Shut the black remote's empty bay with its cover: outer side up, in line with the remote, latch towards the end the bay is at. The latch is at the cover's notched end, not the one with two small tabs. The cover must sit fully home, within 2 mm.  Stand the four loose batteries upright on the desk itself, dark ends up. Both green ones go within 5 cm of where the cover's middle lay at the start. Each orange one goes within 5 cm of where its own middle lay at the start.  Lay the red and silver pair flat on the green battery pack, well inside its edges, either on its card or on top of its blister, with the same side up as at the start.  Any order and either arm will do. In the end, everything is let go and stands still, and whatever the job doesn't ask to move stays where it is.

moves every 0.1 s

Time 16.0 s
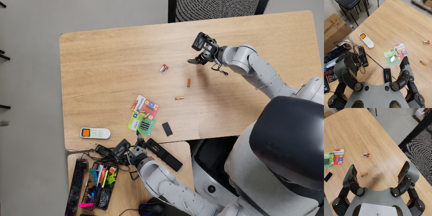C584 R531799350430560539549500587121e636792286 L458793250441557557571502571121e553787171

L509503504496502496495
L518505507491505491495
L524509512489506490485
L525515513489506490488
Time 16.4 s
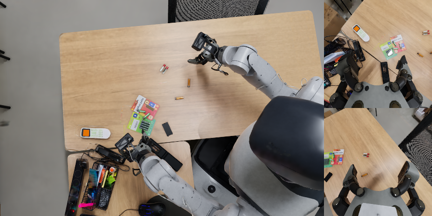C584 R531799350430560539549500587121e636792286 L466797252453571552575501566109e549788174

L516512509493504494492
L515512509493504494487e483498499
L522520509489506491488e478497501
L516514507492505494493
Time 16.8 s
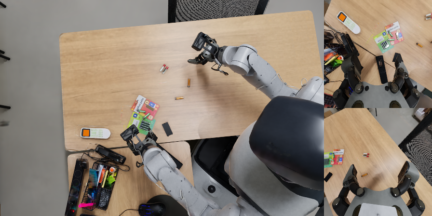C584 R531799350430560539549500587121e636792286 L474804256465582546579500561094e541786174

L515514508492504495487
L521521509488505492488
L513516503489506496493e438470473
L511515502489506497488
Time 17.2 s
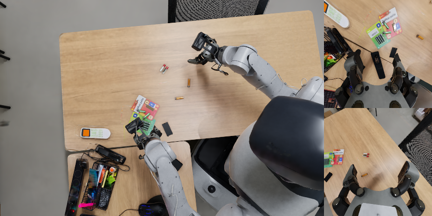C584 R531799350430560539549500587121e636792286 L481811259475590536582499557081e521778166

L520521508488506493488
L513515505491505495492
L511515504490505496487e468477512
L519522507487505493489e464473521
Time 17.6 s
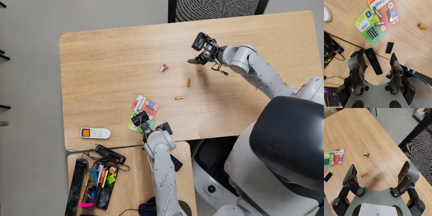C584 R531799350430560539549500587121e636792286 L489819262488596524586498551065e507769170

L510515505491505497493
L510514506491505497487
L518521507488505494488
L514515506491504496493
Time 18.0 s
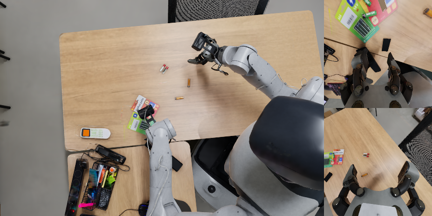C584 R531799350430560539549500587121e636792286 L495826264496599510589499546050e500763179

L509512505492504497493e489487523
L511515505491504496494e491487527
L510514506492504497500
L508511505494503498500
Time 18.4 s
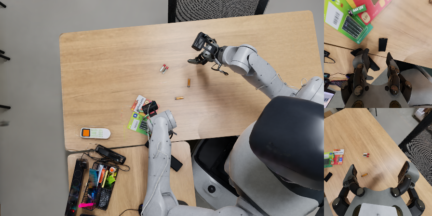C584 R531799350430560539549500587121e636792286 L499832266502600499591499541045e497759188

L507509503494502498500
L505508502495502498500e495489517
L503507502496502499500e494488515
L501506502496502500500
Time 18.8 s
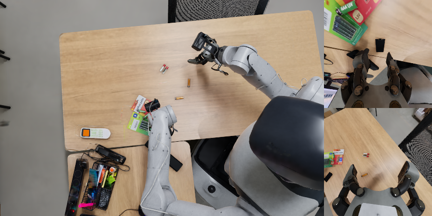C584 R531799350430560539549500587121e636792286 L502835266505600493592499539045e496756194

L502506502496502499500
L504506501496502498500
L504506501496501499500e496488514
L502503501e495488510
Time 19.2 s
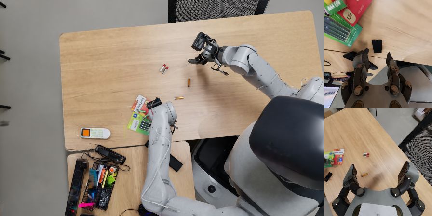C584 R531799350430560539549500587121e636792286 L504837267507599487593498538045e496755199

L496499501
hold
hold
hold
L500508501500499500500
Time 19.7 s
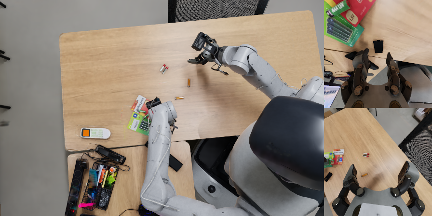C584 R531799350430560539549500587121e636792286 L503838267506599487593499538045e495754200

L500514502
L501516501500498499500
L502514501e499495506
L502508500e496490506
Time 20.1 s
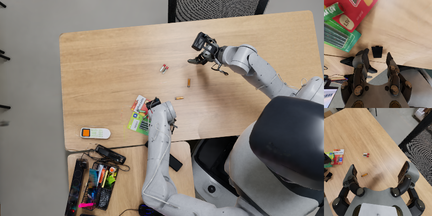C584 R531799350430560539549500587121e636792286 L504843268508599487592498540045e496754202

L498504500
L498505501
L500508500
L502509499e499495505
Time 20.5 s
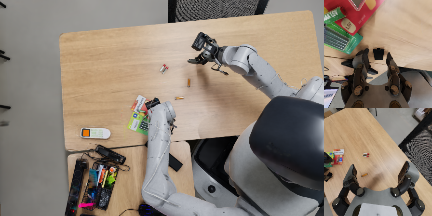C584 R531799350430560539549500587121e636792286 L503845268507599488592498540045e496753203

L502509499e498494505
L498505500
L499502500500500501494
L501500500500500500494
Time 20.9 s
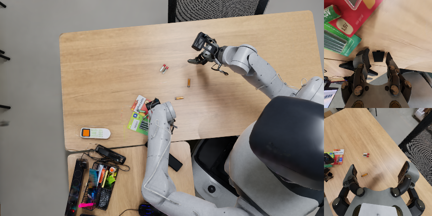C584 R531799350430560539549500587121e636792286 L503847268507599487592499540041e496752205

L501500501500500500488
L501500501500500500488
L501500500500500500488
L500500500500500500488
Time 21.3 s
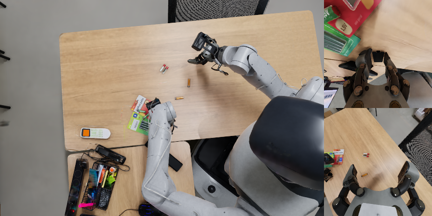C584 R531799350430560539549500587121e636792286 L503847268507599487592499540030e496752205

L500500500500500500488
L500500500500500500494
L500500500500500500494
L500500500500500500494
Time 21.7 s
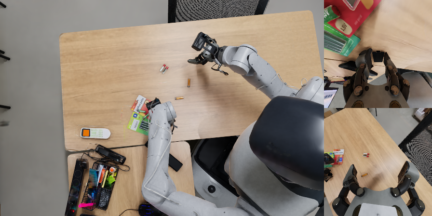C584 R531799350430560539549500587121e636792286 L503847268507599487592499540030e495752205

L500500500500500500504
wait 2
L500492500
L500484500
L493480492500494499500
L487479485500488499500
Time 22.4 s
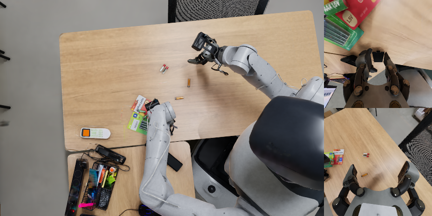C584 R531799350430560539549500587121e636792286 L502841265508599487589499545030e493749201

L480483477499486500500e485483476
L480486475499486499500e486482475
L481491478499490500500
L483494480499491500500
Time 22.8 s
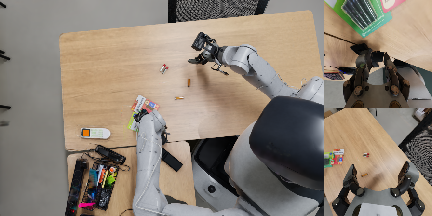C584 R531799350430560539549500587121e636792286 L494837256511599487580499560030e489744192

L486495481499491499500
L485495483499491499500
L489496486500493499500
L493499489500494499500e496491491
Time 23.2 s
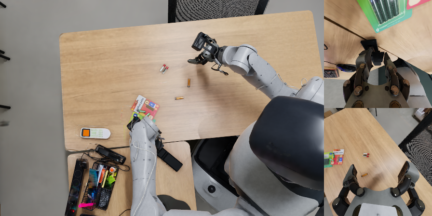C584 R531799350430560539549500587121e636792286 L489835250514598488573498569030e487742186

L494502490500494500500e496491494
L493501491499496501500
L494501493499496500500
L496501495500497499500
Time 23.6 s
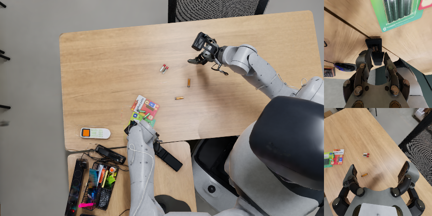C584 R531799350430560539549500587121e636792286 L487835247514598488569499573030e486740184

L495501494500496500500
L496502494500496500500
L498502495
L499501498e499496500
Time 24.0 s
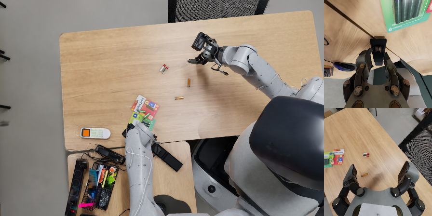C584 R531799350430560539549500587121e636792286 L486836245515598488565499576030e486740182

Le498495502
hold
hold
hold
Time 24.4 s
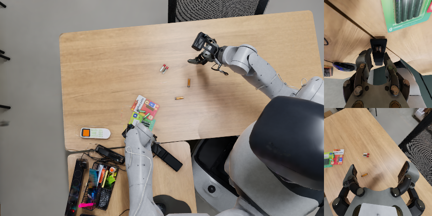C584 R531799350430560539549500587121e636792286 L485836244515598488565499576030e486739182

hold
L501506500500499500490
L501512500
L503513499
L503511499
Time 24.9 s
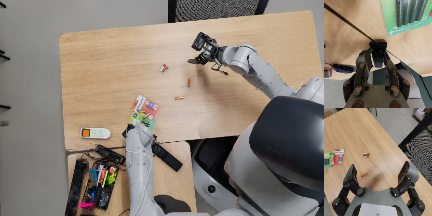C584 R531799350430560539549500587121e636792286 L485840245515598489565499576030e487741183

L502508499
L501507499
L501504499500499499514
L501502499500499499513
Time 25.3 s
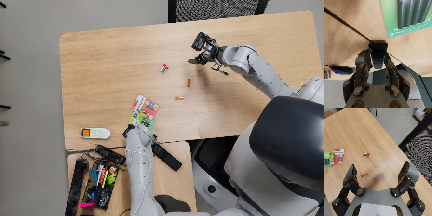C584 R531799350430560539549500587121e636792286 L486841245515598489564499576036e487742184

L501501499500500500509
hold
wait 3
L501495499501500502500
L501490500503500503500
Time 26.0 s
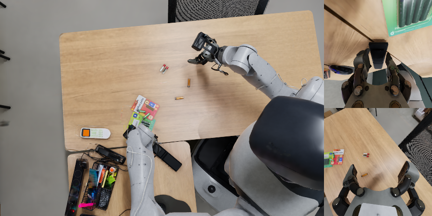C584 R531799350430560539549500587121e636792286 L486841244514598490564499577041e487741182

L505490497503500502471
L508493493501500501471
L511498491500500500479
L510501492500500500494
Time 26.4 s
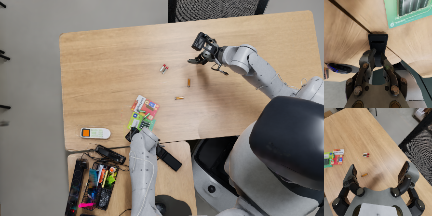C584 R531799350430560539549500587121e636792286 L489839242512599491564499577011e487740177

L509502492
L506501495
L502504498
L500507499
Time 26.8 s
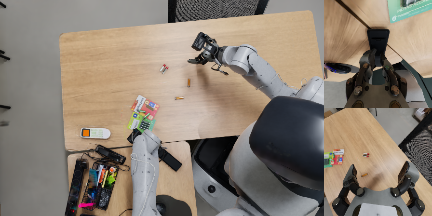C584 R531799350430560539549500587121e636792286 L491840240512599491564499577010e487741176

L501506499
L501505500
L501505500
L501505500
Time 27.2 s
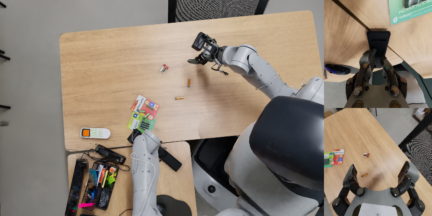C584 R531799350430560539549500587121e636792286 L491841240513599491564499577010e487742176

L501505500
L501503500
hold
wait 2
L500495499
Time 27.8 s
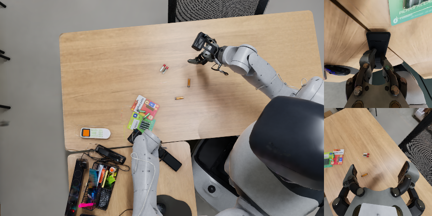C584 R531799350430560539549500587121e636792286 L491842240513599491564499577010e487742176

L500489499
L500480500
L499475501
L492477514502496503500
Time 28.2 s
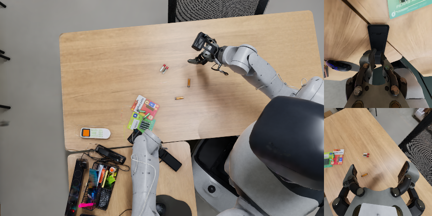C584 R531799350430560539549500587121e636792286 L491835240512599491563499577010e486739175

L486481527504491505500
L489487525504493504500
L488492526504494504504
L485496531504492505500
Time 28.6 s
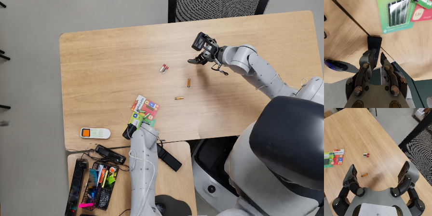C584 R531799350430560539549500587121e636792286 L485831250506600497555500584012e486739179

L484497536504491505500
L490498524502494503500
L490499524502494503505
L486501530503492505505
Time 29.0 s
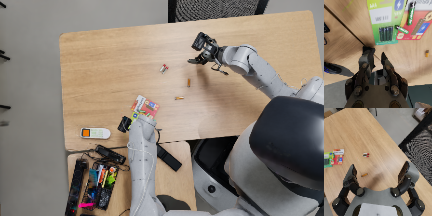C584 R531799350430560539549500587121e636792286 L480831261499600500546500589016e487741187

L486501535504492505500
L491501524502494503500
L487500523501494504505e499480529
L482501527501493506505
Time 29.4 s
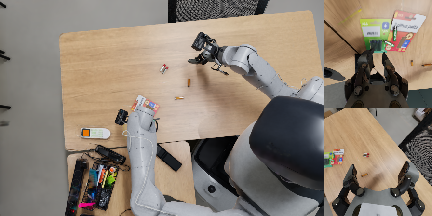C584 R531799350430560539549500587121e636792286 L475832272494600504536499593021e488738198

L484501529502493506500
L488502524501494505500
L492500512500497503500
L494501510500497502500
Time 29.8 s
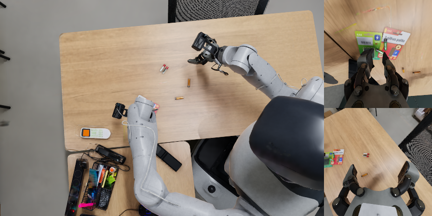C584 R531799350430560539549500587121e636792286 L471834280488599504530500595022e490737207

L493503511501496503500
L495503512501497503500
L496503508500497502500
L496503507500497501500
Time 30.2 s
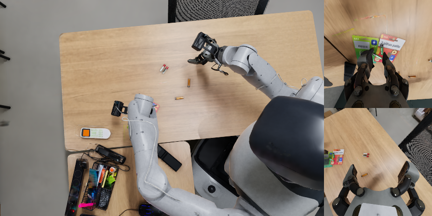C584 R531799350430560539549500587121e636792286 L468835284484599504525500597022e492738211

L497503506500498501500
L497502506501498501500
L498503506501498501500
L498502507501498501500e504496511
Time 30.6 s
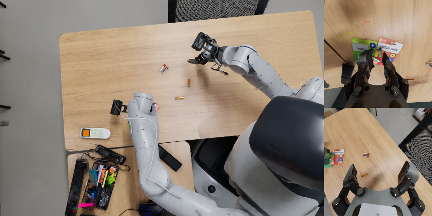C584 R531799350430560539549500587121e636792286 L467837286483598505522499597022e493739214

L500501505e503494509
L497498502
L497497501
L499498501
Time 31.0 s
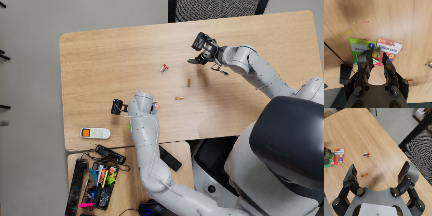C584 R531799350430560539549500587121e636792286 L467837287482598505522499598022e494738216

L499498501
L500498501
L500498501
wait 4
L500507501
L500514501
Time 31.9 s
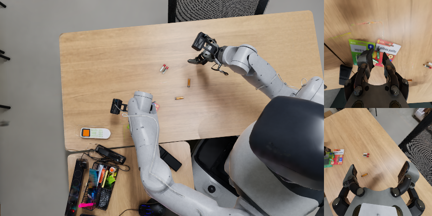C584 R531799350430560539549500587121e636792286 L466837288482598505522499598022e494738216

L502517500
L503514499
L502511499
L502510499e505500507
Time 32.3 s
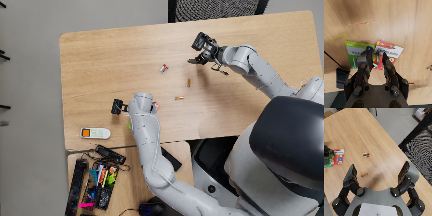C584 R531799350430560539549500587121e636792286 L467842288482598505522499598022e497740218

L502510499e505499508
L498507500
L498507500
L501507500
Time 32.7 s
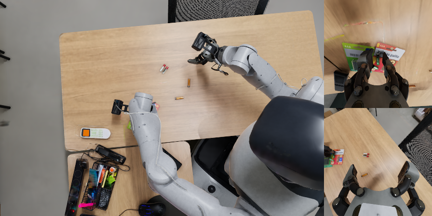C584 R531799350430560539549500587121e636792286 L466845288482598505522499598022e498741220

L503505499499500500477
L502502499499500500477
L502502499500501500489
L501502499500501500492
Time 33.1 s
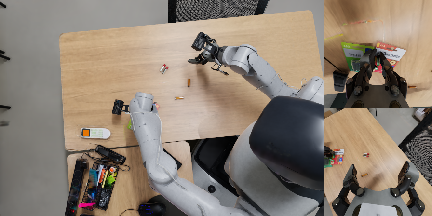C584 R531799350430560539549500587121e636792286 L467845288481598505522499598008e498741220

L501502499500500500492
L501502499500500500492
L501502499
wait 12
L501493499
L501485499
L506482499500506500492
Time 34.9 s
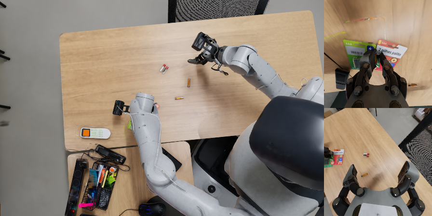C584 R531799350430560539549500587121e636792286 L468843287482598504523500597008e496739218

L511483498501513500492
L520489491500517500492
L523493487500518500492
L526496488500519500492e489480489
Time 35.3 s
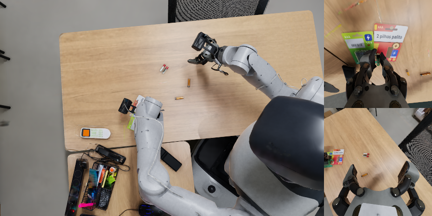C584 R531799350430560539549500587121e636792286 L477840283484598509546499589008e491733212

L525497487500519501492e492480492
L524498487500519501492
L524500486500519501492
L524501487500518500492
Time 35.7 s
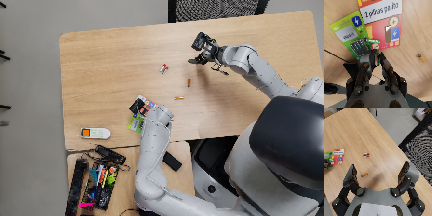C584 R531799350430560539549500587121e636792286 L489841278487598513568499573008e489728210

L521502489500516500492
L513501492500511501492
L510502494500509501492
L509503496501509500492
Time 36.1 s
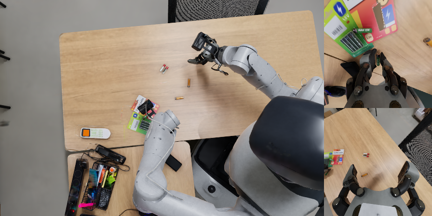C584 R531799350430560539549500587121e636792286 L495842275489598515580499561008e488726209

L508504496501509500492
L504502497500506501492
L500503499
L499504502
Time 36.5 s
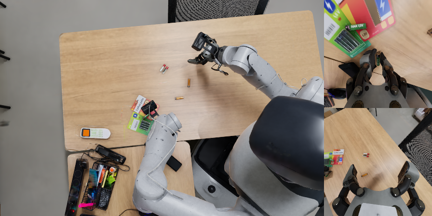C584 R531799350430560539549500587121e636792286 L497844273490598515584500555008e488726209

L499506502
L500505501
L499504501
L499504501
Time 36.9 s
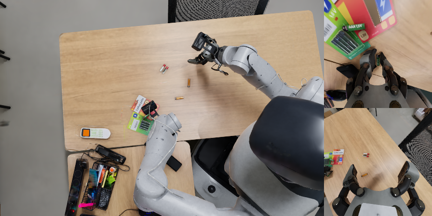C584 R531799350430560539549500587121e636792286 L497846274490598516584500555008e489728210

L499503501500501500521
L500502501500501500521
L500501499500500500516
hold
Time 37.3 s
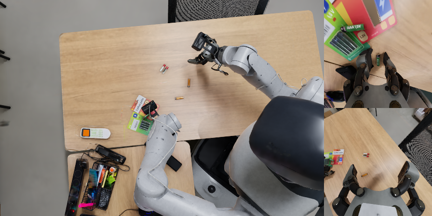C584 R531799350430560539549500587121e636792286 L497847274490598516584500554027e489728211

hold
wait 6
L500497500495500497500
L500495500489500493500
L498494502488501492500
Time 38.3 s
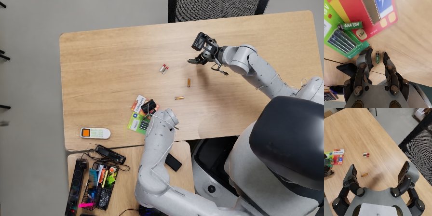C584 R531799350430560539549500587121e636792286 L498846273498600506584499554027e491727214

L497495501488501493500
L498495499487500493500
L499495500487500493500
L498496501487500493495
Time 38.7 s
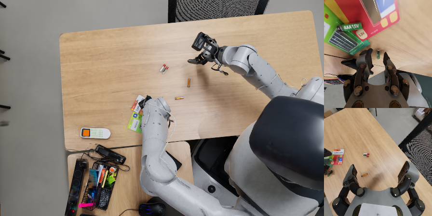C584 R531799350430560539549500587121e636792286 L498843273510599487584499554027e495728222

L500497499487500492495
L500502500493500496500
L499508500
L501509498
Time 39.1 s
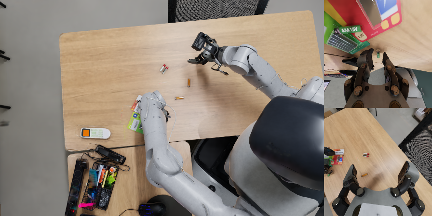C584 R531799350430560539549500587121e636792286 L498844273515597479584499554023e500732227

L501509499
L500509499
L500507499
L500504499499501500476
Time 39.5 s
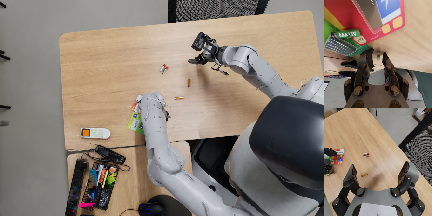C584 R531799350430560539549500587121e636792286 L498847273515597479584499554017e501734228

L501502499499501500476
L502501498500500499488e499504497
L501501498500500499492e498504496
L502501498499500499492
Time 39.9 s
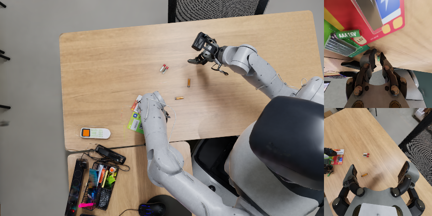C584 R531799350430560539549500587121e636792286 L498847273515597479584498554008e501735227

L501501499500500500492
hold
hold
hold
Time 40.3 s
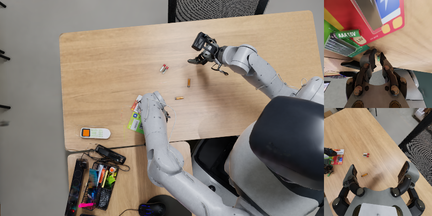C584 R531799350430560539549500587121e636792286 L498847273515597479584498554008e501734227

hold
L501493500
L501485500
L498485502506500504492
L497489502511499507492
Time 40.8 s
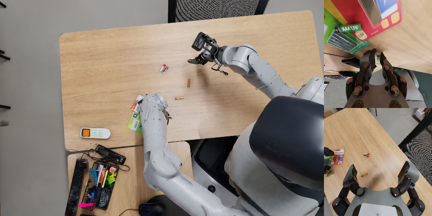C584 R531799350430560539549500587121e636792286 L498843272511598484584499555008e497730224

L501491499514500508492
L501490500515500509492
L503490499515500509492
L503490500516499510492e483500463
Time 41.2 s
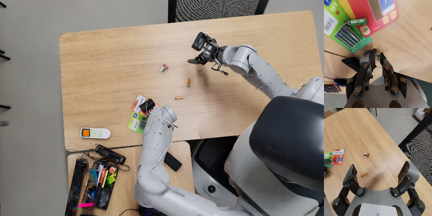C584 R531799350430560539549500587121e636792286 L498841272496600504583501556008e489724212

L504491499516499509492e485505463
L507493498516500508492
L506493497516500509492
L506493498515499509492
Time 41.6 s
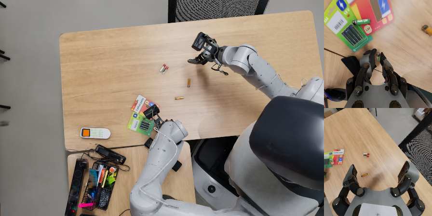C584 R531799350430560539549500587121e636792286 L499838270481595526582501557008e485728198

L505494498515499509492
L505494498516499510492
L505495496515499510492
L506495496515499509492
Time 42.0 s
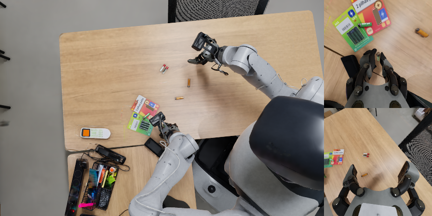C584 R531799350430560539549500587121e636792286 L500836269466583545582502558008e485736188

L505495496515499510492
L504496495515499510492e507523482
L505497495515499510492e509523484
L504498494515498510492
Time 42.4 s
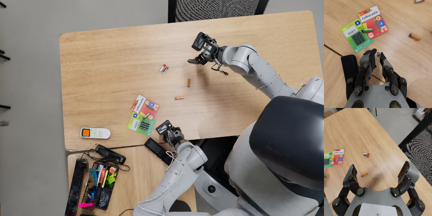C584 R531799350430560539549500587121e636792286 L502834268454565561581502559008e489746181

L504499493515498510492
L502499493514498511492
L501500494514498511492
L501501494514498511492
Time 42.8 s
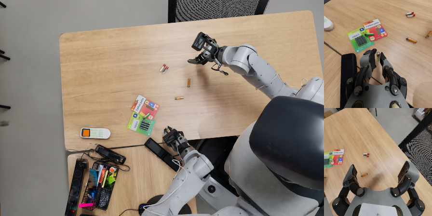C584 R531799350430560539549500587121e636792286 L503834265444542571579502561008e496757175

L501502496514499510492
L501504497513499510492
L498505499507499506492
L499507500
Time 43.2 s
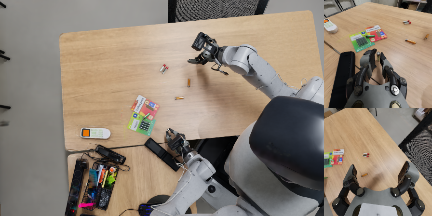C584 R531799350430560539549500587121e636792286 L505836263440527575579502562008e502765173

L497504503
L497502502
L497501502
L497502502
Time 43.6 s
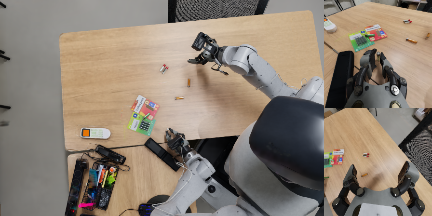C584 R531799350430560539549500587121e636792286 L504838264440526576579502562008e503766174

L497502501500499501521
L497501500500499500521
L497500500500499500517
L497498501
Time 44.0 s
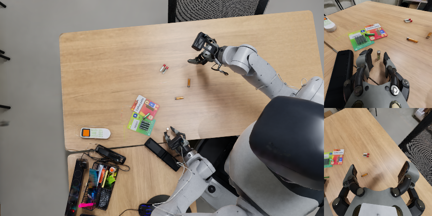C584 R531799350430560539549500587121e636792286 L505839264440527575578502562028e503766174

L497498501
L497497501
L497498501
hold
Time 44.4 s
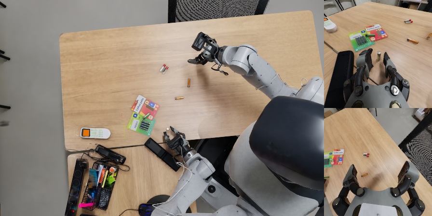C584 R531799350430560539549500587121e636792286 L504839264439526575578502563028e503766174

hold
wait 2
L503495496
L506490492
L508480491
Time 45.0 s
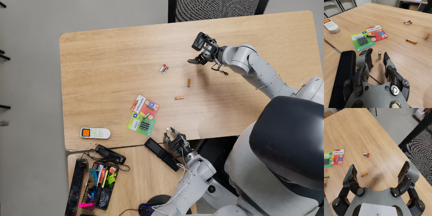C584 R531799350430560539549500587121e636792286 L505836262439527575578502563028e502765173

L509473491
L504478497496497496500
L499487501491494492500
L495489508490493490500
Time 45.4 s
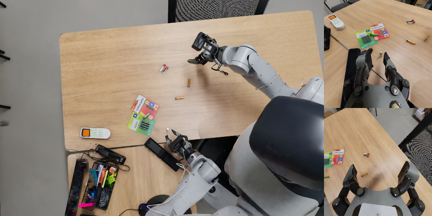C584 R531799350430560539549500587121e636792286 L506830259436539566573502569028e497759176

L493489512489492490500
L492489514490492490500
L492492513491492489500
L490494512491491488500
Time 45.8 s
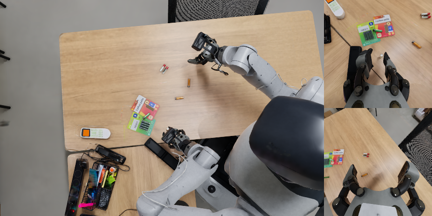C584 R531799350430560539549500587121e636792286 L502829262437560549563502578028e490748189

L490494513491490488500e491471525
L490494514492490488496e493471523
L489494514493490488500
L488496512493490487500
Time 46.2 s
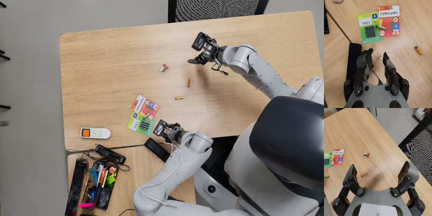C584 R531799350430560539549500587121e636792286 L499829265445578531551501586025e487738197

L488497512493489487500e496473516
L487496512494489487500e498473517
L487496513495489487500
L487498512496488487500
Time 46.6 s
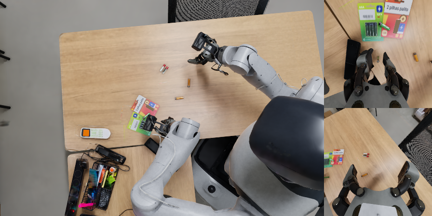C584 R531799350430560539549500587121e636792286 L495830268460590515536500593025e486729202

L489498512496488487500e501481514
L489499511496488487500e502479516
L485498511497488488500
L486500509498486487495
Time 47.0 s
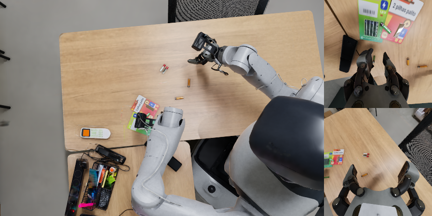C584 R531799350430560539549500587121e636792286 L492830272478598504518500598024e487724206

L488500509498486487495e503491511
L490502510499486487495e504490514
L487501509499486489500
L487502508500484490500
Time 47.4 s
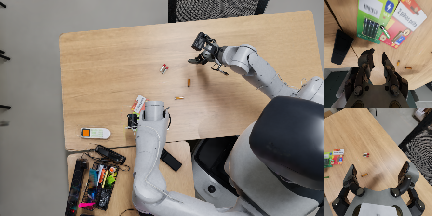C584 R531799350430560539549500587121e636792286 L488831275497600501497499600019e488723209

L490503509501484489500
L492504509502483489500e504500509
L491504509502483490500e504498510
L487504507501484493500
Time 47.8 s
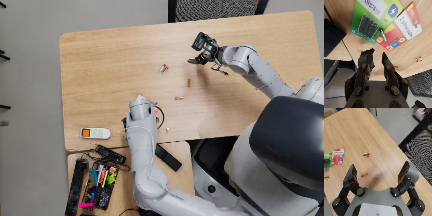C584 R531799350430560539549500587121e636792286 L485832279512599505473498596019e489724212

L488504507502483494500
L495504503501489496500
L495503503501491497500e502497505
L495503505502490497500e503496507
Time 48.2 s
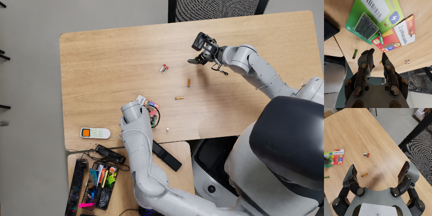C584 R531799350430560539549500587121e636792286 L483834281518598511456499590019e489726212

L492503503501490498500
L494502502500493499500
L497505502501492498500
L498506504502489497500
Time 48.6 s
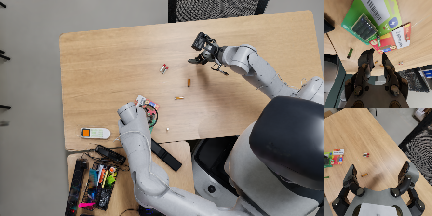C584 R531799350430560539549500587121e636792286 L481835282520597515444499583019e490727212

L497505501502489498500e500500500
L498502500501495499500e500496502
L499500498
hold
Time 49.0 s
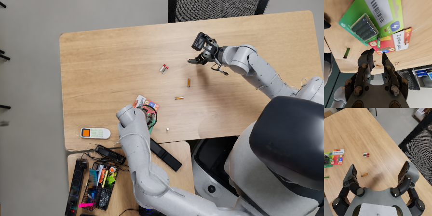C584 R531799350430560539549500587121e636792286 L480837282520596518439499579019e490727212

hold
hold
L499510502500499501500
L500522504
L503525501
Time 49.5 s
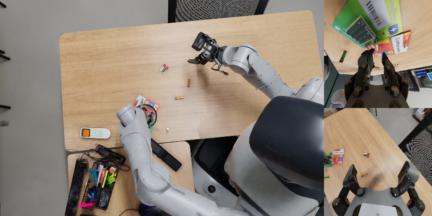C584 R531799350430560539549500587121e636792286 L480841284519596518438498578019e491730214

L502520499
L500512500
L500508500
L498504503
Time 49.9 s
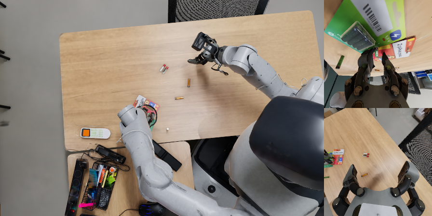C584 R531799350430560539549500587121e636792286 L479845284519596518438498578019e493734217

L495503506
L493502508e511506515
L492502507e512507515
L490501499
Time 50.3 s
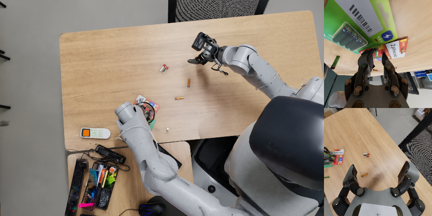C584 R531799350430560539549500587121e636792286 L477845287520596518438498578019e497736221

L490502494
L492502491
L494502493
L495501494
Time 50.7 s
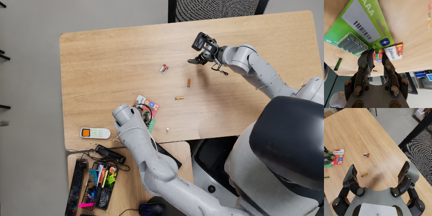C584 R531799350430560539549500587121e636792286 L474846285519596518438498579019e496737220

L495501494
L494501493
L494501493
L495501495
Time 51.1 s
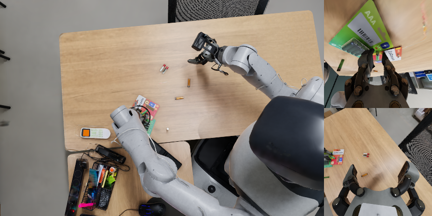C584 R531799350430560539549500587121e636792286 L472846283519596518438498579019e496737219

L497501497499499500481e502498504
L500502498499499500481e502498504
L499500499500501501492
L499500499500501500492
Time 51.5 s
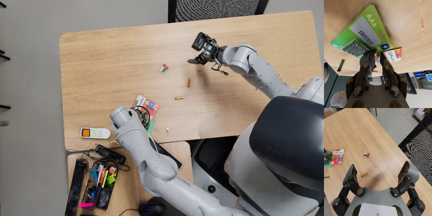C584 R531799350430560539549500587121e636792286 L471846282519597517438498578009e496736220

L500500499500500500492
hold
hold
hold
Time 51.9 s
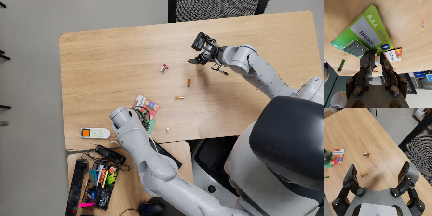C584 R531799350430560539549500587121e636792286 L471846282519597518438498578009e496736220

hold
L499492500
L499484500
L498481500498506503492
L500483501497512505492
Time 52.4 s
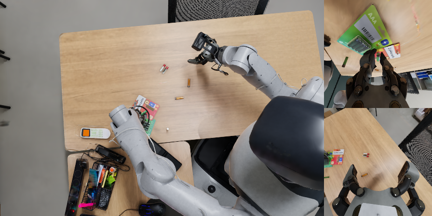C584 R531799350430560539549500587121e636792286 L471841282518597515442498582009e494730220

L503483501496516506492
L503481500496517506492
L503480499497517507492
L504481498497517508492
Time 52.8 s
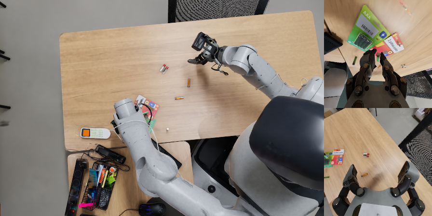C584 R531799350430560539549500587121e636792286 L472834281511599506464499593009e495721223

L507482497497517508492e506467510
L508482498498518508492e508466511
L508483495498518509492
L509484494499517509492
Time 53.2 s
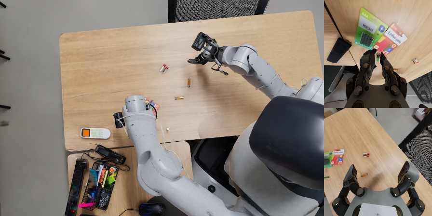C584 R531799350430560539549500587121e636792286 L476827280500600502488498599009e497709225

L512485494499517509492
L513485494499517509492
L514487494500517509492
L514488493501517509492
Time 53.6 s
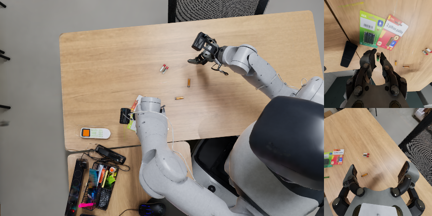C584 R531799350430560539549500587121e636792286 L481822278487599503513499599009e499699225

L515490492501517509492
L515491492501517509492
L516493492502516509492
L516494492503516509492
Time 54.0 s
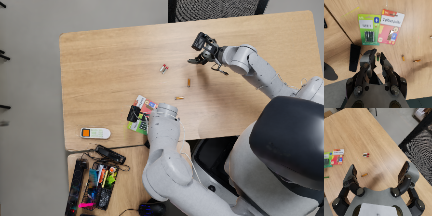C584 R531799350430560539549500587121e636792286 L487819275475596510536499593009e502691225

L517495491503517509492
L517496491504516509492
L518498491505516508492
L518499491505516508492
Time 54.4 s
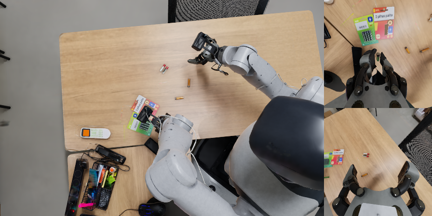C584 R531799350430560539549500587121e636792286 L494817273467591524557499582009e504687225

L517501490505515509492e499502501
L517503490506515509492e498507502
L520506489507514507492
L519507489508514507492
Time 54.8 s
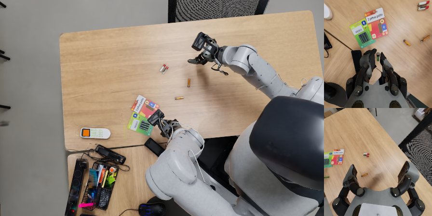C584 R531799350430560539549500587121e636792286 L500818270462583541574500568009e504690227

L518509489509514508492
L518511489509513508492
L518514489509512507492
L517515489510512507492
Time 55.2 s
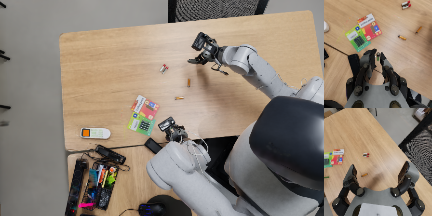C584 R531799350430560539549500587121e636792286 L507820268462569561585501553009e504702231

L515517490511512507492e490547501
L513518491512511506492e487552494
L509519491513508505492
L508520492513508506492
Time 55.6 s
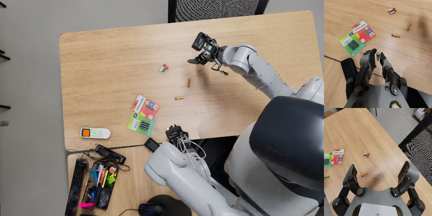C584 R531799350430560539549500587121e636792286 L511826267466552579592501539009e500721229

L507521493514508506492
L506521495514507505492e476557449
L501515494508502503492e478537454
L497512495508500502492
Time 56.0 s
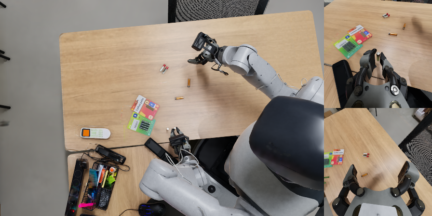C584 R531799350430560539549500587121e636792286 L513832265471535589595503530009e495739216

L502509500511504502492
L500510497508503502492e498526472
L499508498504500501492e497516478
L499508500
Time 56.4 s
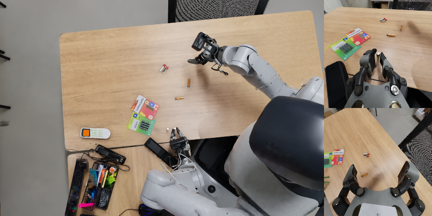C584 R531799350430560539549500587121e636792286 L513835265473526593596502527009e494748207

L500507500
L501505500e497506484
L502505501e496507480
L498506499
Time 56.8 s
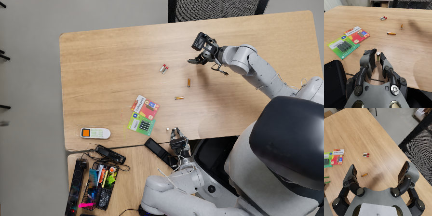C584 R531799350430560539549500587121e636792286 L514838265473526593596502527009e494750202

L499503500500499500521
L500501500500500500521e499501495
L500500500500500500516e499501495
hold
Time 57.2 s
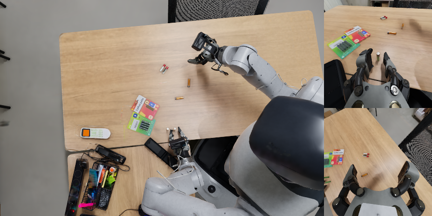C584 R531799350430560539549500587121e636792287 L513838265473526593596502527028e494751201

hold
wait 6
R497501490497497494493 L502495495
R493503480494493489493 L503490491
R487505475494491488481 L502480489e488489476
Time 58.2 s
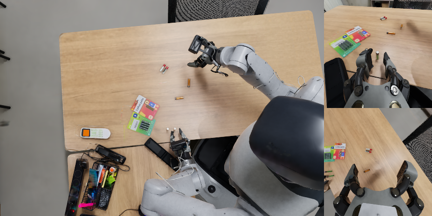C584 R530801344435570531544500590113e632792290 L515836262473526593596502527028e493750198

R487513474495491486485 L502473489e485484469
R491510483497494491491e491497520 L498481494
R491510483497494491484e492496522 L492482492494499498500
R493517479496492486485 L485477485488499496500e481455480
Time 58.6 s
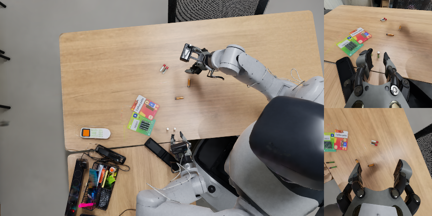C584 R527806335446581520535500594092e627791298 L514828258473533591596502528028e488742190

R492512483497493490491 L486480488492499498500e486465479
R494510489499494492484 L484482486492498498500
R495514486498494490485 L483484480489498497500
R496516487500493488491e496468562 L478479478489498497500
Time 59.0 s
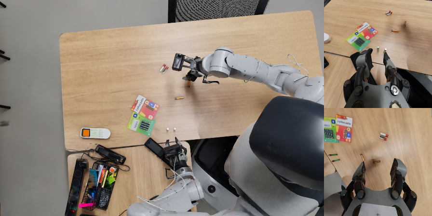C584 R524812326455589510526502597073e625784315 L508821251473547584595501530028e483725183

R496515489501493487484e487467553 L477480477488498497500
R496515490501493487485 L476480476488498497500
R494514488500494488491 L477481477489498497500e505446483
R493514486499494489484e472474525 L476481476488498497500e510447483
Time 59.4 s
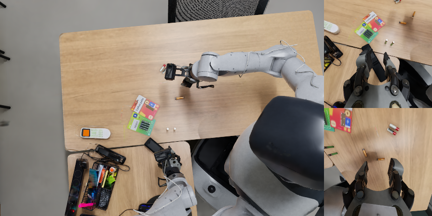C584 R522818319471596505517500599056e617774329 L500815240475564573595500532028e484703179

R493515486500493488485 L475480477488498497500
R493514489501493488491 L475480478489498498500
R492514484500493489484 L475481476490496498500
R492514484500494489485 L475482475490495498500
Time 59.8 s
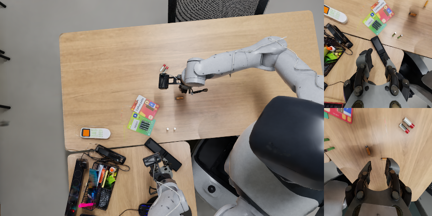C584 R521825312487599502507499600036e604766333 L492809230477576561593499536028e491685176

R492515484500494488491e463480500 L475483476490495498500
R491515485501493488491 L475482476499495502500
R491514486501493490492 L476482478507495505500e510491474
R493512486500495491495 L482488478508495504500e506498474
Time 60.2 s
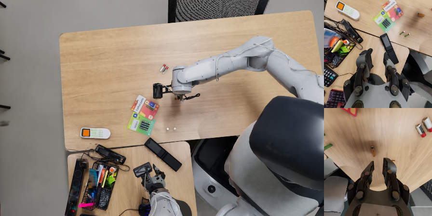C584 R518832306503600502498499600024e591760331 L484802221472575560591501542028e496676171

R495509490501496493500 L484490483506496503500
R495507493501496494500 L487492486505497503500
R497507494501497495500 L488493489505498503500
R497506496501498496500e483487495 L491495490505498502500
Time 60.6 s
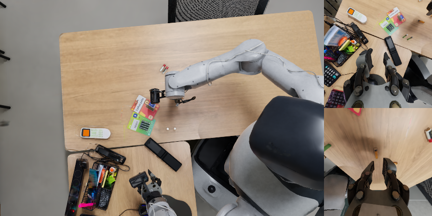C584 R517835303512599502493498600023e583757327 L479799216467569564589501545028e497676166

R498505496500498496500e484486496 L492495492504499502500
R497503500502498497500 L494496493503499502500
R497503499501498498500 L494496494502499502500
R498504497500498497500 L494496495502499502500
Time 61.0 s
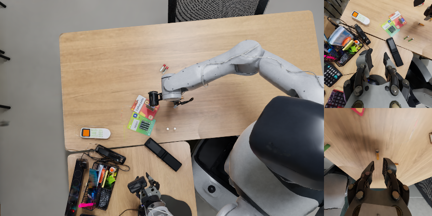C584 R517837302516599504490498600023e579754326 L477798213464566566589501547028e498677163

R499504497500498497500e487488495 L494496495503499502500
R499503497e487484497 L495497495
R497500503 L497498497
R498499503 L498498499
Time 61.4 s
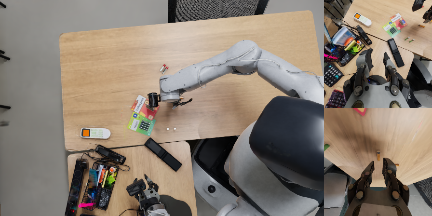C584 R517838301518598504489498599023e576751325 L476797212463564568588501547028e498677162

L499498500
hold
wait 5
R500508500
R500514500500500499500
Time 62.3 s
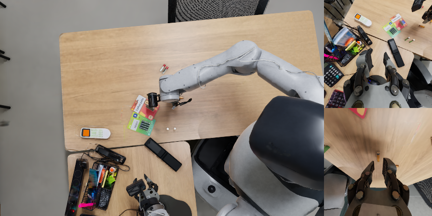C584 R516839301517598504489498599023e575751324 L476797212463564568588501547028e498677162

R502516500
R501513499e494497495
R501511499e494494497
R500508503
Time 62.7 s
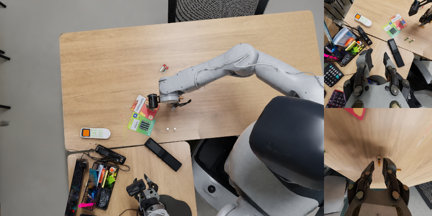C584 R516844301518598504489498599023e574751322 L476797212463564568588501547028e498677162

R500507502
R500507500
R502509500
R502507500e496496498
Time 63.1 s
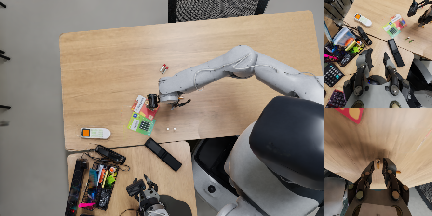C584 R516847301518598503489499599023e573751321 L476797212463564568588501547028e498677162

R502504500500499500477e496494499
R499500503502499500477
R499500501501500500488
R500500499500500500492
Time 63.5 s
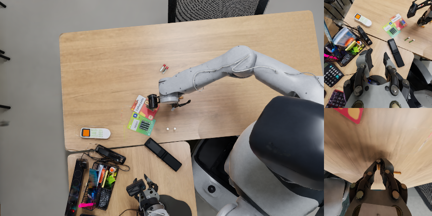C584 R516847301518598504488498599009e572750320 L476797212463564568588501547028e498677162

R501500500500500500492
R501500500500500500492
hold
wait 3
R500492500
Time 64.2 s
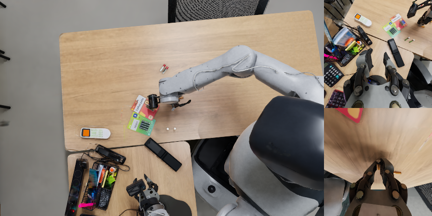C584 R516847301518598504488498599009e573750321 L476797212463564568588501547028e498677162

R500484500
R498486501499498506492
R498493501498497513492
R501496502498497516492
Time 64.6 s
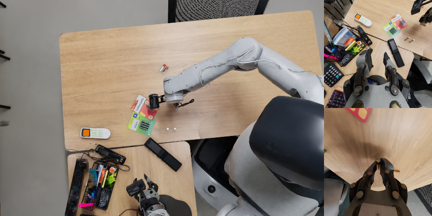C584 R515843301506600503486498599009e578747328 L476797212463564568588501547028e498677162

R502495502497497517492e531494530
R502494501497497518492
R504495503497497517492
R505496501496496517492
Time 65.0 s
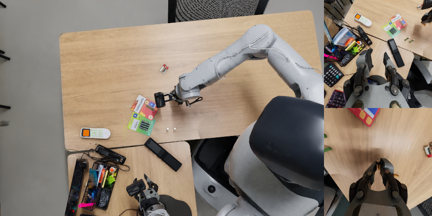C584 R514841301479598498481498598009e590746339 L476797212463564568588501547028e498677162

R505497501496497517492
R506497500496497517492
R506498500496497517492
R507498500495497516492
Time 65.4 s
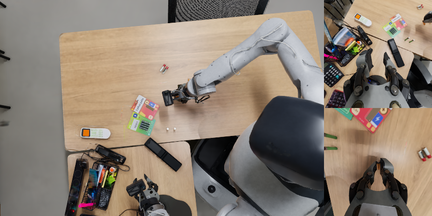C584 R514838301454588491477498597009e604748345 L476797212463564568588501547028e498677162

R508499500495497516492
R507499501495497516492
R508500501495497515492
R508500501495497516492e531510499
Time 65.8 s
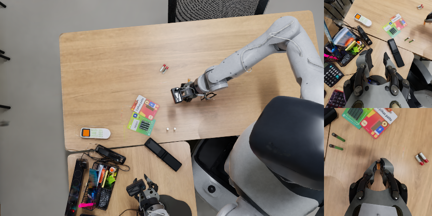C584 R515836301434573482471499596009e616750347 L476797212463564568588501547028e498677162

R508500500495497516492e528511497
R509502501494498515492
R507502503494498515492
R507503504494497516492
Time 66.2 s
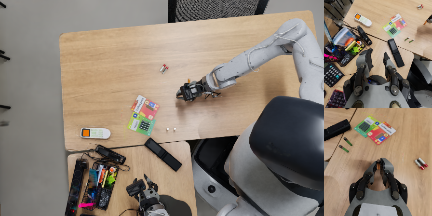C584 R516834300419552472467500594009e624754345 L476797212463564568588501547028e498677162

R508504503494497516492
R508507503494498515492
R507508501494497515492
R504508499494497514492
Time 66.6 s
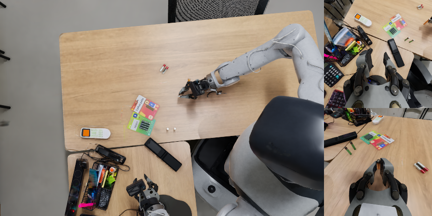C584 R518834301411528464463500593009e626759343 L476797212463564568588501547028e498677162

R502509499494497513492
R501510498497498507492
R500512499
R500508498
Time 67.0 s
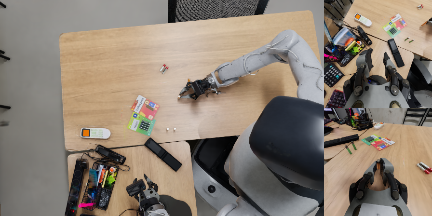C584 R519837301410519462461500592009e623763339 L476797212463564568588501547028e498677162

R500506498
R500506498
R500507498
R500505498499500499521
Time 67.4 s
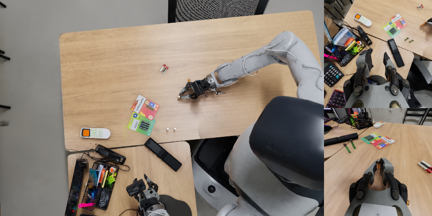C584 R518839301410518462461500592010e622765338 L476797212463564568588501547028e498677162

R501503498499500499521
R500501498500500500516
R500501498
R500501498
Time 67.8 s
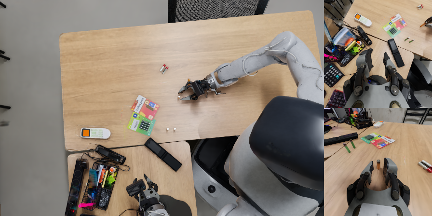C584 R518839301410519462461500592028e622765338 L476797212463564568588501547028e498677162

R500501498
hold
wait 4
R505496501
R510491503
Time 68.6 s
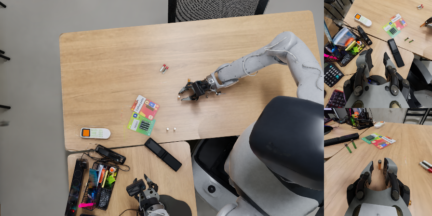C584 R520839301410518461461501592028e623764339 L476797212463564568588501547028e498677162

R512481506
R511474508
R507479507503496495500
R503489505505492489500
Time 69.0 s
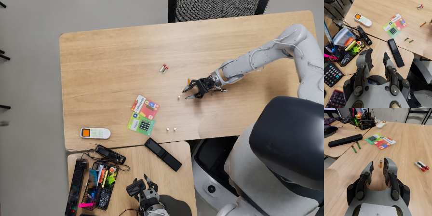C584 R524832302413525458457501590028e629757343 L476797212463564568588501547028e498677162

R500490506507491488500
R500490506508490488500
R501491507509490488500
R500492509510490488500
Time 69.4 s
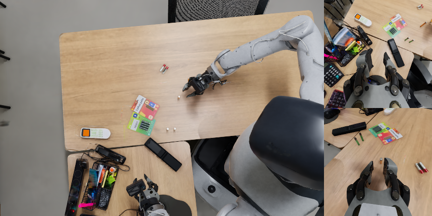C584 R525831303427546450444501583028e628749348 L476797212463564568588501547028e498677162

R501494509510490488500
R501494509511490488500e495489504
R501496508511489489500e493491503
R500495508511489490500
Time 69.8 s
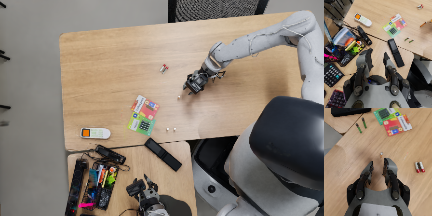C584 R528831306446566448431500573028e625744349 L476797212463564568588501547028e498677162

R499498509512490490500
R499498508512490490500
R500500507513489490500
R500500507513489491500
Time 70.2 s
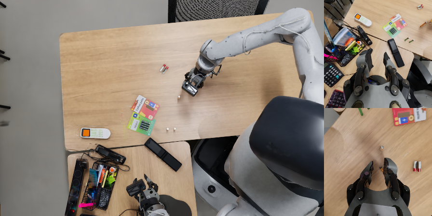C584 R529832309465582455421500561028e618741350 L476797212463564568588501547028e498677162

R500500506513489492500
R501501507514489492500
R500501506514489492500
R500502506514489493500
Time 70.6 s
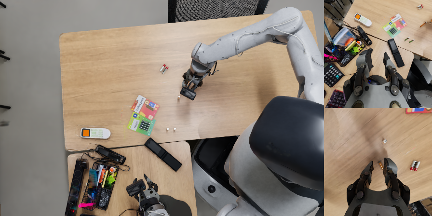C584 R530833312482593468412499548028e609738349 L476797212463564568588501547028e498677162

R500502505515489494496
R501503506515489494500
R501502504515488494500
R501503505515489494500
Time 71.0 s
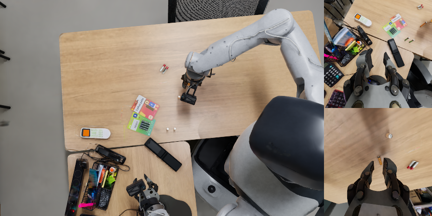C584 R532835315494599487406498533025e600736347 L476797212463564568588501547028e498677162

R500503505516489495500
R500504504516489496500
R500504503516488497500
R501505502516488497500
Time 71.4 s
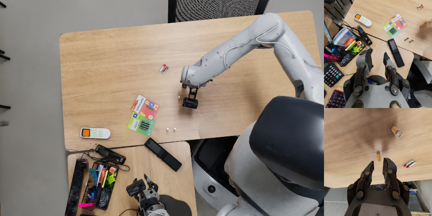C584 R532837318500599511402498518025e592735344 L476797212463564568588501547028e498677162

R501505500515489498500
R500504499514490498500
R500502498508494499500
R500501497502498500500
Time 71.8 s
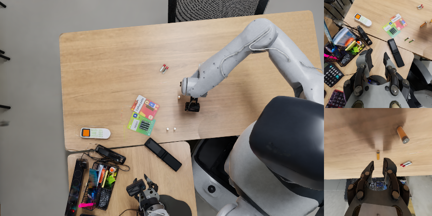C584 R532838318499597525400497507025e586735340 L476797212463564568588501547028e498677162

hold
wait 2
R501508500
R501514501
R501515501500501499500
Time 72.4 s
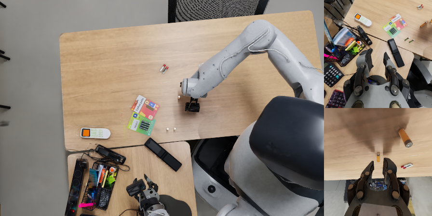C584 R532841318499597526400497507025e586737339 L476797212463564568588501547028e498677162

R501512500
R500510500
R500509500
R500508500
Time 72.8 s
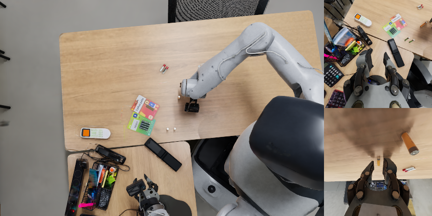C584 R532845319500597526400498507025e585739338 L476797212463564568588501547028e498677162

R500507500
R500508500
R499506500
R500503500500501500475e496497498
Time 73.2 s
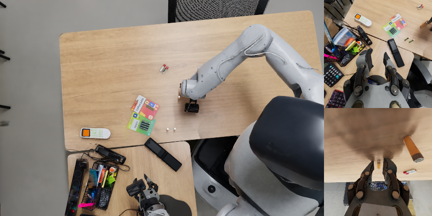C584 R533848318500597526400498508019e585741338 L476797212463564568588501547028e498677162

R499500500500501500475e497496499
R498498501500500500487
R498499501500500501492
R498499501500500501492
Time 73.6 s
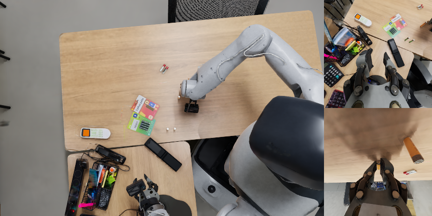C584 R532848318500597526400498508009e584740337 L476797212463564568588501547028e498677162

R500499501500500500492
hold
hold
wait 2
R500492500
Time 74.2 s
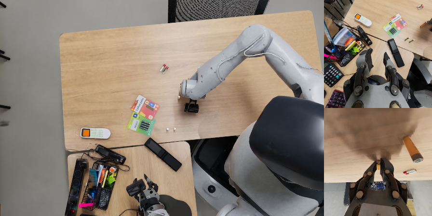C584 R533847318500597526400498508009e584740338 L476797212463564568588501547028e498677162

R500484500
R498486500493502501492
R498492500487505502492
R499495503484507503492
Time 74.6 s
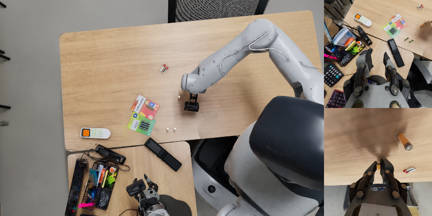C584 R532843317500599513401498511009e588737341 L476797212463564568588501547028e498677162

R499495503483507503492
R500495506483508503492
R500495506483508504492
R501496505483508504492e518496509
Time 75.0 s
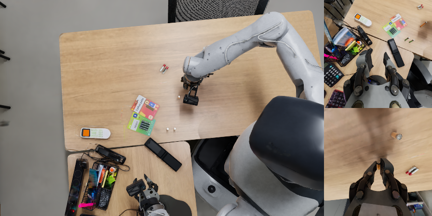C584 R532841316495599486402498521009e597736346 L476797212463564568588501547028e498677162

R501497504483508504492e516496507
R501496507484507504492
R501496507484507505492
R501497506484507505492
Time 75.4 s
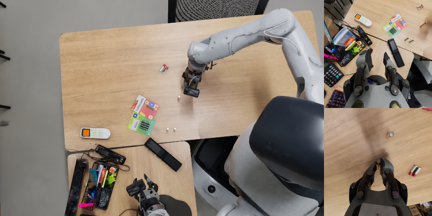C584 R532838317486592463405498530009e604736348 L476797212463564568588501547028e498677162

R502498505483507505492
R502498505483508506492e510502502
R503498506484508506492e508502502
R503498507485507506492
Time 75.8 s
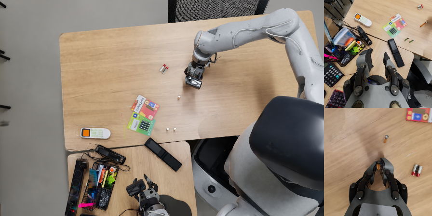C584 R531836317474578443408498540009e608738349 L476797212463564568588501547028e498677162

R501498507485507506492
R503500505484507507492
R502500505484507508492
R504501506485507507492
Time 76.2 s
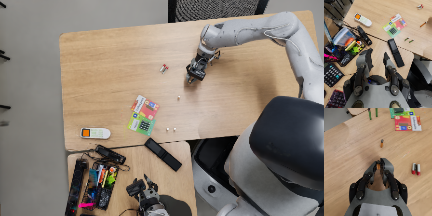C584 R531834318460558429413499549009e611744348 L476797212463564568588501547028e498677162

R503501506485507507492e497514494
R502503504485507509492e493518491
R503507503486506509492
R503509500487505508492
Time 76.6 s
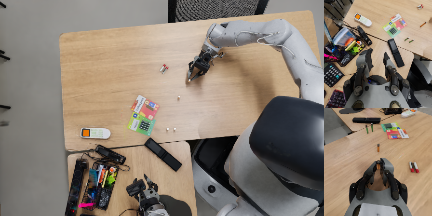C584 R531833320446535423418499557009e609751345 L476797212463564568588501547028e498677162

R502509499487505507492
R501510498493503504492
R501513497
R499509497
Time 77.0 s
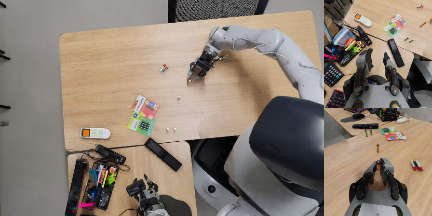C584 R532836320442526423420500560009e606759340 L476797212463564568588501547028e498677162

R499507498
R500507498
R501507499
R501505498500500499521
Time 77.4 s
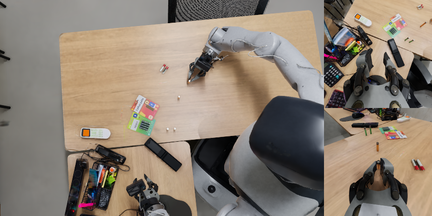C584 R532838320442526423420500560011e605761338 L476797212463564568588501547028e498677162

R500503498500500499521
R500501498499500500516
hold
R501502499
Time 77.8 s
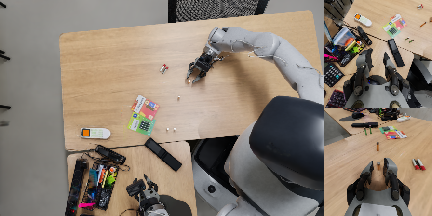C584 R532838320442525423420500561028e605761337 L476797212463564568588501547028e498677162

R501502498
R500501499
hold
hold
hold
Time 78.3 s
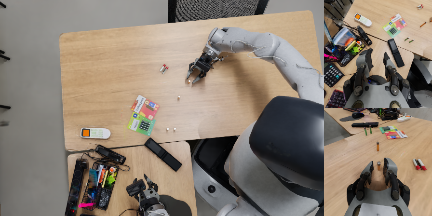C584 R532839320442525423420501560028e605761338 L476797212463564568588501547028e498677162

hold
R503495504
R506491508
R507480512
R507472513
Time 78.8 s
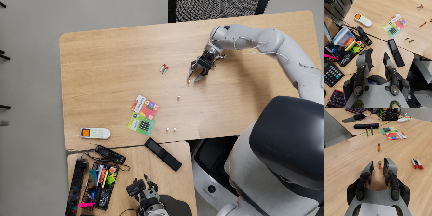C584 R534834322442525422420501560028e608757341 L476797212463564568588501547028e498677162

R499474512506500497500
R491482511512500493500
R480485510514500491500
R475489512514500491500
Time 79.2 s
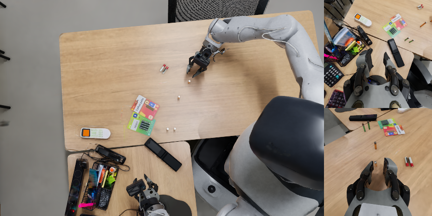C584 R530830326447545428420501560028e612745348 L476797212463564568588501547028e498677162

R473493512515500491505
R473497511515500490505
R473497509515499490506
R472499509515498491500
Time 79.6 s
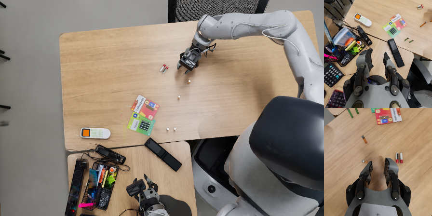C584 R521831331456568441420500560034e606739348 L476797212463564568588501547028e498677162

R472500508515498491505
R473503510516499490500e464485491
R474504510516499489505e461486487
R475505510516499489500
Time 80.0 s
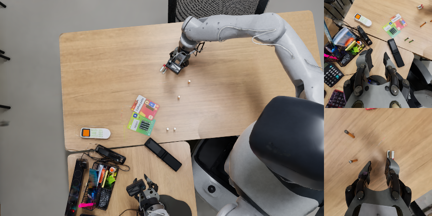C584 R511833336468585458420500560040e593735344 L476797212463564568588501547028e498677162

R482502505509499494500
R486502504508499495500
R488505508509500494500
R486504503508499495500
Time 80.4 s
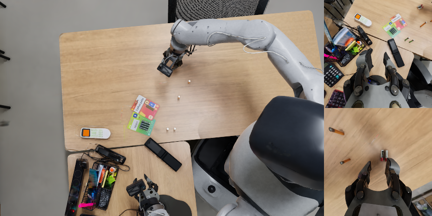C584 R506835338476592469419499559041e584735339 L476797212463564568588501547028e498677162

R489504503506500496500
R493505502505500496500e483498487
R494505502506500496500e484498488
R494504503507499496500
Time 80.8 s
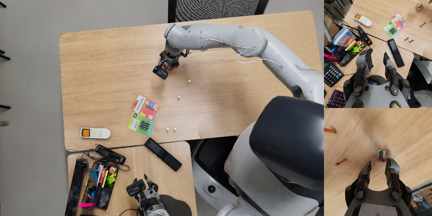C584 R503837339482596477419499559041e578735334 L476797212463564568588501547028e498677162

R493503503505500497500
R495505502505500497500
R497504501504500498500
R498502499
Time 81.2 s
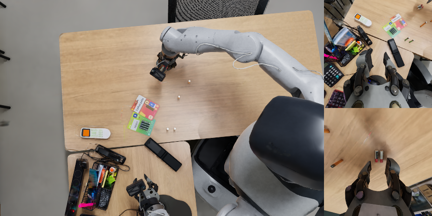C584 R501838339485597482419498559041e574737330 L476797212463564568588501547028e498677162

hold
hold
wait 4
R499507500500502500500
R498514499500504500500
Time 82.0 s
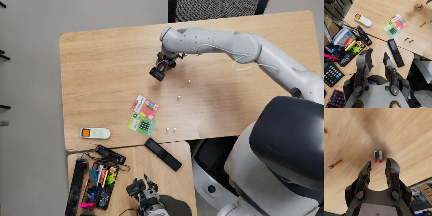C584 R501840340484597483421498561041e574738329 L476797212463564568588501547028e498677162

R498516497500504499500
R498512497499503500500
R498509498
R500508499
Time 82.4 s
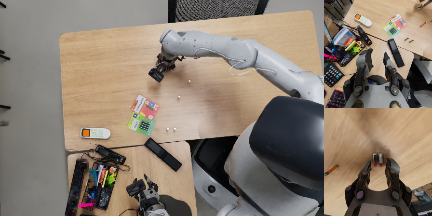C584 R500845340484597483423498564041e573743325 L476797212463564568588501547028e498677162

R500508498
R500508498
R500508499
R500506499
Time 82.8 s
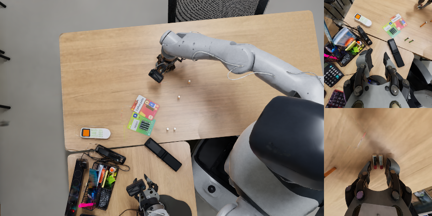C584 R500848339484597483423498564041e572746322 L476797212463564568588501547028e498677162

R500503499500500499475
R500500499500500500475
R499500499500500500484e500497501
R501500499500500500489
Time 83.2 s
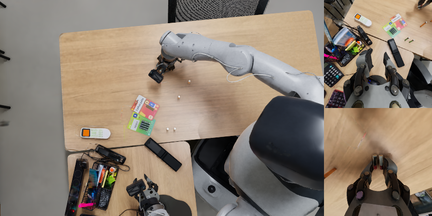C584 R500848339484597484423498564028e571747321 L476797212463564568588501547028e498677162

R500500501501500500489
R502500499499500499489
hold
hold
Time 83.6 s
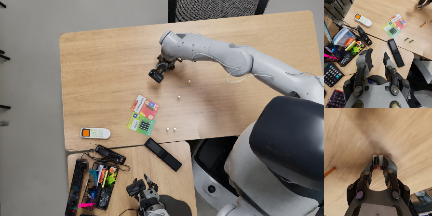C584 R501848340484597484423498564028e571747321 L476797212463564568588501547028e498677162

hold
hold
hold
hold
R500492500
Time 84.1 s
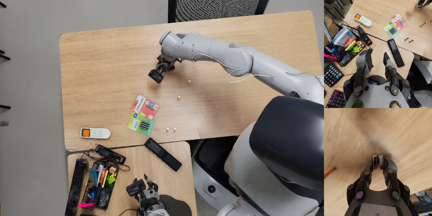C584 R501848339485597483423499564028e571746322 L476797212463564568588501547028e498677162

R500484500
R494480490500505501490
R489482479500509501490
R492488476499506500490
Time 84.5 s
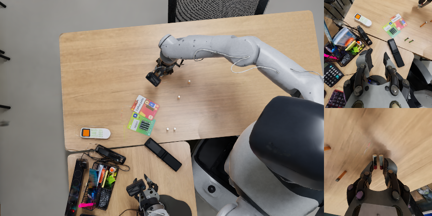C584 R498842332483597485428499569028e573739327 L476797212463564568588501547028e498677162

R491491476500506500490
R489493473500509501490
R487492466499509501490
R492494478500505500490
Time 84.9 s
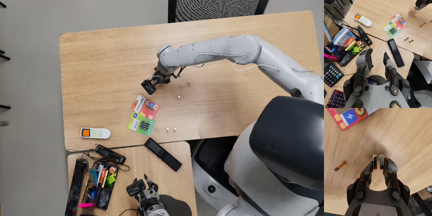C584 R495840322481597487437499577027e572736328 L476797212463564568588501547028e498677162

R490495477500505500490
R488495472500508500490
R486494462499508501490
R491496474500505500490e497505495
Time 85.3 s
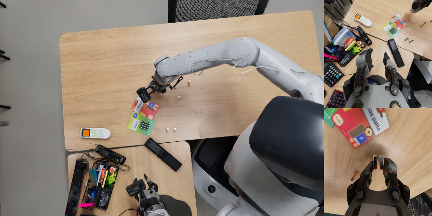C584 R491839311480597489445498584027e570736325 L476797212463564568588501547028e498677162

R491497475500505500490e497508493
R489498470499509500490
R488497461499509500490
R491498472499505500490
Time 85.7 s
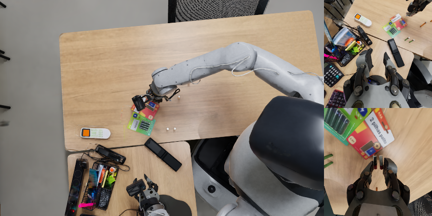C584 R487838300479597492455498589027e567738321 L476797212463564568588501547028e498677162

R492499473499504500490
R489499472500508500490
R487498463500509500490
R491498474500506500490
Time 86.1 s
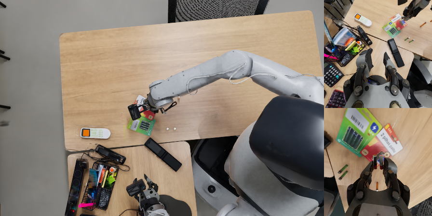C584 R483837288478597494465498594027e564740314 L476797212463564568588501547028e498677162

R491499475499505500490
R489499474500508500490e494511480
R489499468500508500490e493512477
R492500471498506500490
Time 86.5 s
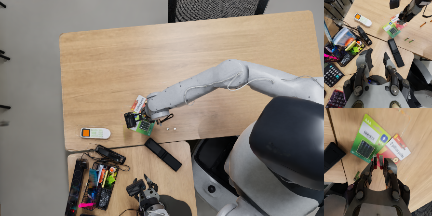C584 R480837278478597496474498597027e561743306 L476797212463564568588501547028e498677162

R493501480499505500490
R494502485500505500490
R495502486500504500490
R496502489500503500490
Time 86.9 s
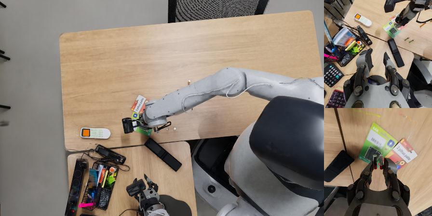C584 R477838272477597497480498598027e560745300 L476797212463564568588501547028e498677162

R497501492500503500490
R498501493500503500490
R498501493499503500490
R497501493
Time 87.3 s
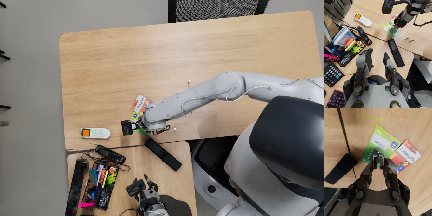C584 R477838269477597498483498599027e559746297 L476797212463564568588501547028e498677162

R497501495500503500490
R498500497
hold
hold
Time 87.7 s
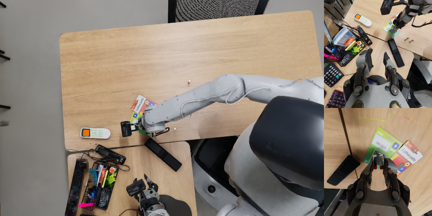C584 R476839267477597499485498599027e559746294 L476797212463564568588501547028e498677162

hold
R500505501
R500509500
R500510499
R500508500
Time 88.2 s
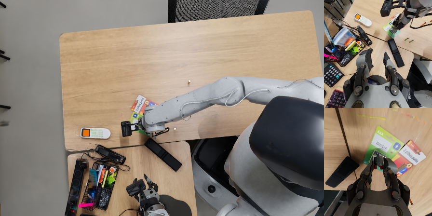C584 R476841267477597498486498599027e559748292 L476797212463564568588501547028e498677162

R500507501
R499507501
R499507500
R500506500
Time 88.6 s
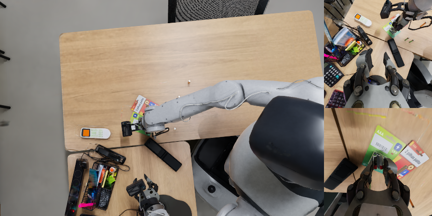C584 R476844267477597498486498599027e559749289 L476797212463564568588501547028e498677162

R500504500500499500515
R500502501500499500515
R500501501500500500512
hold
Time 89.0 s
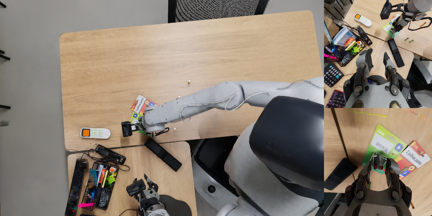C584 R476845267477597498485499599041e559749289 L476797212463564568588501547028e498677162

hold
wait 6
R500494500
R500488500
R500480501
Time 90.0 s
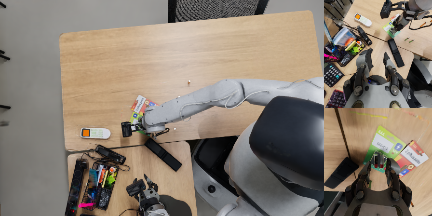C584 R476842267477597498485499599042e559748292 L476797212463564568588501547028e498677162

R500476502
R499466502
R499459502
R498459503
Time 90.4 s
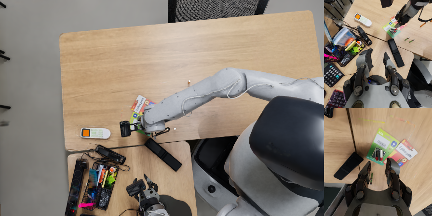C584 R476829267478597498485499599042e558741299 L476797212463564568588501547028e498677162

R498464503e502489516
R499480502e502497509
R500493499
hold
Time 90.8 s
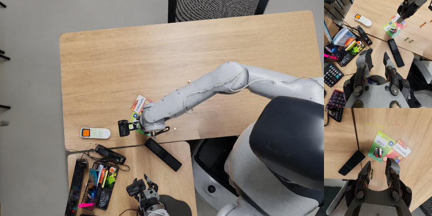C584 R476822267477597498485499599042e559739303 L476797212463564568588501547028e498677162

hold
hold
hold
hold
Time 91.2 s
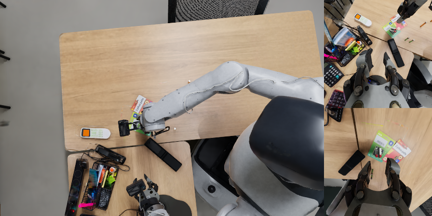C584 R476822267477597498485499599042e559739303 L476797212463564568588501547028e498677162

hold
hold
hold
hold
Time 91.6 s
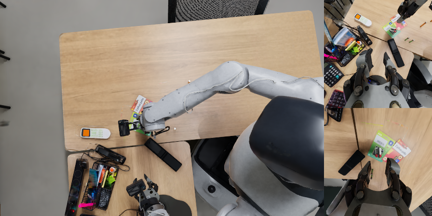C584 R476822267477597498485499599042e559739303 L476797212463564568588501547028e498677162

hold
hold
hold
hold
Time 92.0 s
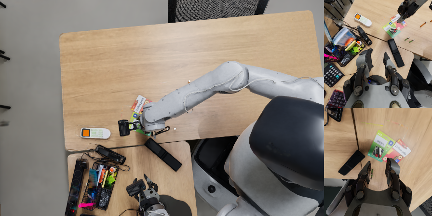C584 R476822267477597498485499599042e559739303 L476797212463564568588501547028e498677162

done
